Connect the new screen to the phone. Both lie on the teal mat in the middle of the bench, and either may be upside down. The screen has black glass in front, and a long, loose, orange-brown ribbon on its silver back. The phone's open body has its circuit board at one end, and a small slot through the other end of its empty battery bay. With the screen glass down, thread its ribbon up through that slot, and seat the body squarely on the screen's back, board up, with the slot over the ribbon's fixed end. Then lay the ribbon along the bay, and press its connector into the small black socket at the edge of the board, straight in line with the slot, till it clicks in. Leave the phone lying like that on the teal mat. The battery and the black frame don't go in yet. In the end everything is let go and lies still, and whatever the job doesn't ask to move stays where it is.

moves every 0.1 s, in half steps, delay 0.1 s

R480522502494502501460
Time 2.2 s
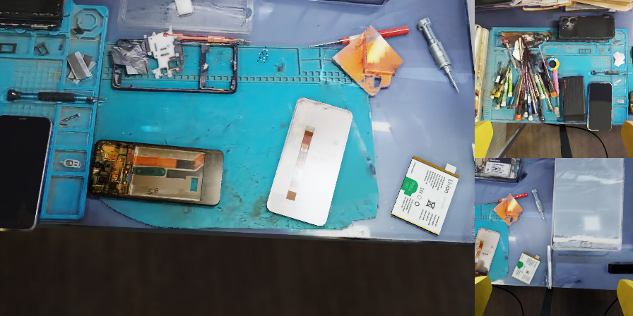C568 R592600323499587549600501499094 L416600325503588548600498499094

R461546507488506503460
R451556508484508505477
R449556508484512505495
R449558512484514505500
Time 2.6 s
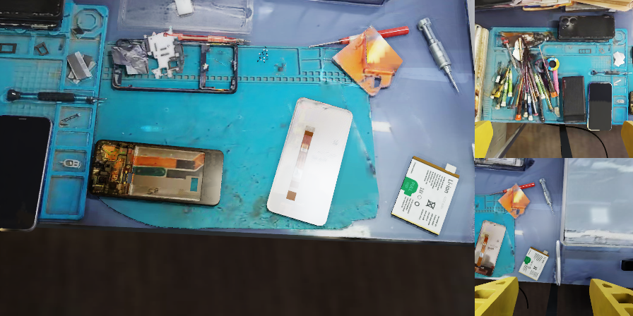C568 R586607324497590542600504500052 L416600325503588548600498499094

R451560512484516505500
R449560512482516504500
R447560511482516504500
R449558512484516503500
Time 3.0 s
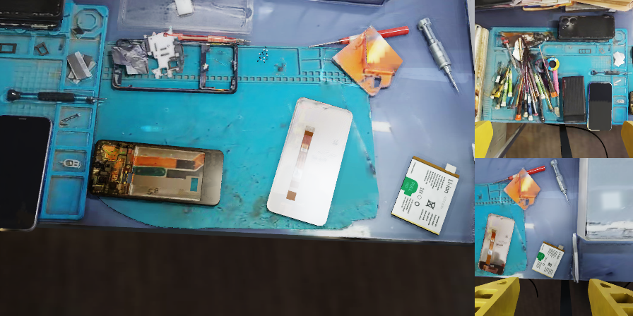C568 R576617325496594533600506496051 L416600325503588548600498499094

R447560509484516503500
R445560509484516503500
R447560509484516505500
R445560511482516504500
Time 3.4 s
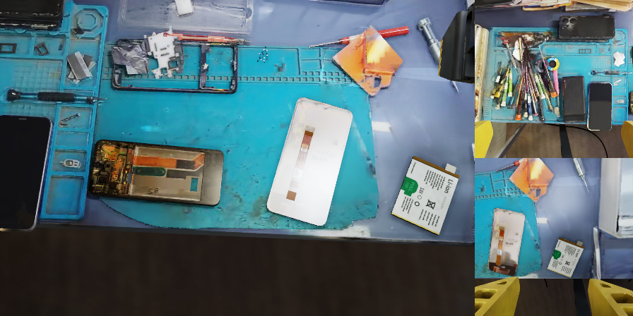C568 R567627327495597524599507490051 L416600325503588548600498499094

R443562511482514504500
R441560509484512505500
R439560507482512504500
R437562507481512506500
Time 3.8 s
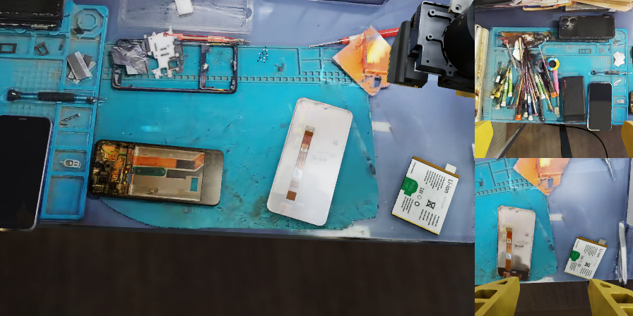C568 R558638328495599514599507485051 L416600325503588548600498499094

R437560509481512506500
R435558508483512509500
R433556510483512509500
R435550510485512511500
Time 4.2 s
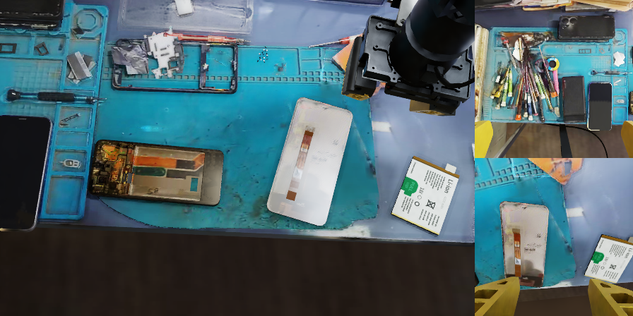C568 R549650329495600502598505479051 L416600325503588548600498499094

R449530512489510509500
R452516516495508510500
R454512518497506510500
R454516516497504508500
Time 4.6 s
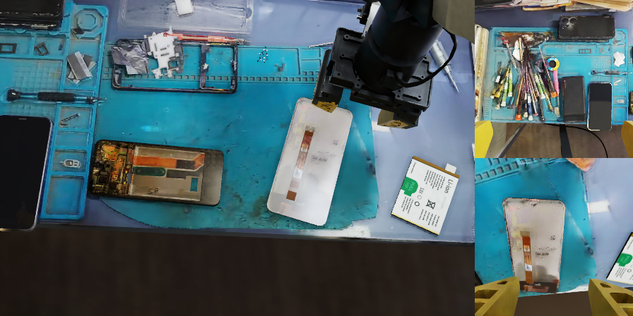C568 R544656329494600495597505475051 L416600325503588548600498499094

R461516515495504508500
R465510515497504508500
R466504517499504508500
R467504515499502508500
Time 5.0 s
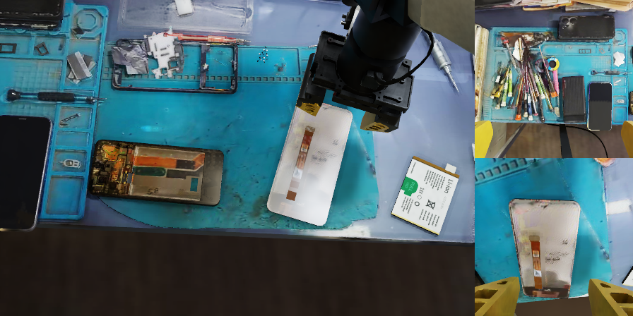C568 R541660330492599492596505473051 L416600325503588548600498499094

R467504515499502506500
R467506513499502506500
R471504514499502506500
R475500512501502506500
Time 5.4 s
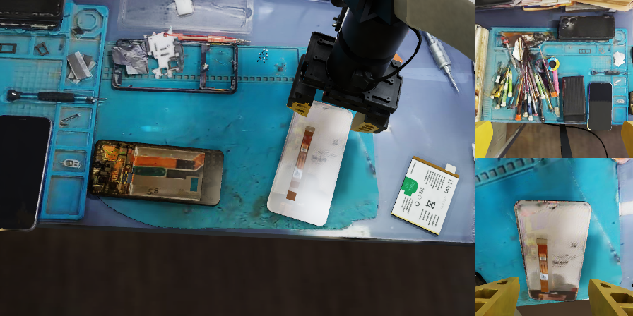C568 R539662330492599489596505471051 L416600325503588548600498499094

R479496514503500506500
R479494512503500506500
R481494510
R481494510
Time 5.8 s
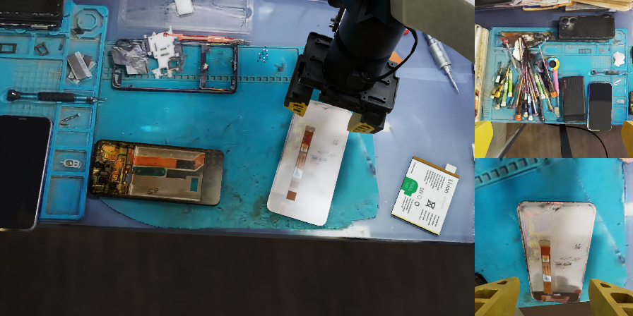C568 R538663330491599489595506471051 L416600325503588548600498499094

R481494510
R485494509
R492496505
R496498504
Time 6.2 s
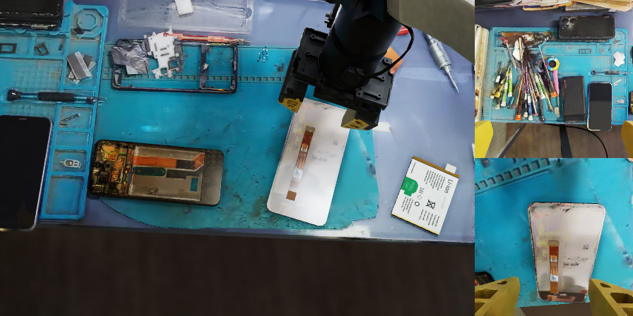C568 R536662331489599490595508471051 L416600325503588548600498499094

hold
hold
hold
hold
R496516500496498498473
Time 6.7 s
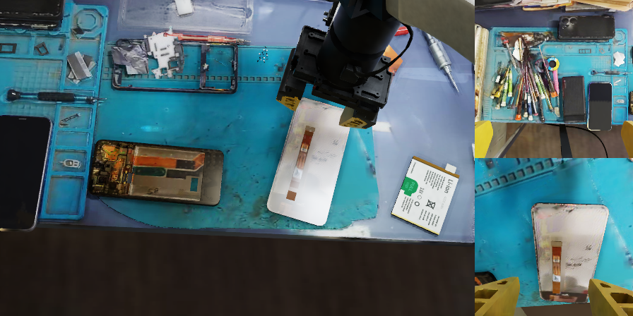C568 R536662332488599491595508471051 L416600325503588548600498499094

R494530499492496495473
R496542498491496493487
R500542496491498493500
R502526500494498496500
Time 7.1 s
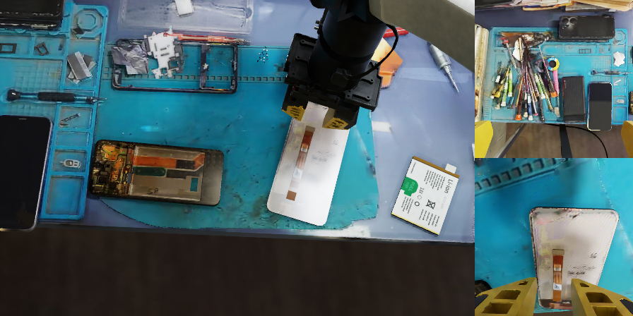C568 R535667331491599486596505472025 L416600325503588548600498499094

R502520502496500498500
R502520504496500498500
R502518502
R502518500496500498500
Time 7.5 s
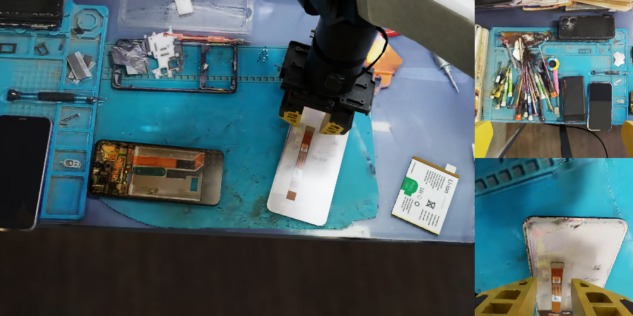C568 R534672331493598482596502472024 L416600325503588548600498499094

R502516500496500498500
R502514502
R502514500496500498500
R502514500
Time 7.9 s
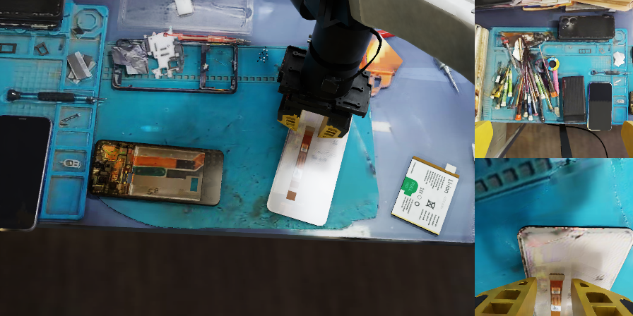C568 R534674331493598480596501472024 L416600325503588548600498499094

R504512500496500498500
R504512500
R502508500
R504506498
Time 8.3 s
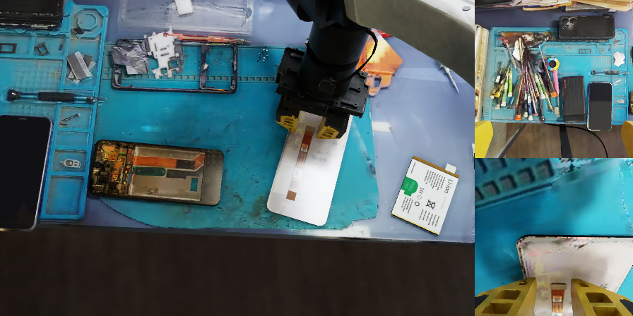C568 R534675332494598480596500472024 L416600325503588548600498499094

R504506498
R504506498
R504506496
R506506497
R506506497
R506506497
R504506496
R504506496
R504506496
R504506496
R504506496
R502504498498500498483
R500502500498500498483
R500500502498500498493
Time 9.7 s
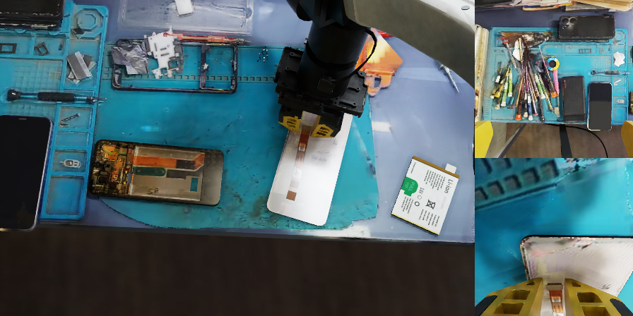C568 R534675332493598479596501471013 L416600325503588548600498499094

hold
R500490502
R500482502
R498468498502498498504
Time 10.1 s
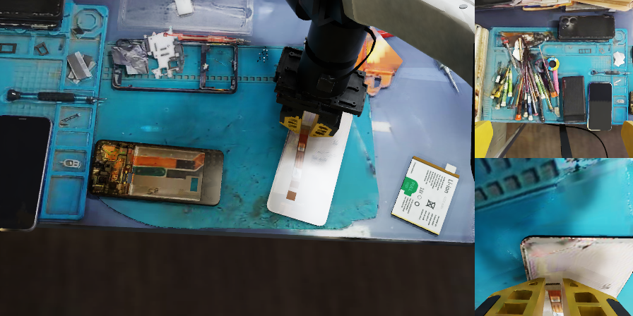C568 R534675332493597478596500471011 L416600325503588548600498499094

R496452496
R492440497506500501500
R486430499510500503500
R482424494512500505500
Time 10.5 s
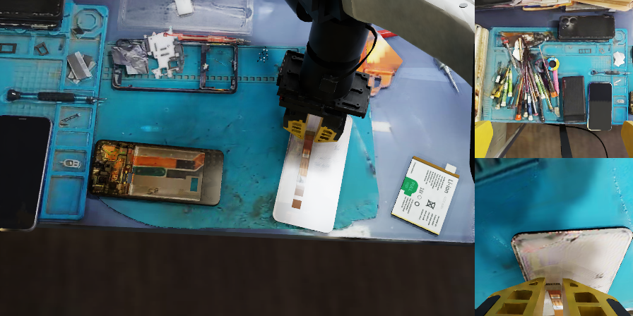C568 R535674329496596473596496472011 L416600325503588548600498499094

R479416492515498507500
R477414488517500508500
R477418482515500507500
R480426474514500505500
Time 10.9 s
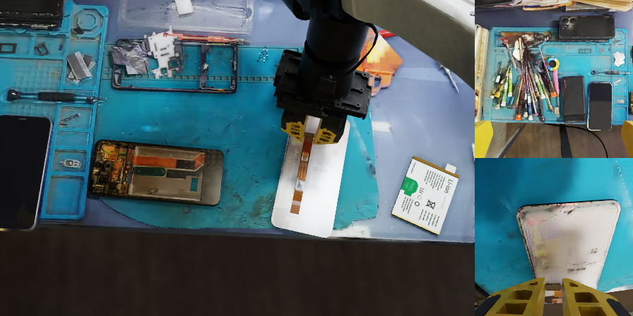C568 R533666326496597475596497473011 L416600325503588548600498499094

R483434466510502505500
R488448473508502505500
R494458481508502505500
R497466490508502505500
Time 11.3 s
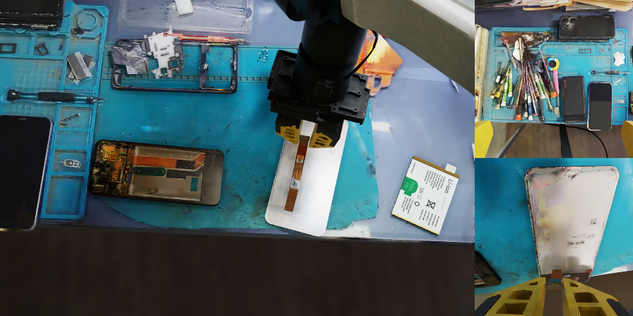C568 R531662323496597476596497472011 L416600325503588548600498499094

R497468492508500505500
R497468494508500505500
R495466494508500505500
R494470496508500505500
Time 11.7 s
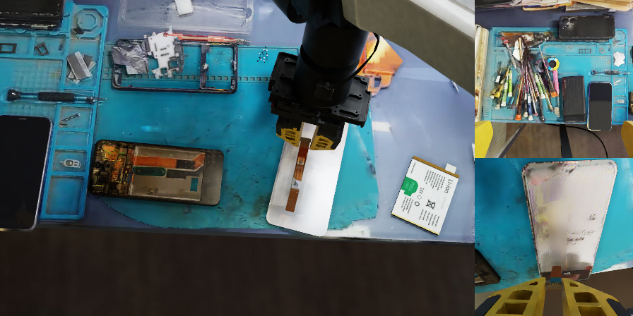C568 R531661322496597477596497472011 L416600325503588548600498499094

R498480498
R500492498
hold
hold
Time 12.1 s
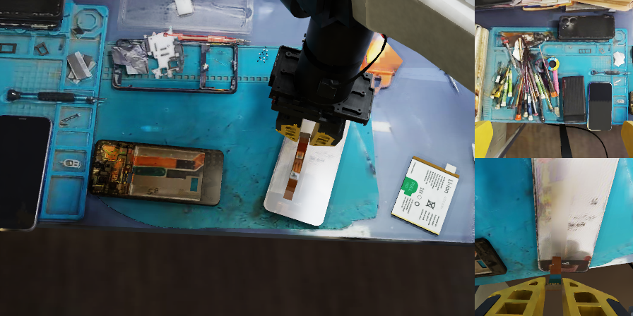C568 R531658322494598480596500472011 L416601325503588548600498499094

hold
hold
R500500500498500500523
R500500500498500500523
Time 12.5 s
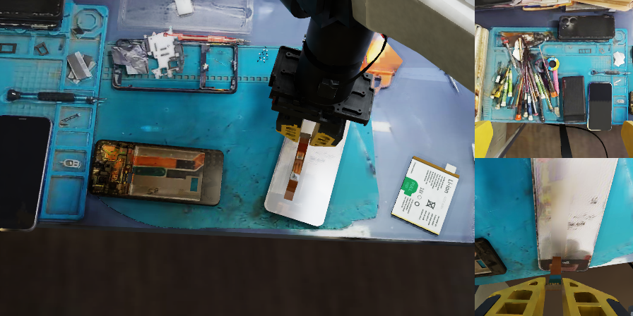C568 R531658322494598480596500472016 L416601325503588548600498499094

R506506523500500500514
R512510543
R509508541
R514520547
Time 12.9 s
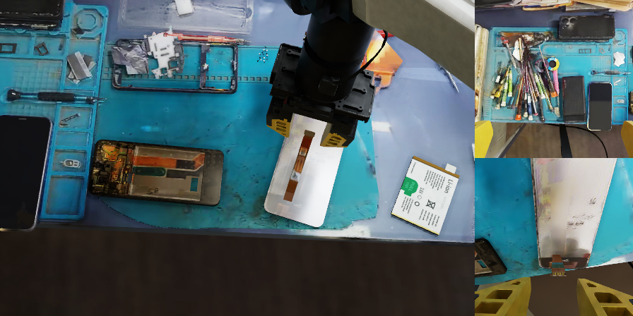C568 R531658324494598480596500471034 L416601325503588548600498499094

R514528545
R514530547
R511524537
R507524533
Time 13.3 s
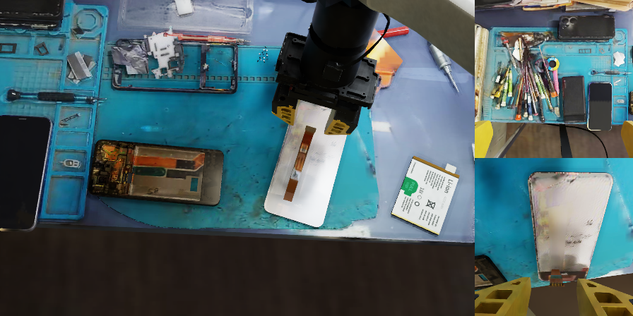C568 R533660327494597478596499471034 L416601325503588548600498499094

R505524533
R507526533
R507526533
R505526533
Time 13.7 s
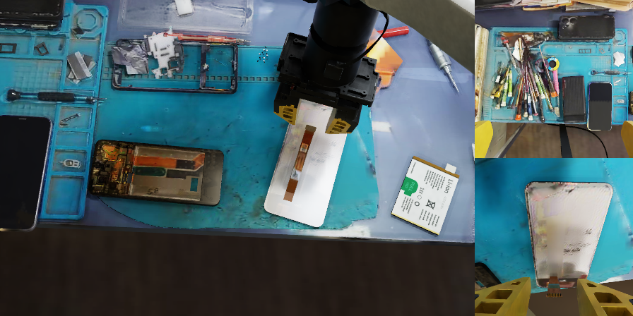C568 R534663328495597477596499472034 L416601325503588548600498499094

R505526533
R505524531
R506520527
R506514527
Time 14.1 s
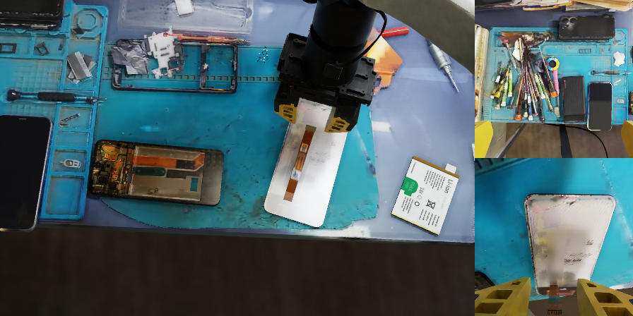C568 R534665330494597477596499472034 L416601325503588548600498499094

R504512524
R504512524
R504512522
R504512522
R505510516
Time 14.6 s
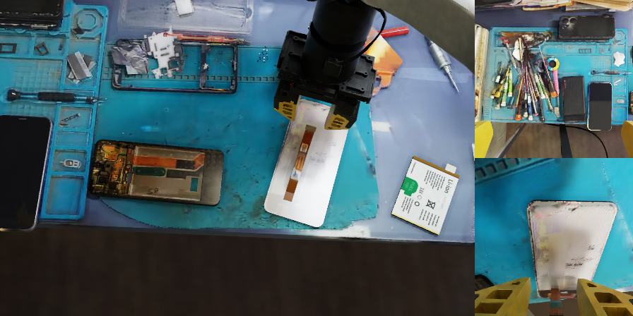C568 R534666331494597478596500472034 L416601325503588548600498499094

R503506510
R503502506
R502500504
hold
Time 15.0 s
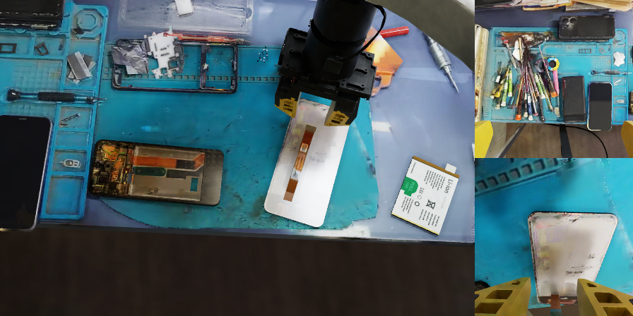C568 R534666332494597478596500472034 L416601325503588548600498499094

hold
hold
hold
R500500500500500500466
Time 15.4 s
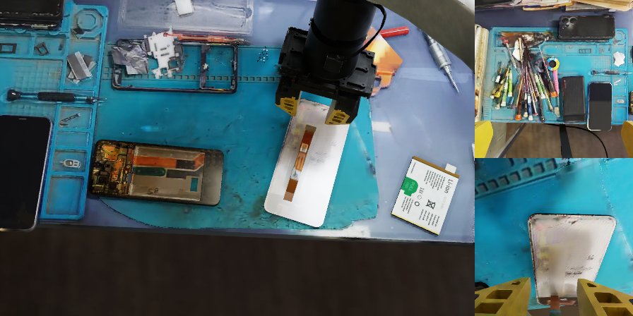C568 R534666333494598479596500473034 L416601325503588548600498499094

R500500500500500500466
R500500500500500500489
hold
R498494482
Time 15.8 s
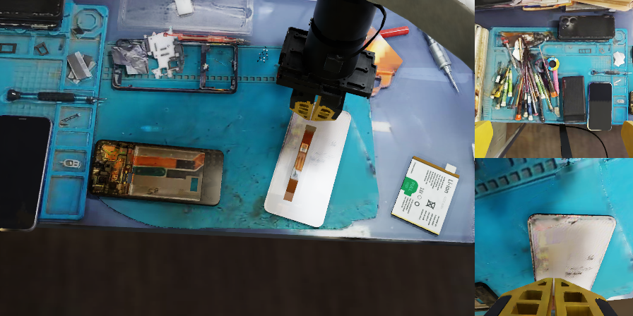C568 R534667333494598479596500473000 L416601325503588548600498499094

R493486465
R490478449
R487464439
R477452438
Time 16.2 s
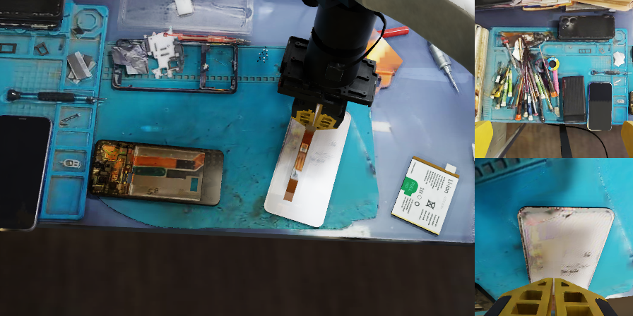C568 R535667329495597477596498473000 L416601325503588548600498499094

R477452438
R480462434
R480470430
R485478444
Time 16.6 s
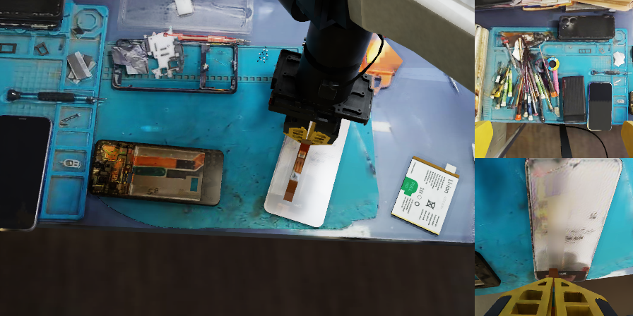C568 R532662322496598479597499474000 L416601325503588548600498499094

R486482449
R488486451
R487486447
R488484457
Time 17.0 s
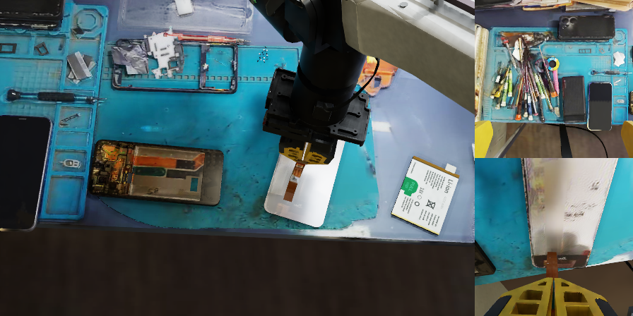C568 R530661317497598479596498473000 L416601325503588548600498499094

R489486461
R491490463
R491492461
R491490461
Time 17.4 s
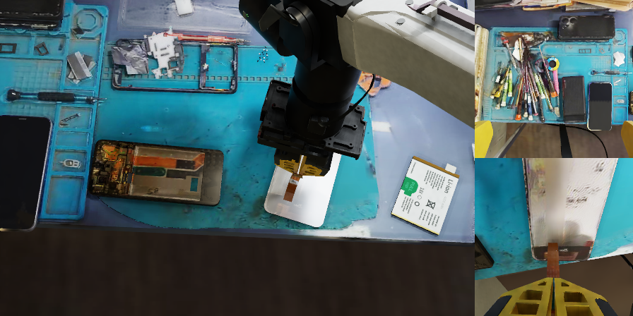C568 R529661313497598480596497473000 L416601325503588548600498499094

R491490461
R489490461
R491490465
R493490469
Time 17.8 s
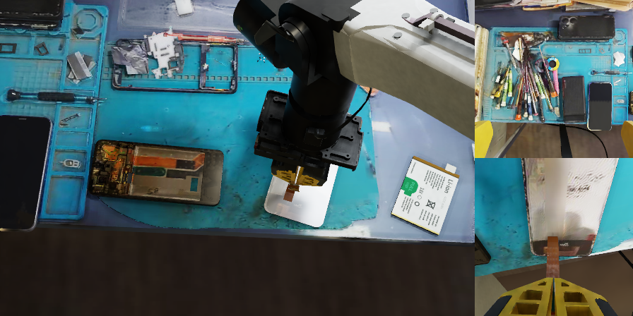C568 R528661311497598480596497473000 L416601325503588548600498499094

R496488476
R496488476
R496488476
R496488476
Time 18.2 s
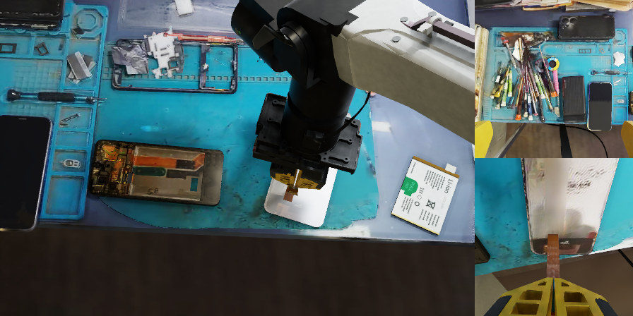C568 R528661310497598480596497473000 L416601325503588548600498499094

R496488482
R497494490
R499500494
R500502496
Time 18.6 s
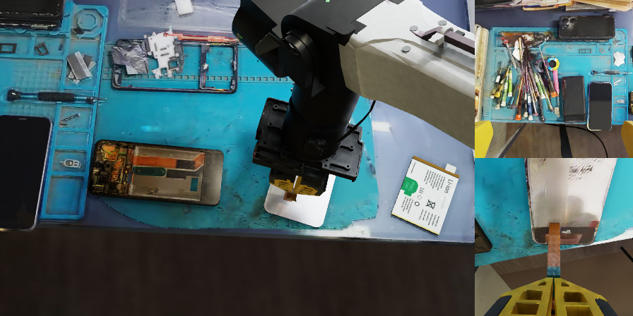C568 R527660308495598480596499472000 L416601325503588548600498499094

hold
hold
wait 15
R506494519504500498540
R513488539506500499540
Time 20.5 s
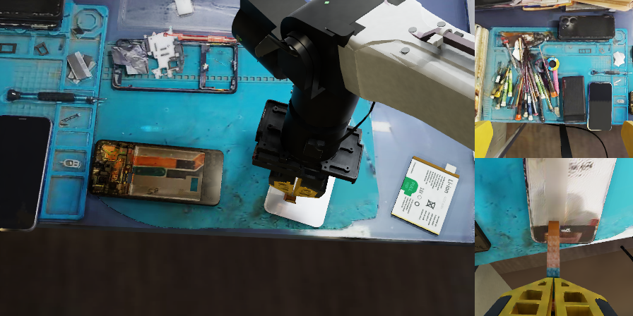C568 R527660308495598479596499472008 L416601325503588548600498499094

R517466564518500496540
R521446584531500493540
R512462567531486495540
R502482544528472498524
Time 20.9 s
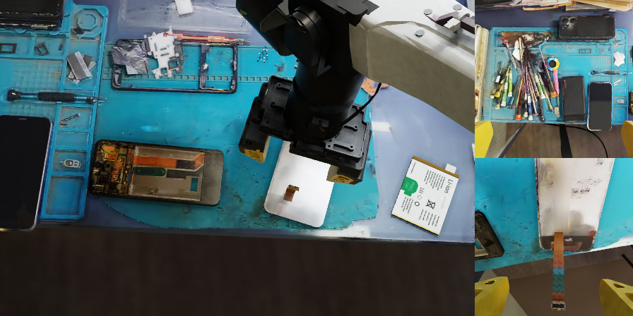C568 R528655315496599489596501473083 L416601325503588548600498499094

R494494526526460504509
R490500517524454506500
R490504503520450504500
R486508501520448504500
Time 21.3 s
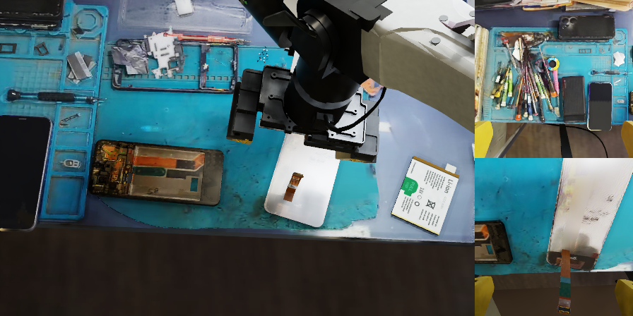C568 R526654318492600500599508492091 L416601325503588548600498499094

R486508501520448504500
R486506499520448504500
R484506501520448504500
R484508501520448504500
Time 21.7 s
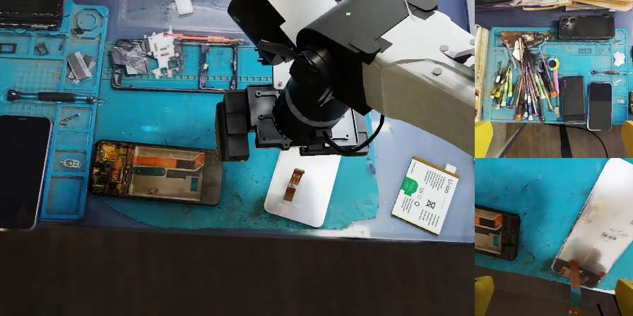C568 R522656318486599508598513518091 L416601325503588548600498499094

R482508500520448504500
R482508498518448504500
R480508496518448506500
R480508496518448506500
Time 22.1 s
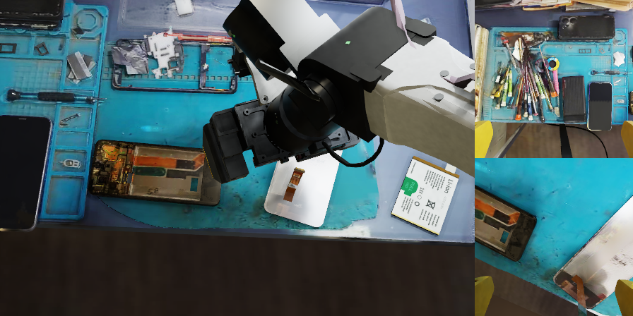C568 R518657319479597514590513542091 L416601325503588548600498499094

R478506494518448506500
R474506494517448508500
R474506494517446510500
R475508492517446510500
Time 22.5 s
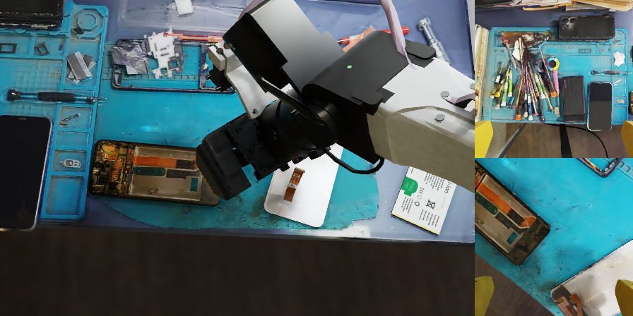C568 R515658319473594518579511561091 L416601325503588548600498499094

R475508490517446508500
R473508490517446508500
R473506490517446508500
R473506490517446510500
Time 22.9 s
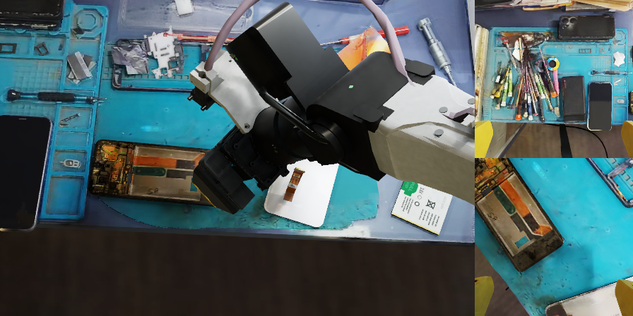C568 R511660319464591520561507579091 L416601325503588548600498499094

R473506488517444510500
R473506488515446509500
R481506490509460507500
R483508490509462507500
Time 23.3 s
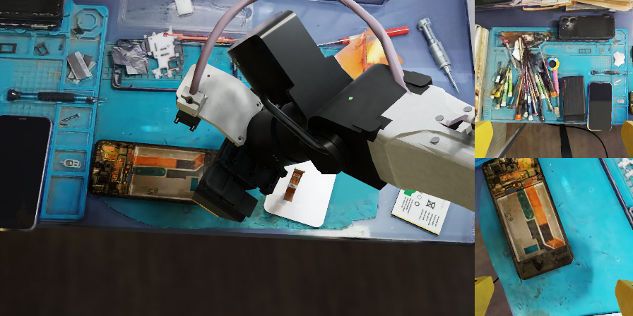C568 R507660318455587519540501592091 L416601325503588548600498499094

R483512492510462505500
R485514493510464505500
R484516495510464505500
R487522493508462505500
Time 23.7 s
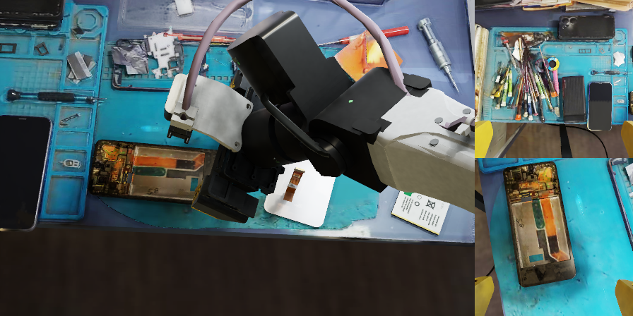C568 R504659318449584517524495597091 L416601325503588548600498499094

R489524493506464504500
R493526491502474502500
R499524494498484500500
R502522496496492500500
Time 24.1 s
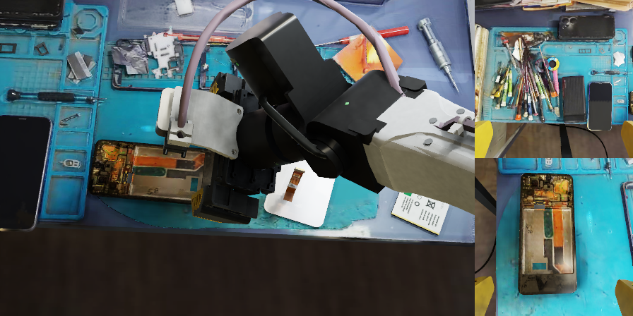C568 R501659317444582514510490599091 L416601325503588548600498499094

R502522498494496497500
R502522498494496497500
R502522500494498497500
R502516500
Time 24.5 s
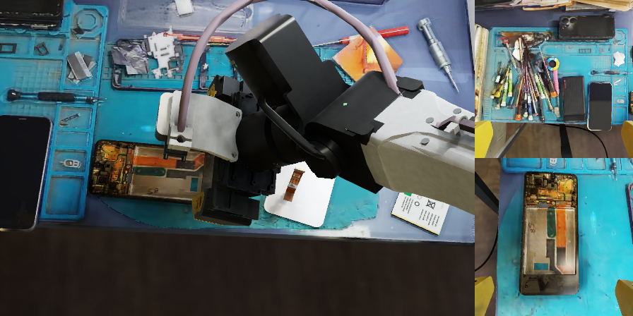C568 R501660316444582512508491599091 L416601325503588548600498499094

R502506502
R502502504
hold
hold
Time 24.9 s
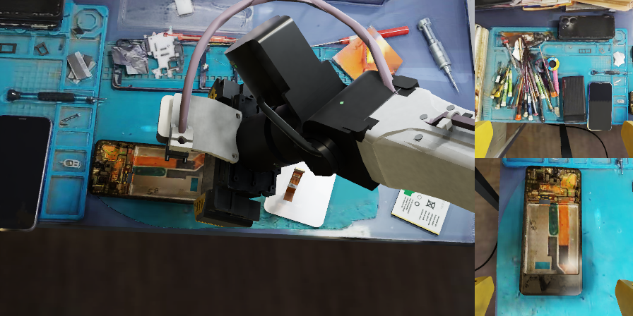C568 R501662316445583510507492599091 L416601325503588548600498499094

hold
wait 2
R500514502498500498500
R502528500496498496500
R500538500493498493500
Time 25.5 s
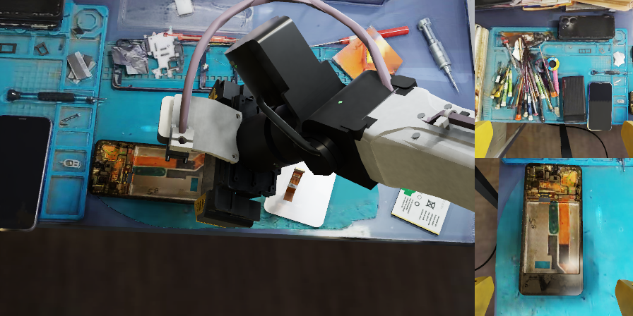C568 R502664316445583510507493600091 L416601325503588548600498499094

R500540502493500493500
R498522504
R496514506498500498500
R493512507498500500500
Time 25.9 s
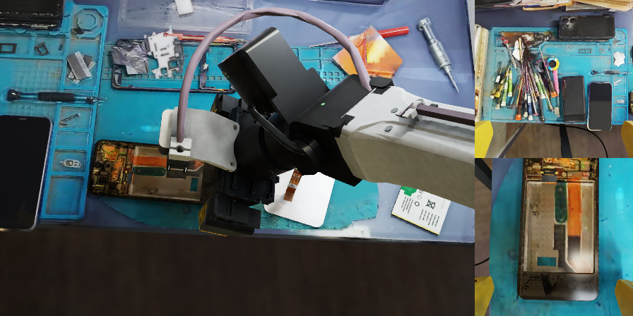C568 R503671315449586505506498600091 L416601325503588548600498499094

R493510509
R491508509500500500500
R489502511500500500500
R489500511
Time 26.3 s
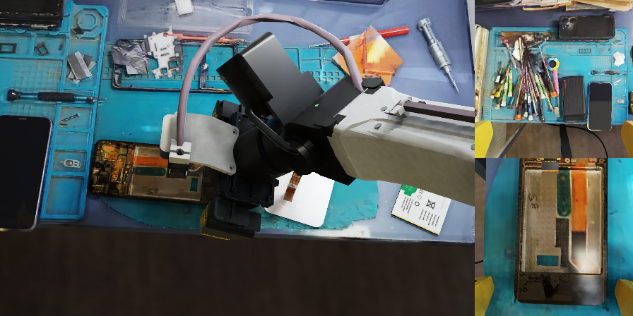C568 R503674315451587503507500600091 L416601325503588548600498499094

R489500509
R491500509500500500500
R491506507
R491510507
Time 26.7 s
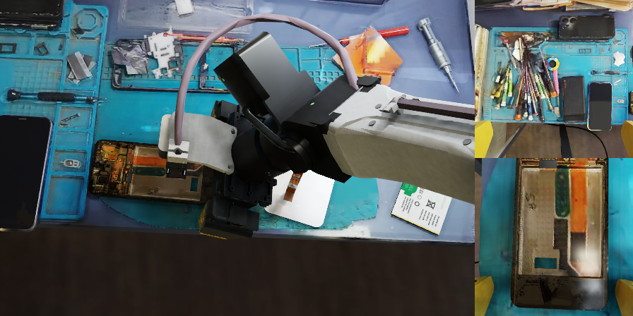C568 R503675315451587502507501600091 L416601325503588548600498499094

R493510507
R493510507
R494510505
R493510507
R493510507
R493510507
R493510507
R493510507
R493510507
R493510507
R493510507
R493510507
R493510507
R493510507500500498467
R493510507500500498467
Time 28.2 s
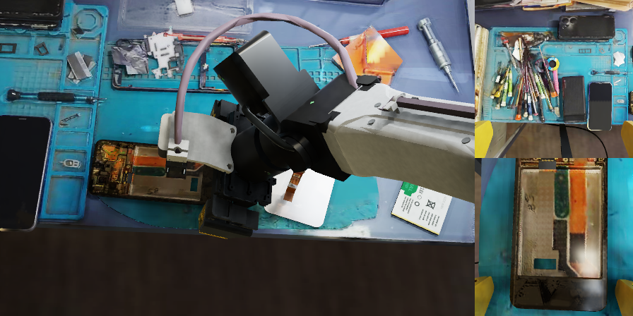C568 R502675317451587504507500600075 L416601325503588548600498499094

R496508498498498498483
R498508496498498498489
R498508496498498498489
R498508496498498498490
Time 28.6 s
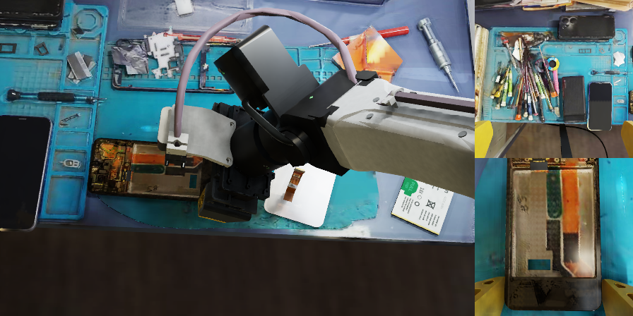C568 R502675317451587503508500600069 L416601325503588548600498499094

R498508496
R498508496
R498508496
R498508496
R498508496
R498508496
R498508496
R498508496
R498508496
R498508496
R498508496
R498508496
R498508496
R500498498
R500486500500500500490
R500468500506498503490
R500450500509498507490
R500440500509514507490
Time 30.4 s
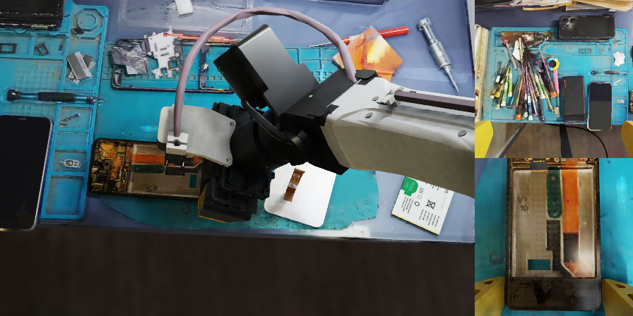C568 R502675317451587503507501600069 L416601325503588548600498499094

R500430502509530507490
R504432502506546504490
R504440500504554502490
R506444501502558502490
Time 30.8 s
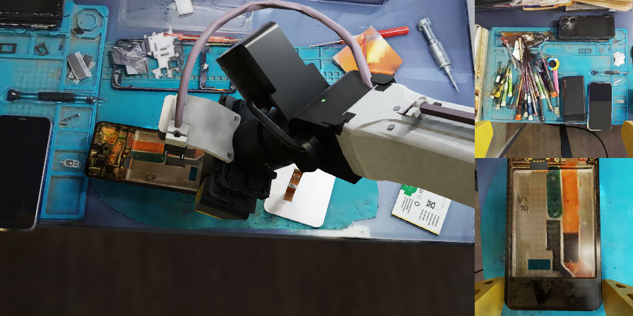C568 R503668317451586510519499598069 L416601325503588548600498499094

R508446503502560502490
R510446505504562502490
R514448503504564502490
R516448503504564502490
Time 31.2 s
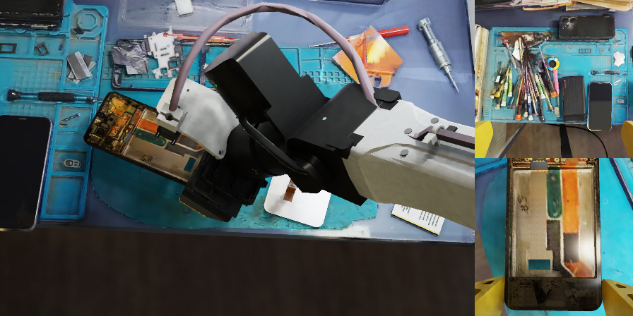C568 R502663317456587523546499589069 L416601325503588548600498499094

R518448506504564502490
R515444509506564504490
R509436513509564507490
R502426518513564509490
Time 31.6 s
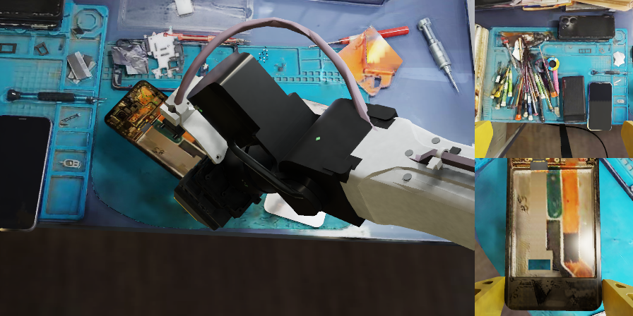C568 R505662315466589529566500575069 L416601325503588548600498499094

R498422522515566511490
R500422522515566511490
R502426522515566511490
R502430520515566509490
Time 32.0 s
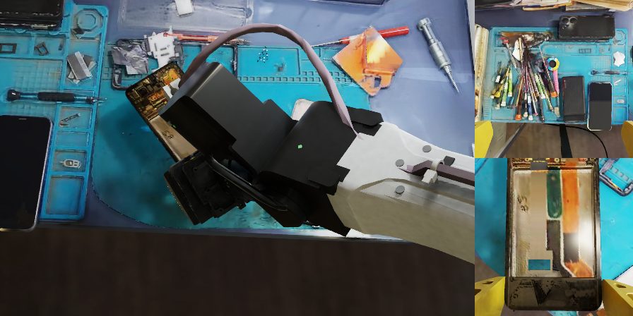C568 R506657314477590537584499555069 L416601325503588548600498499094

R502436520515566509490
R502446520515566507490
R506454519513564507490
R507454517513564507490
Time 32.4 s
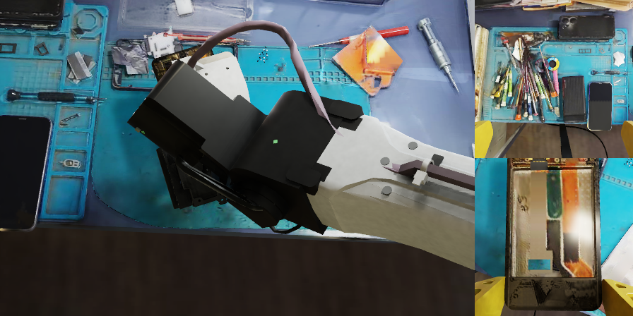C568 R507652315489590542596498529069 L416601325503588548600498499094

R505452516515564507490
R501452516517564508490
R501456516517564508490
R501458516519564508490
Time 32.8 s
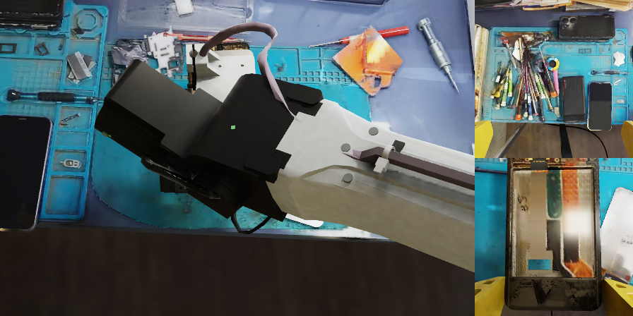C568 R508650314504590543600495501069 L416601325503588548600498499094

R503458516519562508490
R501462516519546508490
R498466518519528510490
R499468514517516508490
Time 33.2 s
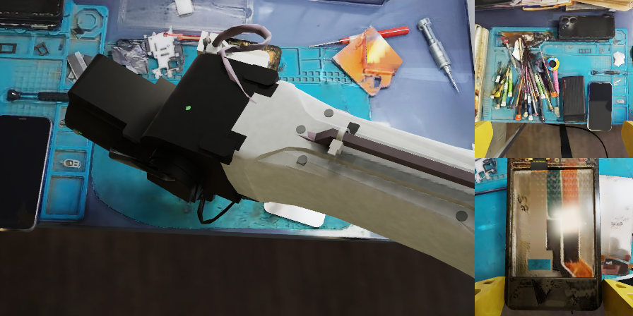C568 R509648315514590541597496476069 L416601325503588548600498499094

R501470512516510503490
R501470512516506501490
R501470512516504501490
R501474510514502501490
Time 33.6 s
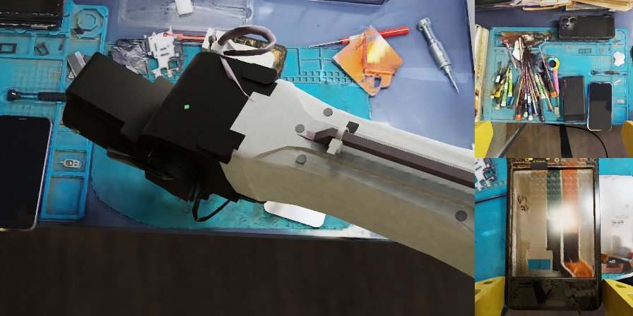C568 R508647315514589544596498472069 L416601325503588548600498499094

R501478508510502501490
R499480506508502503490
R500484502
R500490500
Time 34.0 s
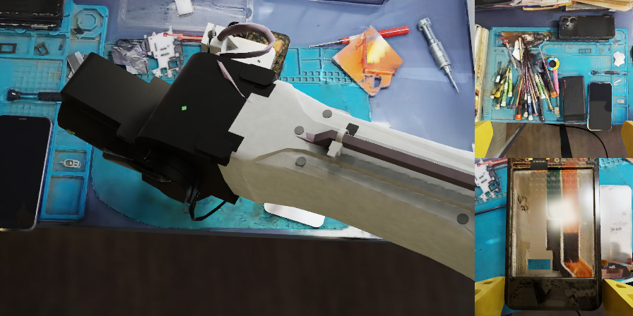C568 R508646316515587547596499470069 L416601325503588548600498499094

R500492498
R500494498
R500496498
hold
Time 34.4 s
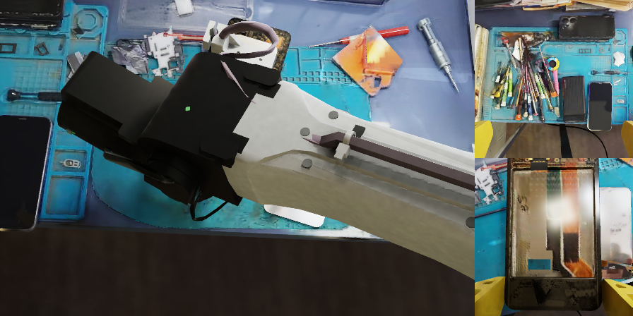C568 R508644316514587548595501470069 L416601325503588548600498499094

hold
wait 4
R527506486498500498490
R557508473496500496490
R563512471497502494490
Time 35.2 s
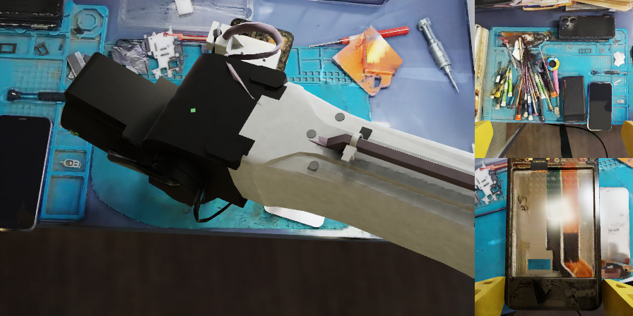C568 R511644315515587548595500470069 L416601325503588548600498499094

R565514471498504496490
R568520474498506496490
R560520479498506496490
R552518484500506498490
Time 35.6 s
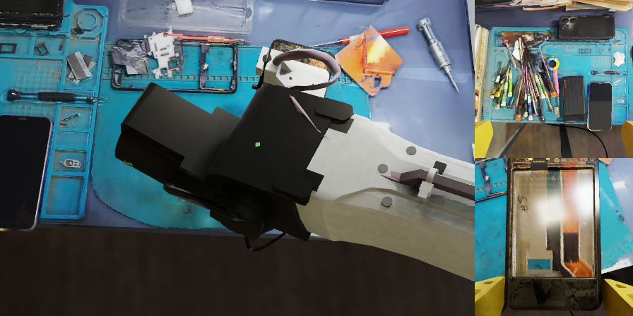C568 R521644310516587547595498470069 L416601325503588548600498499094

R547524486
R549526486498504496490
R543522490
R537520493
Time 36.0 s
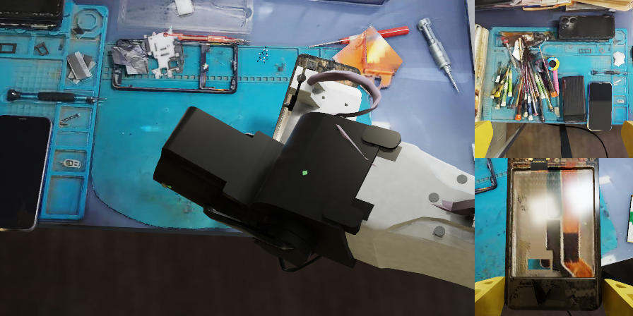C568 R527645306516587547595499469069 L416601325503588548600498499094

R532520497
R524524500
R516528503
R512530505
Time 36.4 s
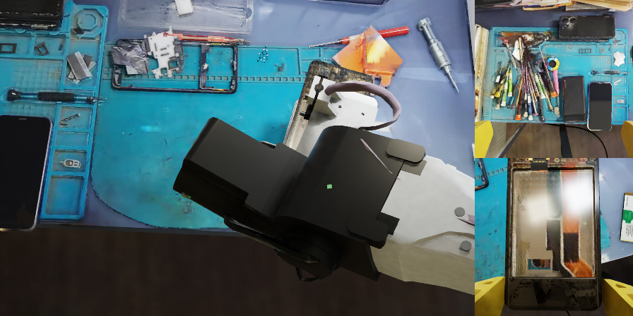C568 R530646305515587547595500469069 L416601325503588548600498499094

R509530507500502498490
R507532507
R512526505
R514522505499502494490
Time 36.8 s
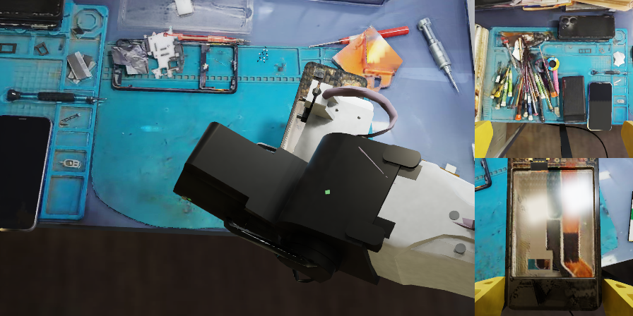C568 R529648305513586548595503469069 L416601325503588548600498499094

R514520505497502494490
R516520503497502494490
R516520503497502494490
R516520503497502494490
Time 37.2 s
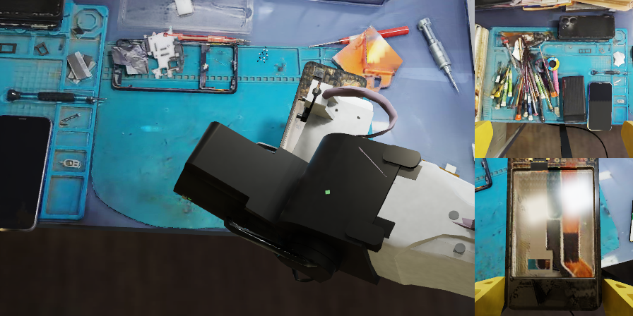C568 R529649306514586548595503468069 L416601325503588548600498499094

R512516503497502494490
R506512501
R502510500
R502508500
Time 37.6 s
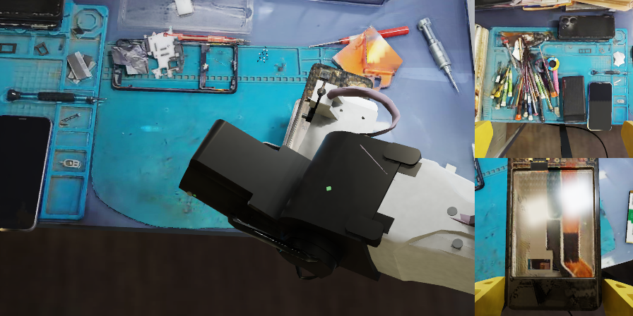C568 R530650306515587548595501467069 L416601325503588548600498499094

R502506500
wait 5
R498500502
R496500506
R496500506
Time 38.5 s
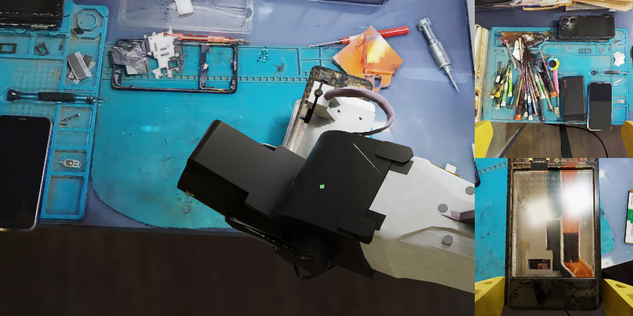C568 R531651306517587547595499468069 L416601325503588548600498499094

R496496506
R494494503
R494494503
R494494503
R494494503
R494494503
R494494503
R494494503
R494494503
R494494501
R494494501
R496494502
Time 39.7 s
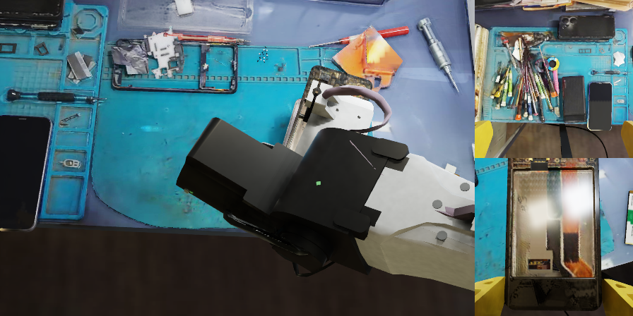C568 R531651307517587547595499468069 L416601325503588548600498499094

R498496502
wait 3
R500502500
hold
R500506500500500498490
R500508500
R500510500498502496490
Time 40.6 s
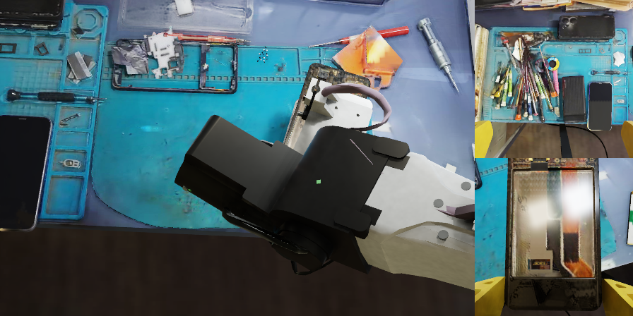C568 R530651307516587547595500468069 L416601325503588548600498499094

R502512498
R502512498499500494490
R502512498
R502514500497502494490
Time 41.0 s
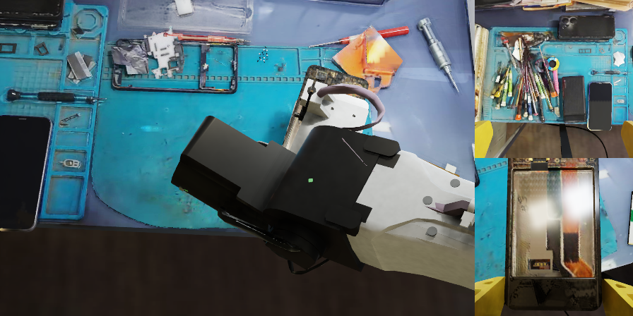C568 R530652307518587546595498468069 L416601325503588548600498499094

R502516500497502494490
R502512500
R504506498
R504504500
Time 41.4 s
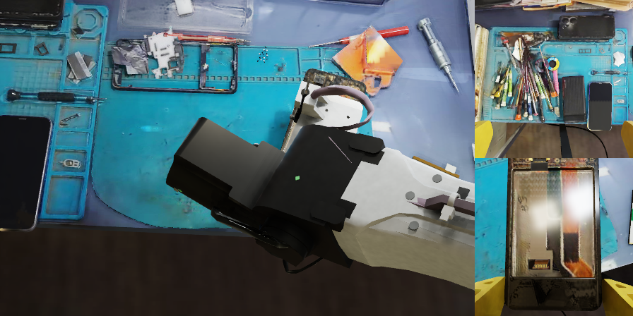C568 R530654307520587545595496468069 L416601325503588548600498499094

R504504500
R504504498
R502504498
R502504498
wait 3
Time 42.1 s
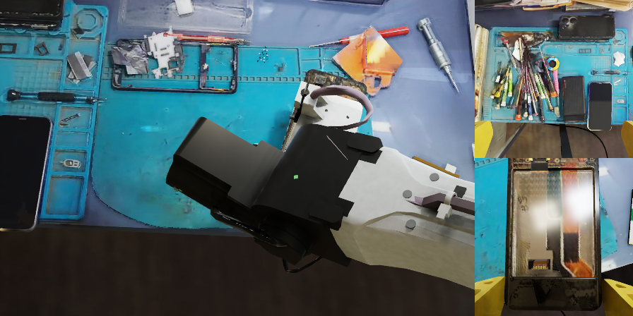C568 R530654307520587545594495467069 L416601325503588548600498499094

hold
R508508495500500498490
R517516491498500496490
R521528490
R525538488500500498490
R523544492502500500490
R523546492502498502490
R518542496504498504490
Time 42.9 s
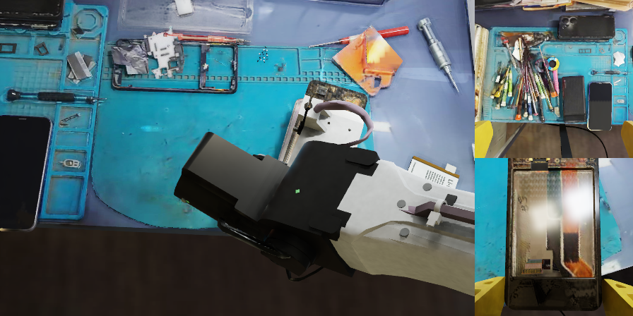C568 R531660307519587545594496467069 L416601325503588548600498499094

R518540496504498504490
R512536499505496506490
R508532501505496508490
R508522499504496504490
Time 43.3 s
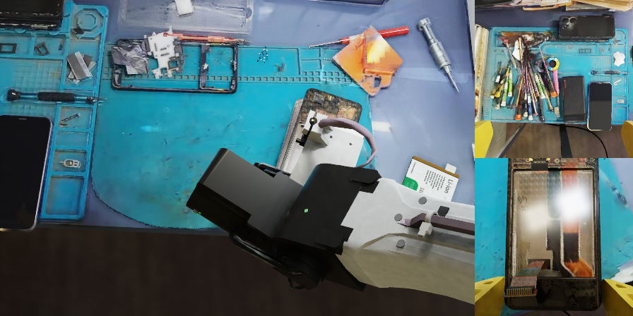C568 R531667307514586549594504466069 L416601325503588548600498499094

R508518499
R504516500
R504518500498496496490
R508524497497496492490
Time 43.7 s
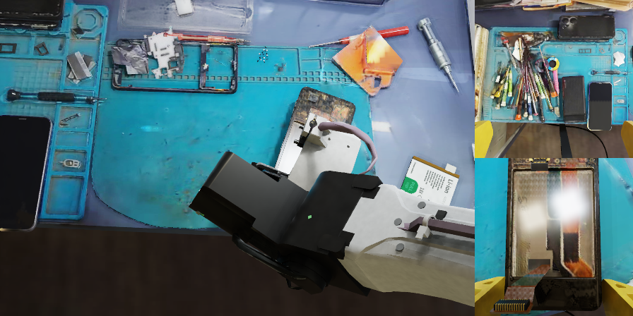C568 R530669308511586550594507467069 L416601325503588548600498499094

R510524497495496492490
R508522497495496492490
R508518497497496492490
R504512498499496494490
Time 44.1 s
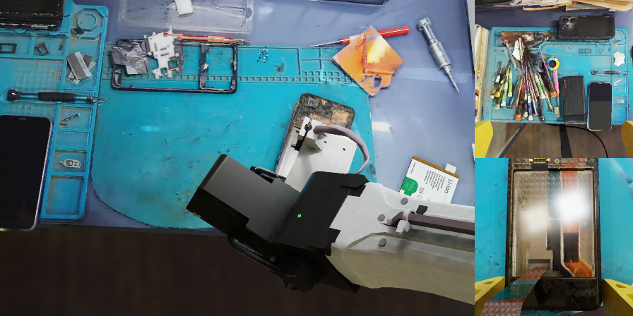C568 R530672308514586549594504467069 L416601325503588548600498499094

R502506498
R502504500
hold
hold
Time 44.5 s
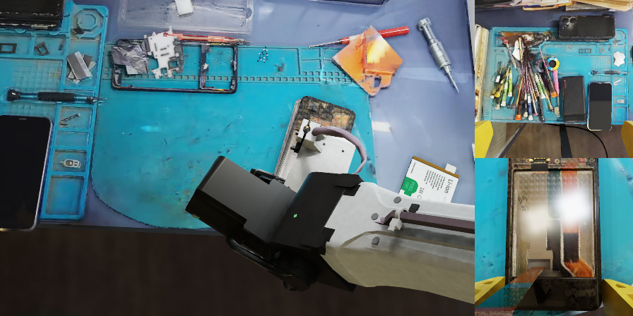C568 R531673308515586548594502467069 L416601325503588548600498499094

R504502498
R504502498
R504502498
R504502498
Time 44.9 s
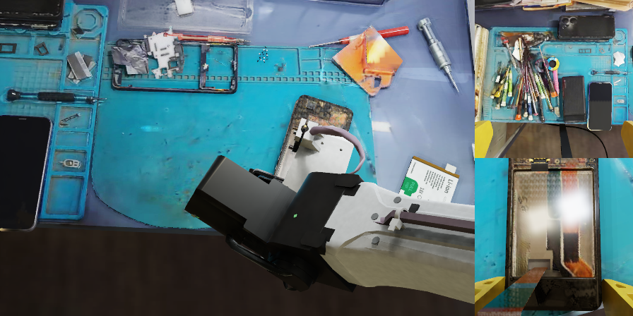C568 R530673308514586548595502468069 L416601325503588548600498499094

R504502498
R504504496
R502504496
R500502496498498500490
R500502498
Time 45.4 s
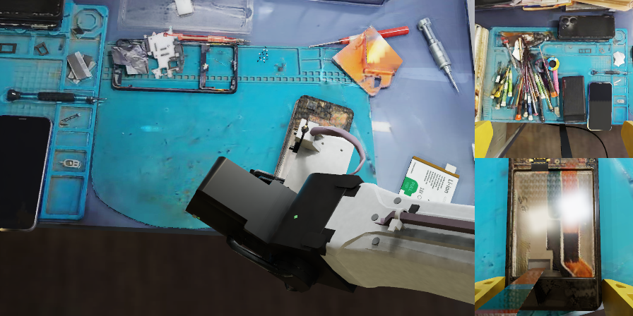C568 R531673308515586549595502468069 L416601325503588548600498499094

R500504498
R498506498
R498506498498500498490
R498506498
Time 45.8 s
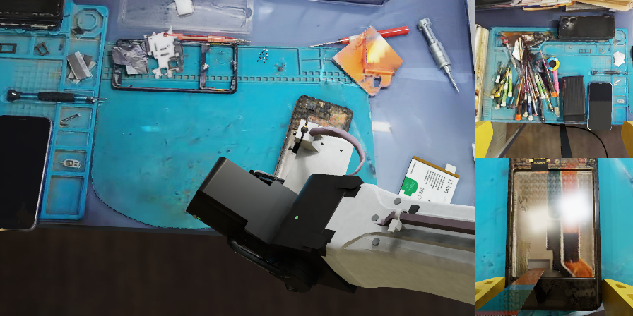C568 R531673308515586549595501469069 L416601325503588548600498499094

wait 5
R496498500
R494498501
R494496501
R494496501
R496498502
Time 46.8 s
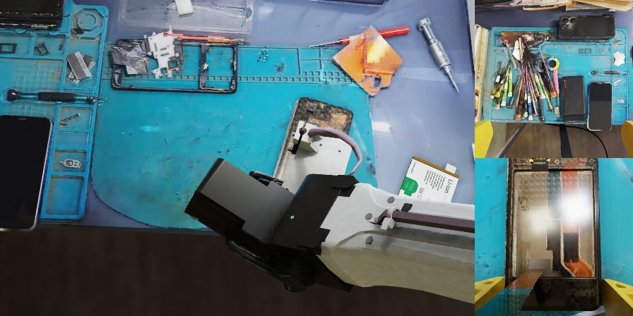C568 R531674308516586548595500469069 L416601325503588548600498499094

R496498502
hold
hold
hold
hold
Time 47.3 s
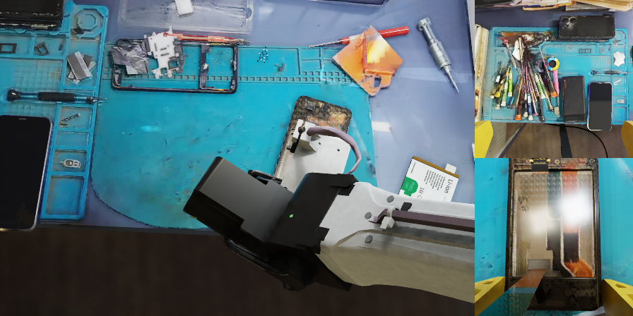C568 R530674308515586549595501468069 L416601325503588548600498499094

hold
R500500498
R498500498
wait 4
R500498498
R500498498500498500490
R498498500
R498498500
hold
hold
hold
R498496500500496500490
R496496502500494500490
R496496502
R498496500
hold
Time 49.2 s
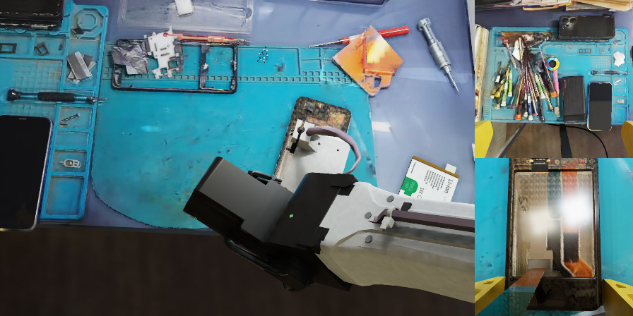C568 R530674308515586548595500469069 L416601325503588548600498499094

hold
hold
hold
hold
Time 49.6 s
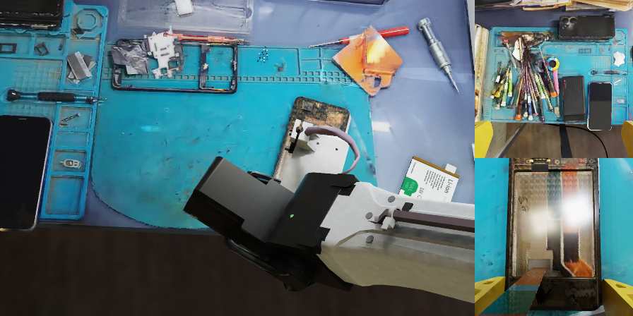C568 R530674308515586548596500471069 L416601325503588548600498499094

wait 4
R504502500500504500490
R506504501
R506504501
R506504501
R506504501
R506504501
R506504501
R506504501
R506504501
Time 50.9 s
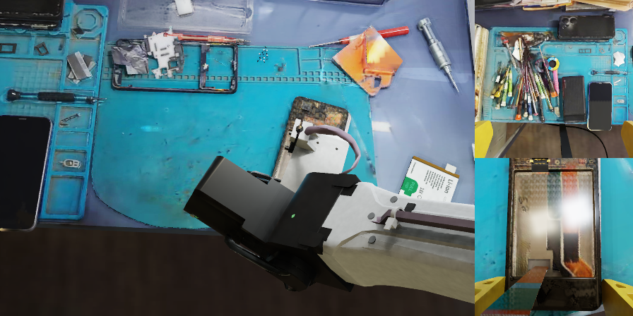C568 R530673308514586548596500471069 L416601325503588548600498499094

R506504499
R504504498
R504504498
R504504498
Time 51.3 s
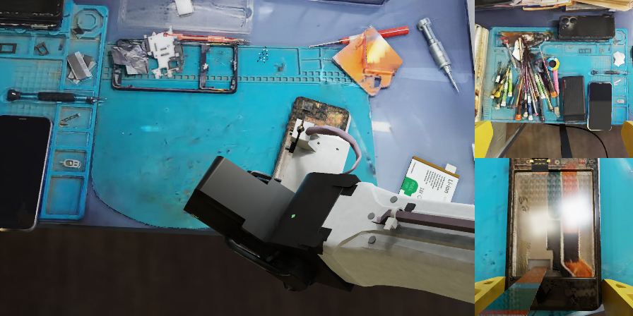C568 R530674308514586548595501470069 L416601325503588548600498499094

R504504498
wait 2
R502502500500502498526
R500500498500502498526
R500500500500502500516
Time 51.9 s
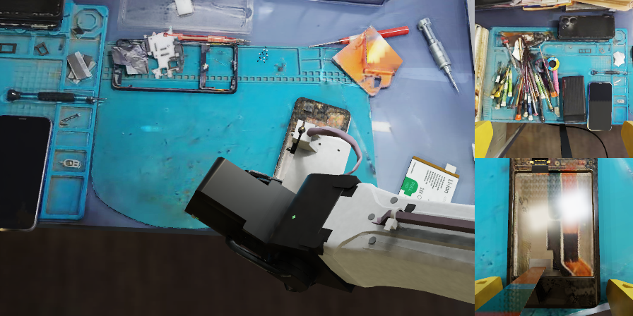C568 R530674308515586548595501470085 L416601325503588548600498499094

hold
R500494502
R498488502502500502500
R496478504503500506500
R496470504505500508500
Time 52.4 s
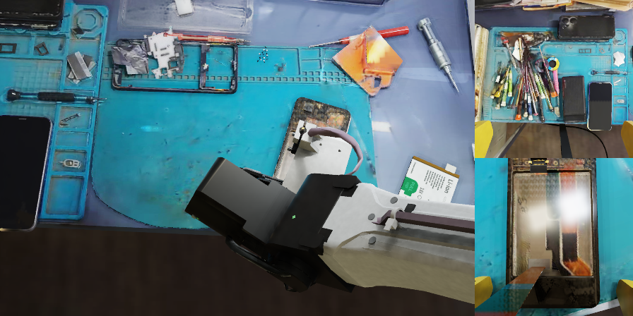C568 R530674308515586548595501469093 L416601325503588548600498499094

R494452501499498510500
R492442499491498509500
R482448500479496512500
R467452505468496519500
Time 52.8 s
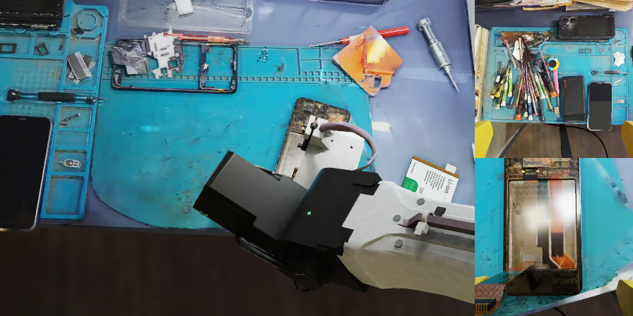C568 R532668307515588546595500468093 L416601325503588548600498499094

R464468499460492519500
R462478495456490520500
R461486491454488520500
R465496489452488518500
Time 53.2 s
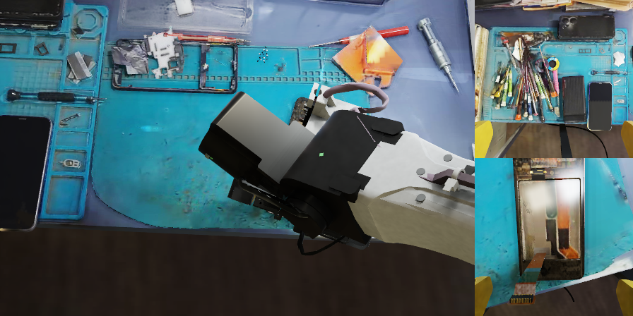C568 R531663308510596527595499467093 L416601325503588548600498499094

R467494489450488520500
R467490491450488520500
R468490493466490519500
R468494495481490516500
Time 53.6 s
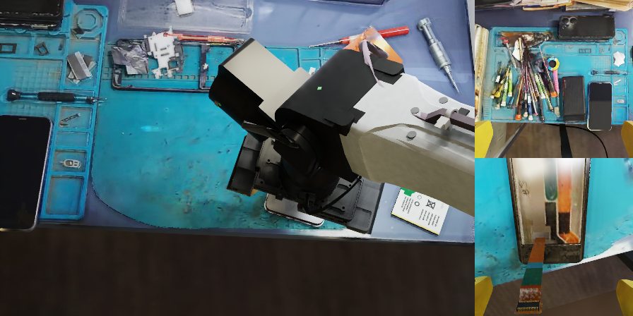C568 R530663307506600506595496469093 L416601325503588548600498499094

R474494496489492513500
R480494500493494509500
R482494502495496508500
R484494503495496508500
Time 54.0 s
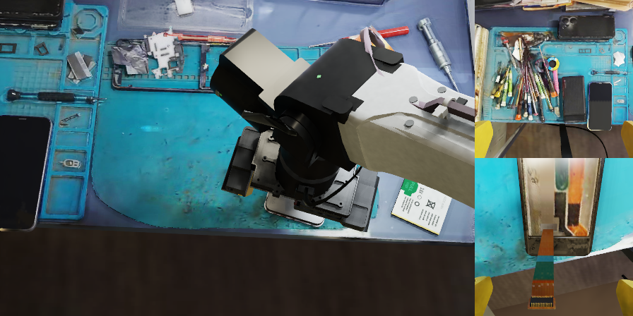C568 R528662306502600502596498471093 L416601325503588548600498499094

R488496501496496506500
R494498501
hold
hold
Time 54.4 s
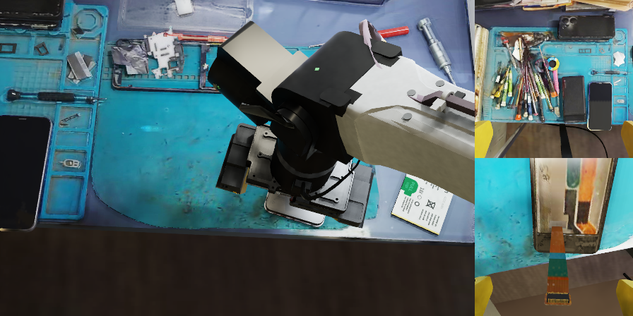C568 R526662306500600500596500473093 L416601325503588548600498499094

hold
hold
R500500500500502500460
R500500500500502500460
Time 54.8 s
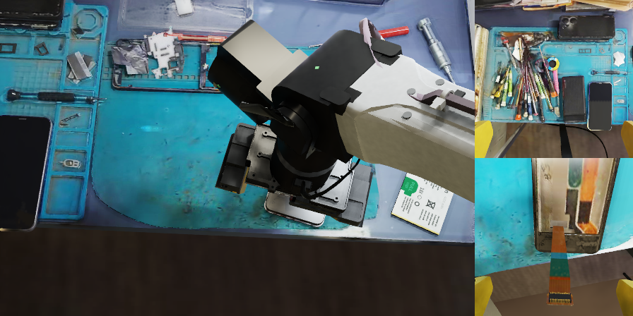C568 R526662306499600499596500473083 L416601325503588548600498499094

R500500500500502500460
R500500500500502500460
R500500500500502500460
R500498500500502500476
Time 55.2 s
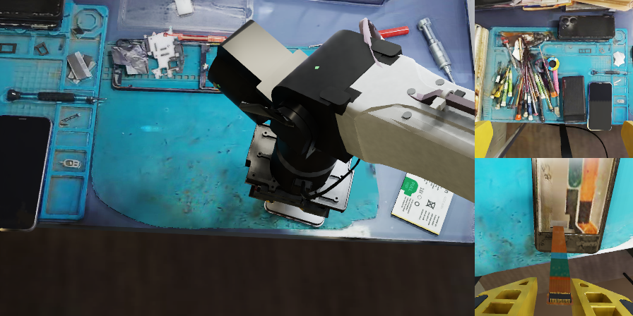C568 R526662306499600499596500473006 L416601325503588548600498499094

R500498500500500500495
hold
R500498502502504500500
hold
R510498525500508500500
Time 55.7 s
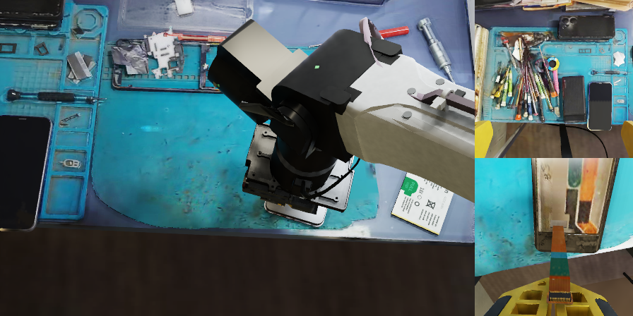C568 R526662306499600499596500473000 L416601325503588548600498499094

R522496548500508500500
R526506552498504498500
R523516540496496496500
R518528528496490496500
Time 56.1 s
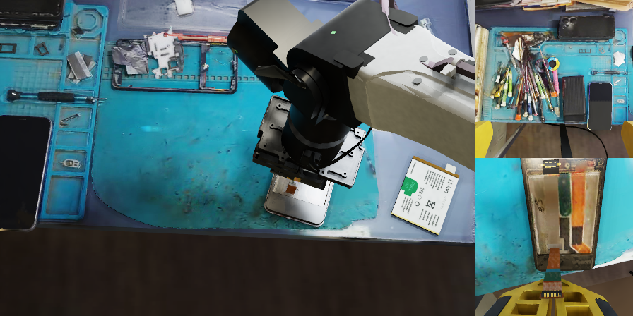C568 R529662313499600499594500466000 L416601325503588548600498499094

R516536523496490496500
R510540523500490498500
R504544522502490500500
R505540516502490500500
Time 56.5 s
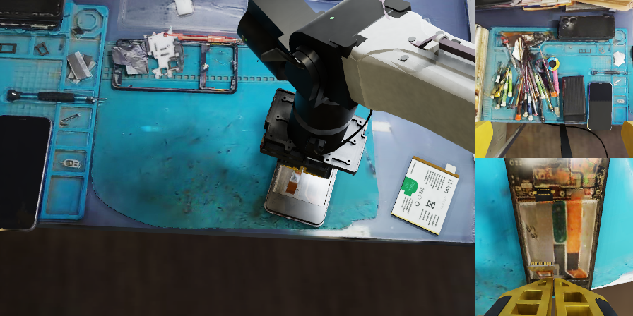C568 R531667318501600497595498468000 L416601325503588548600498499094

R507538509500492498500
R508534503500492498500
R510530499498494498500
R512524499498496498500
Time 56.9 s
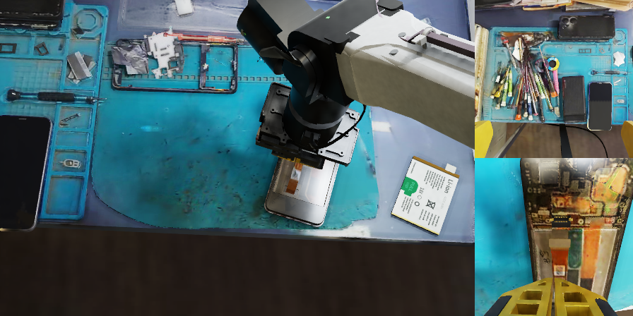C568 R530671322498600500595502470000 L416601325503588548600498499094

R514520501
R513518507
R511514511
R508508519
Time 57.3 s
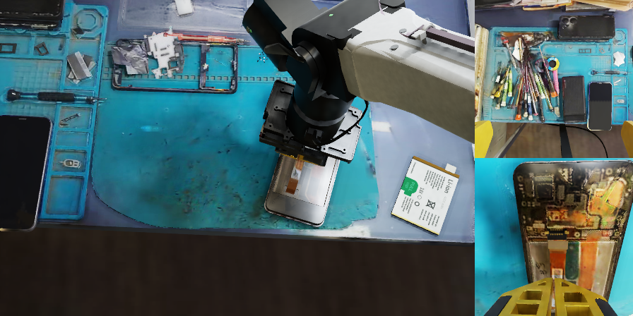C568 R532672323499600499595501469000 L416601325503588548600498499094

R504500524
R506496525
R513494517498494498500
R513498515500494498500
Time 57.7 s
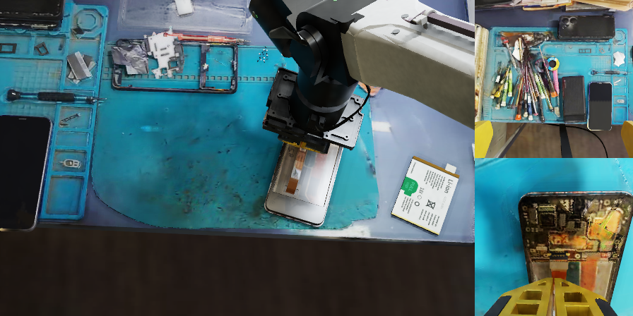C568 R533672327499600500595501468000 L416601325503588548600498499094

R509500517504494500500
R509502517506494503500
R507504517504494500500
R504504518504492500500
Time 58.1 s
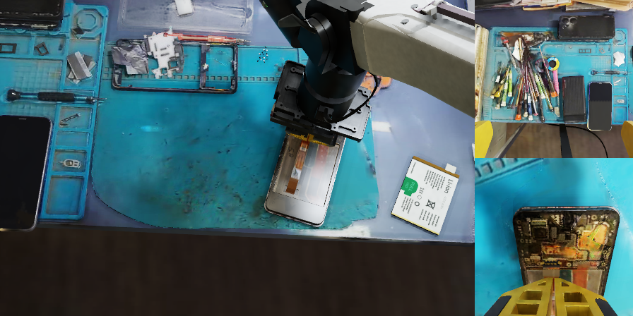C568 R535672329499600500595502469000 L416601325503588548600498499094

R501504516504492500500
R499504512504494500500
R497504510504494500500
R497504508502494500500
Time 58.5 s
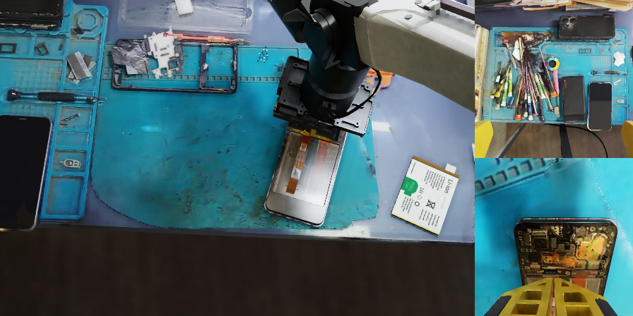C568 R535672330498600501595502470000 L416601325503588548600498499094

R499504506
R499504506
R500504504
R500504504
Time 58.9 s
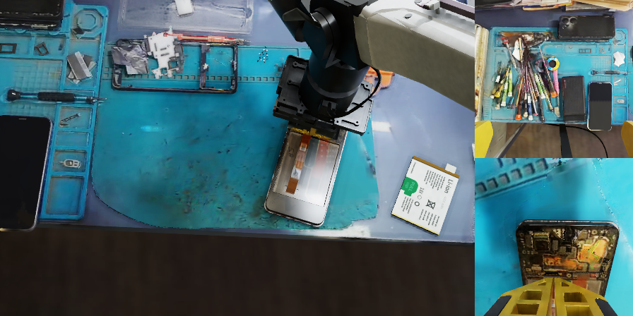C568 R535672331498600501596502471000 L416601325503588548600498499094

hold
hold
hold
hold
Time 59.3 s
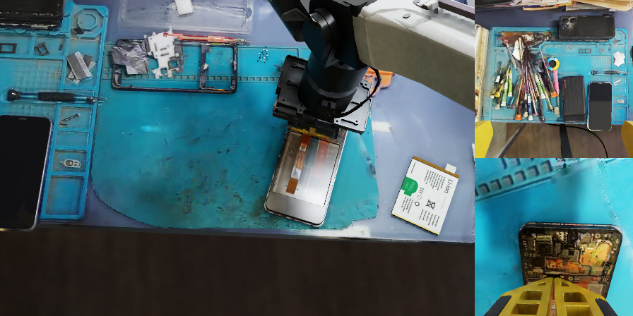C568 R535672331498600502596502472000 L416601325503588548600498499094

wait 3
R500504500
R500506500
R500508498
R500510496496500498500
R501512492
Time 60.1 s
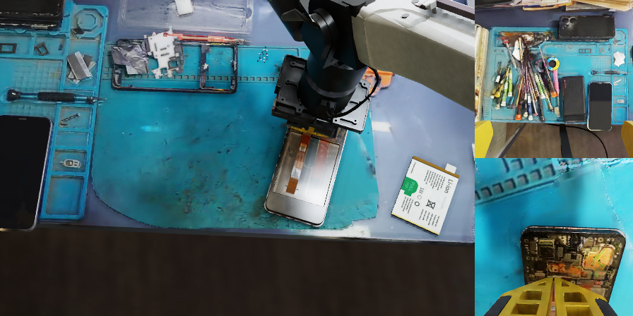C568 R534673332498600502596503472000 L416601325503588548600498499094

R499514490494500496500
R499516488494498496500
R497522486492498495500
R499522484492498495500
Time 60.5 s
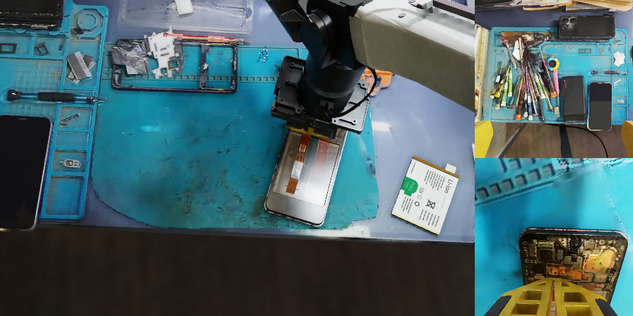C568 R534674332498600501596502472000 L416601325503588548600498499094

R501520484492498495500
R501520484494500496500
R501520486494500496500
R501520484492500495500
R503520484492500495500
R501518486494500496500
R501518486494500496500
R503518486494500496500
R503518486494500496500
R501518486494500496500
R501518484494500496500
R503518486494500496500
R503518486494500496500
R501508492496500498500
R500496500500500500500
R500490500502500500500
R498482500504500502500
R498470500508500505500
R498456498511500507500
R498442498513500507500
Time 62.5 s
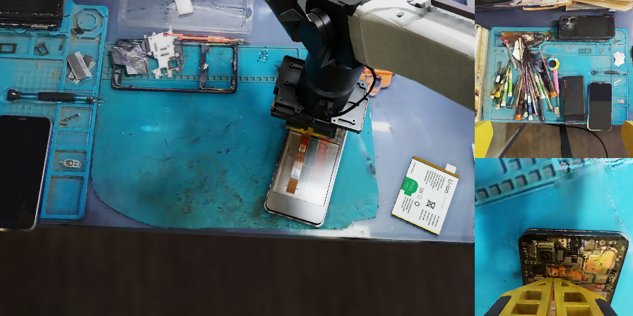C568 R534674332498600501596502472000 L416601325503588548600498499094

R498432498517500510500
R498446496513500507500
R501464492508500505500
R503478490
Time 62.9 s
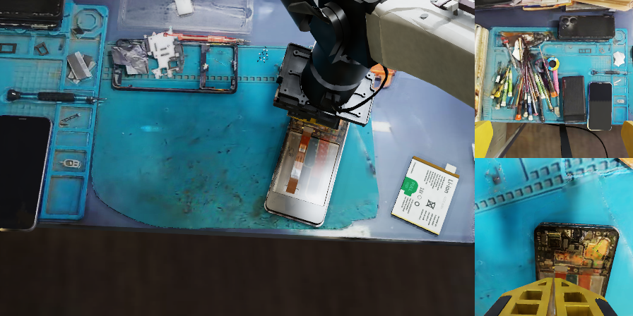C568 R534667333495600507596507473000 L416601325503588548600498499094

R503482490
R503482490
R501482490
R501482492
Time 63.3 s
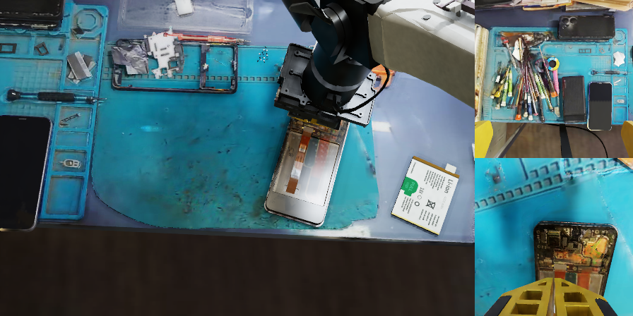C568 R534667333494600508596508473000 L416601325503588548600498499094

R500486496
R502494496
hold
hold
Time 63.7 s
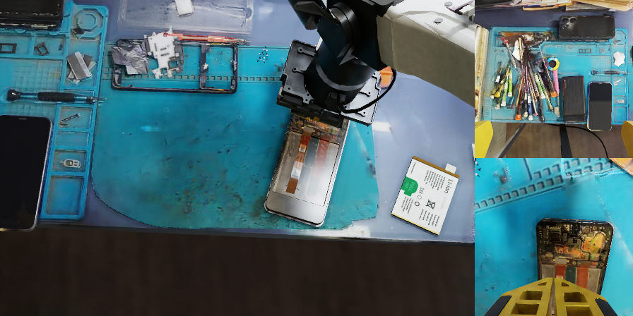C568 R534665333493599509596509473000 L416601325503588548600498499094

hold
hold
R498488498500500500540
R498478498500500500540
R496456498502500500540
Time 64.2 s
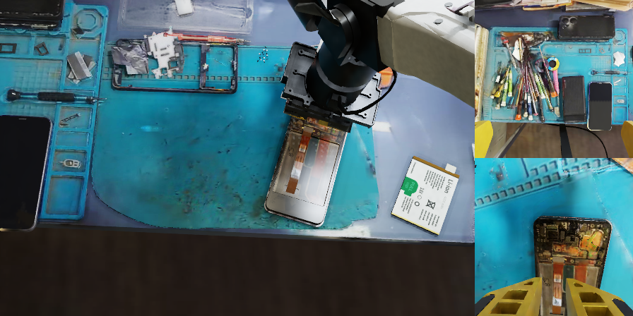C568 R535665332494599508596508473028 L416601325503588548600498499094

R490438503504500502531
R483422511508500505521
R479418512511500507507
R481442512510500505500
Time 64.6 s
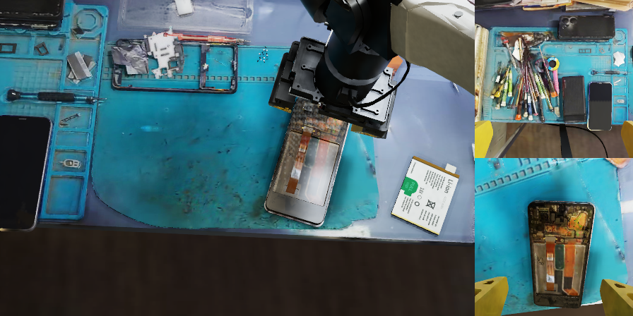C568 R536657329496600506596506472069 L416601325503588548600498499094

R483466513508500505500
R485482513506498503500
R487488511
R487488511
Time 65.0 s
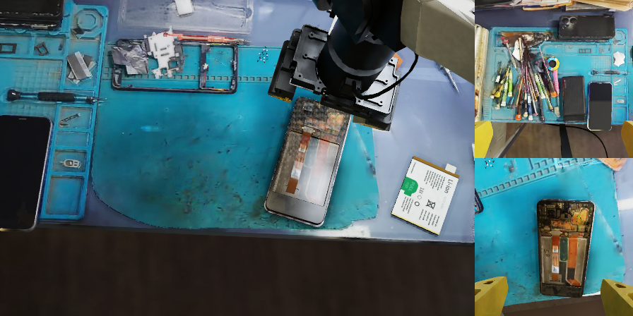C568 R535653329494600508596508472069 L416601325503588548600498499094

R487488511
R489490509
R494496505
hold
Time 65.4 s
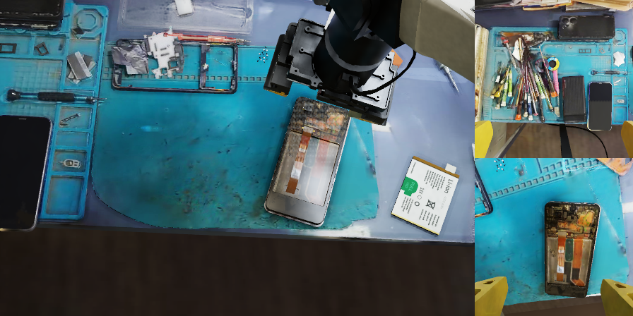C568 R534651330493599510596509473069 L416601325503588548600498499094

hold
hold
hold
hold
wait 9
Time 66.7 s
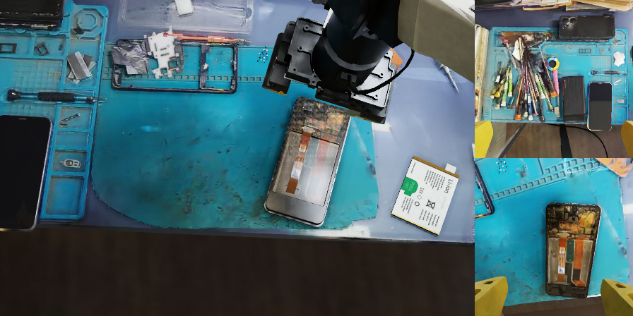C568 R533651331493599510596509473069 L416601325503588548600498499094

hold
hold
hold
hold
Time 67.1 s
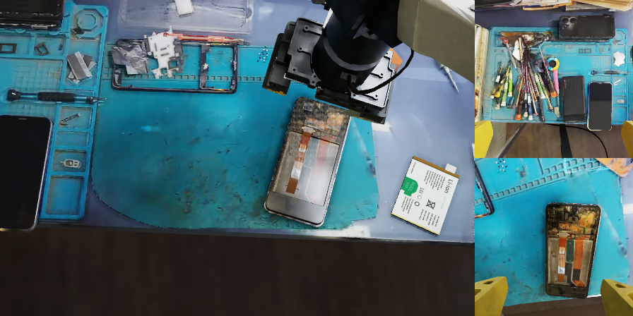C568 R533651331493599510596509473069 L416601325503588548600498499094

hold
hold
hold
hold
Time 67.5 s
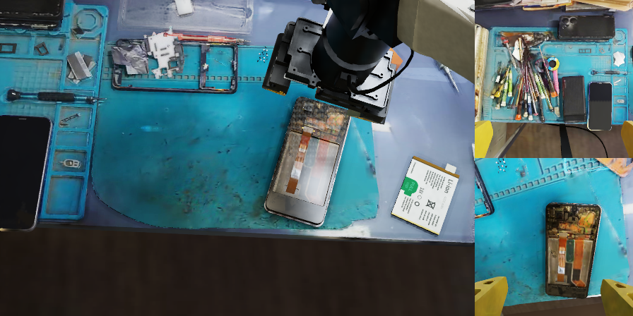C568 R533651331493599510596509473069 L416601325503588548600498499094

done
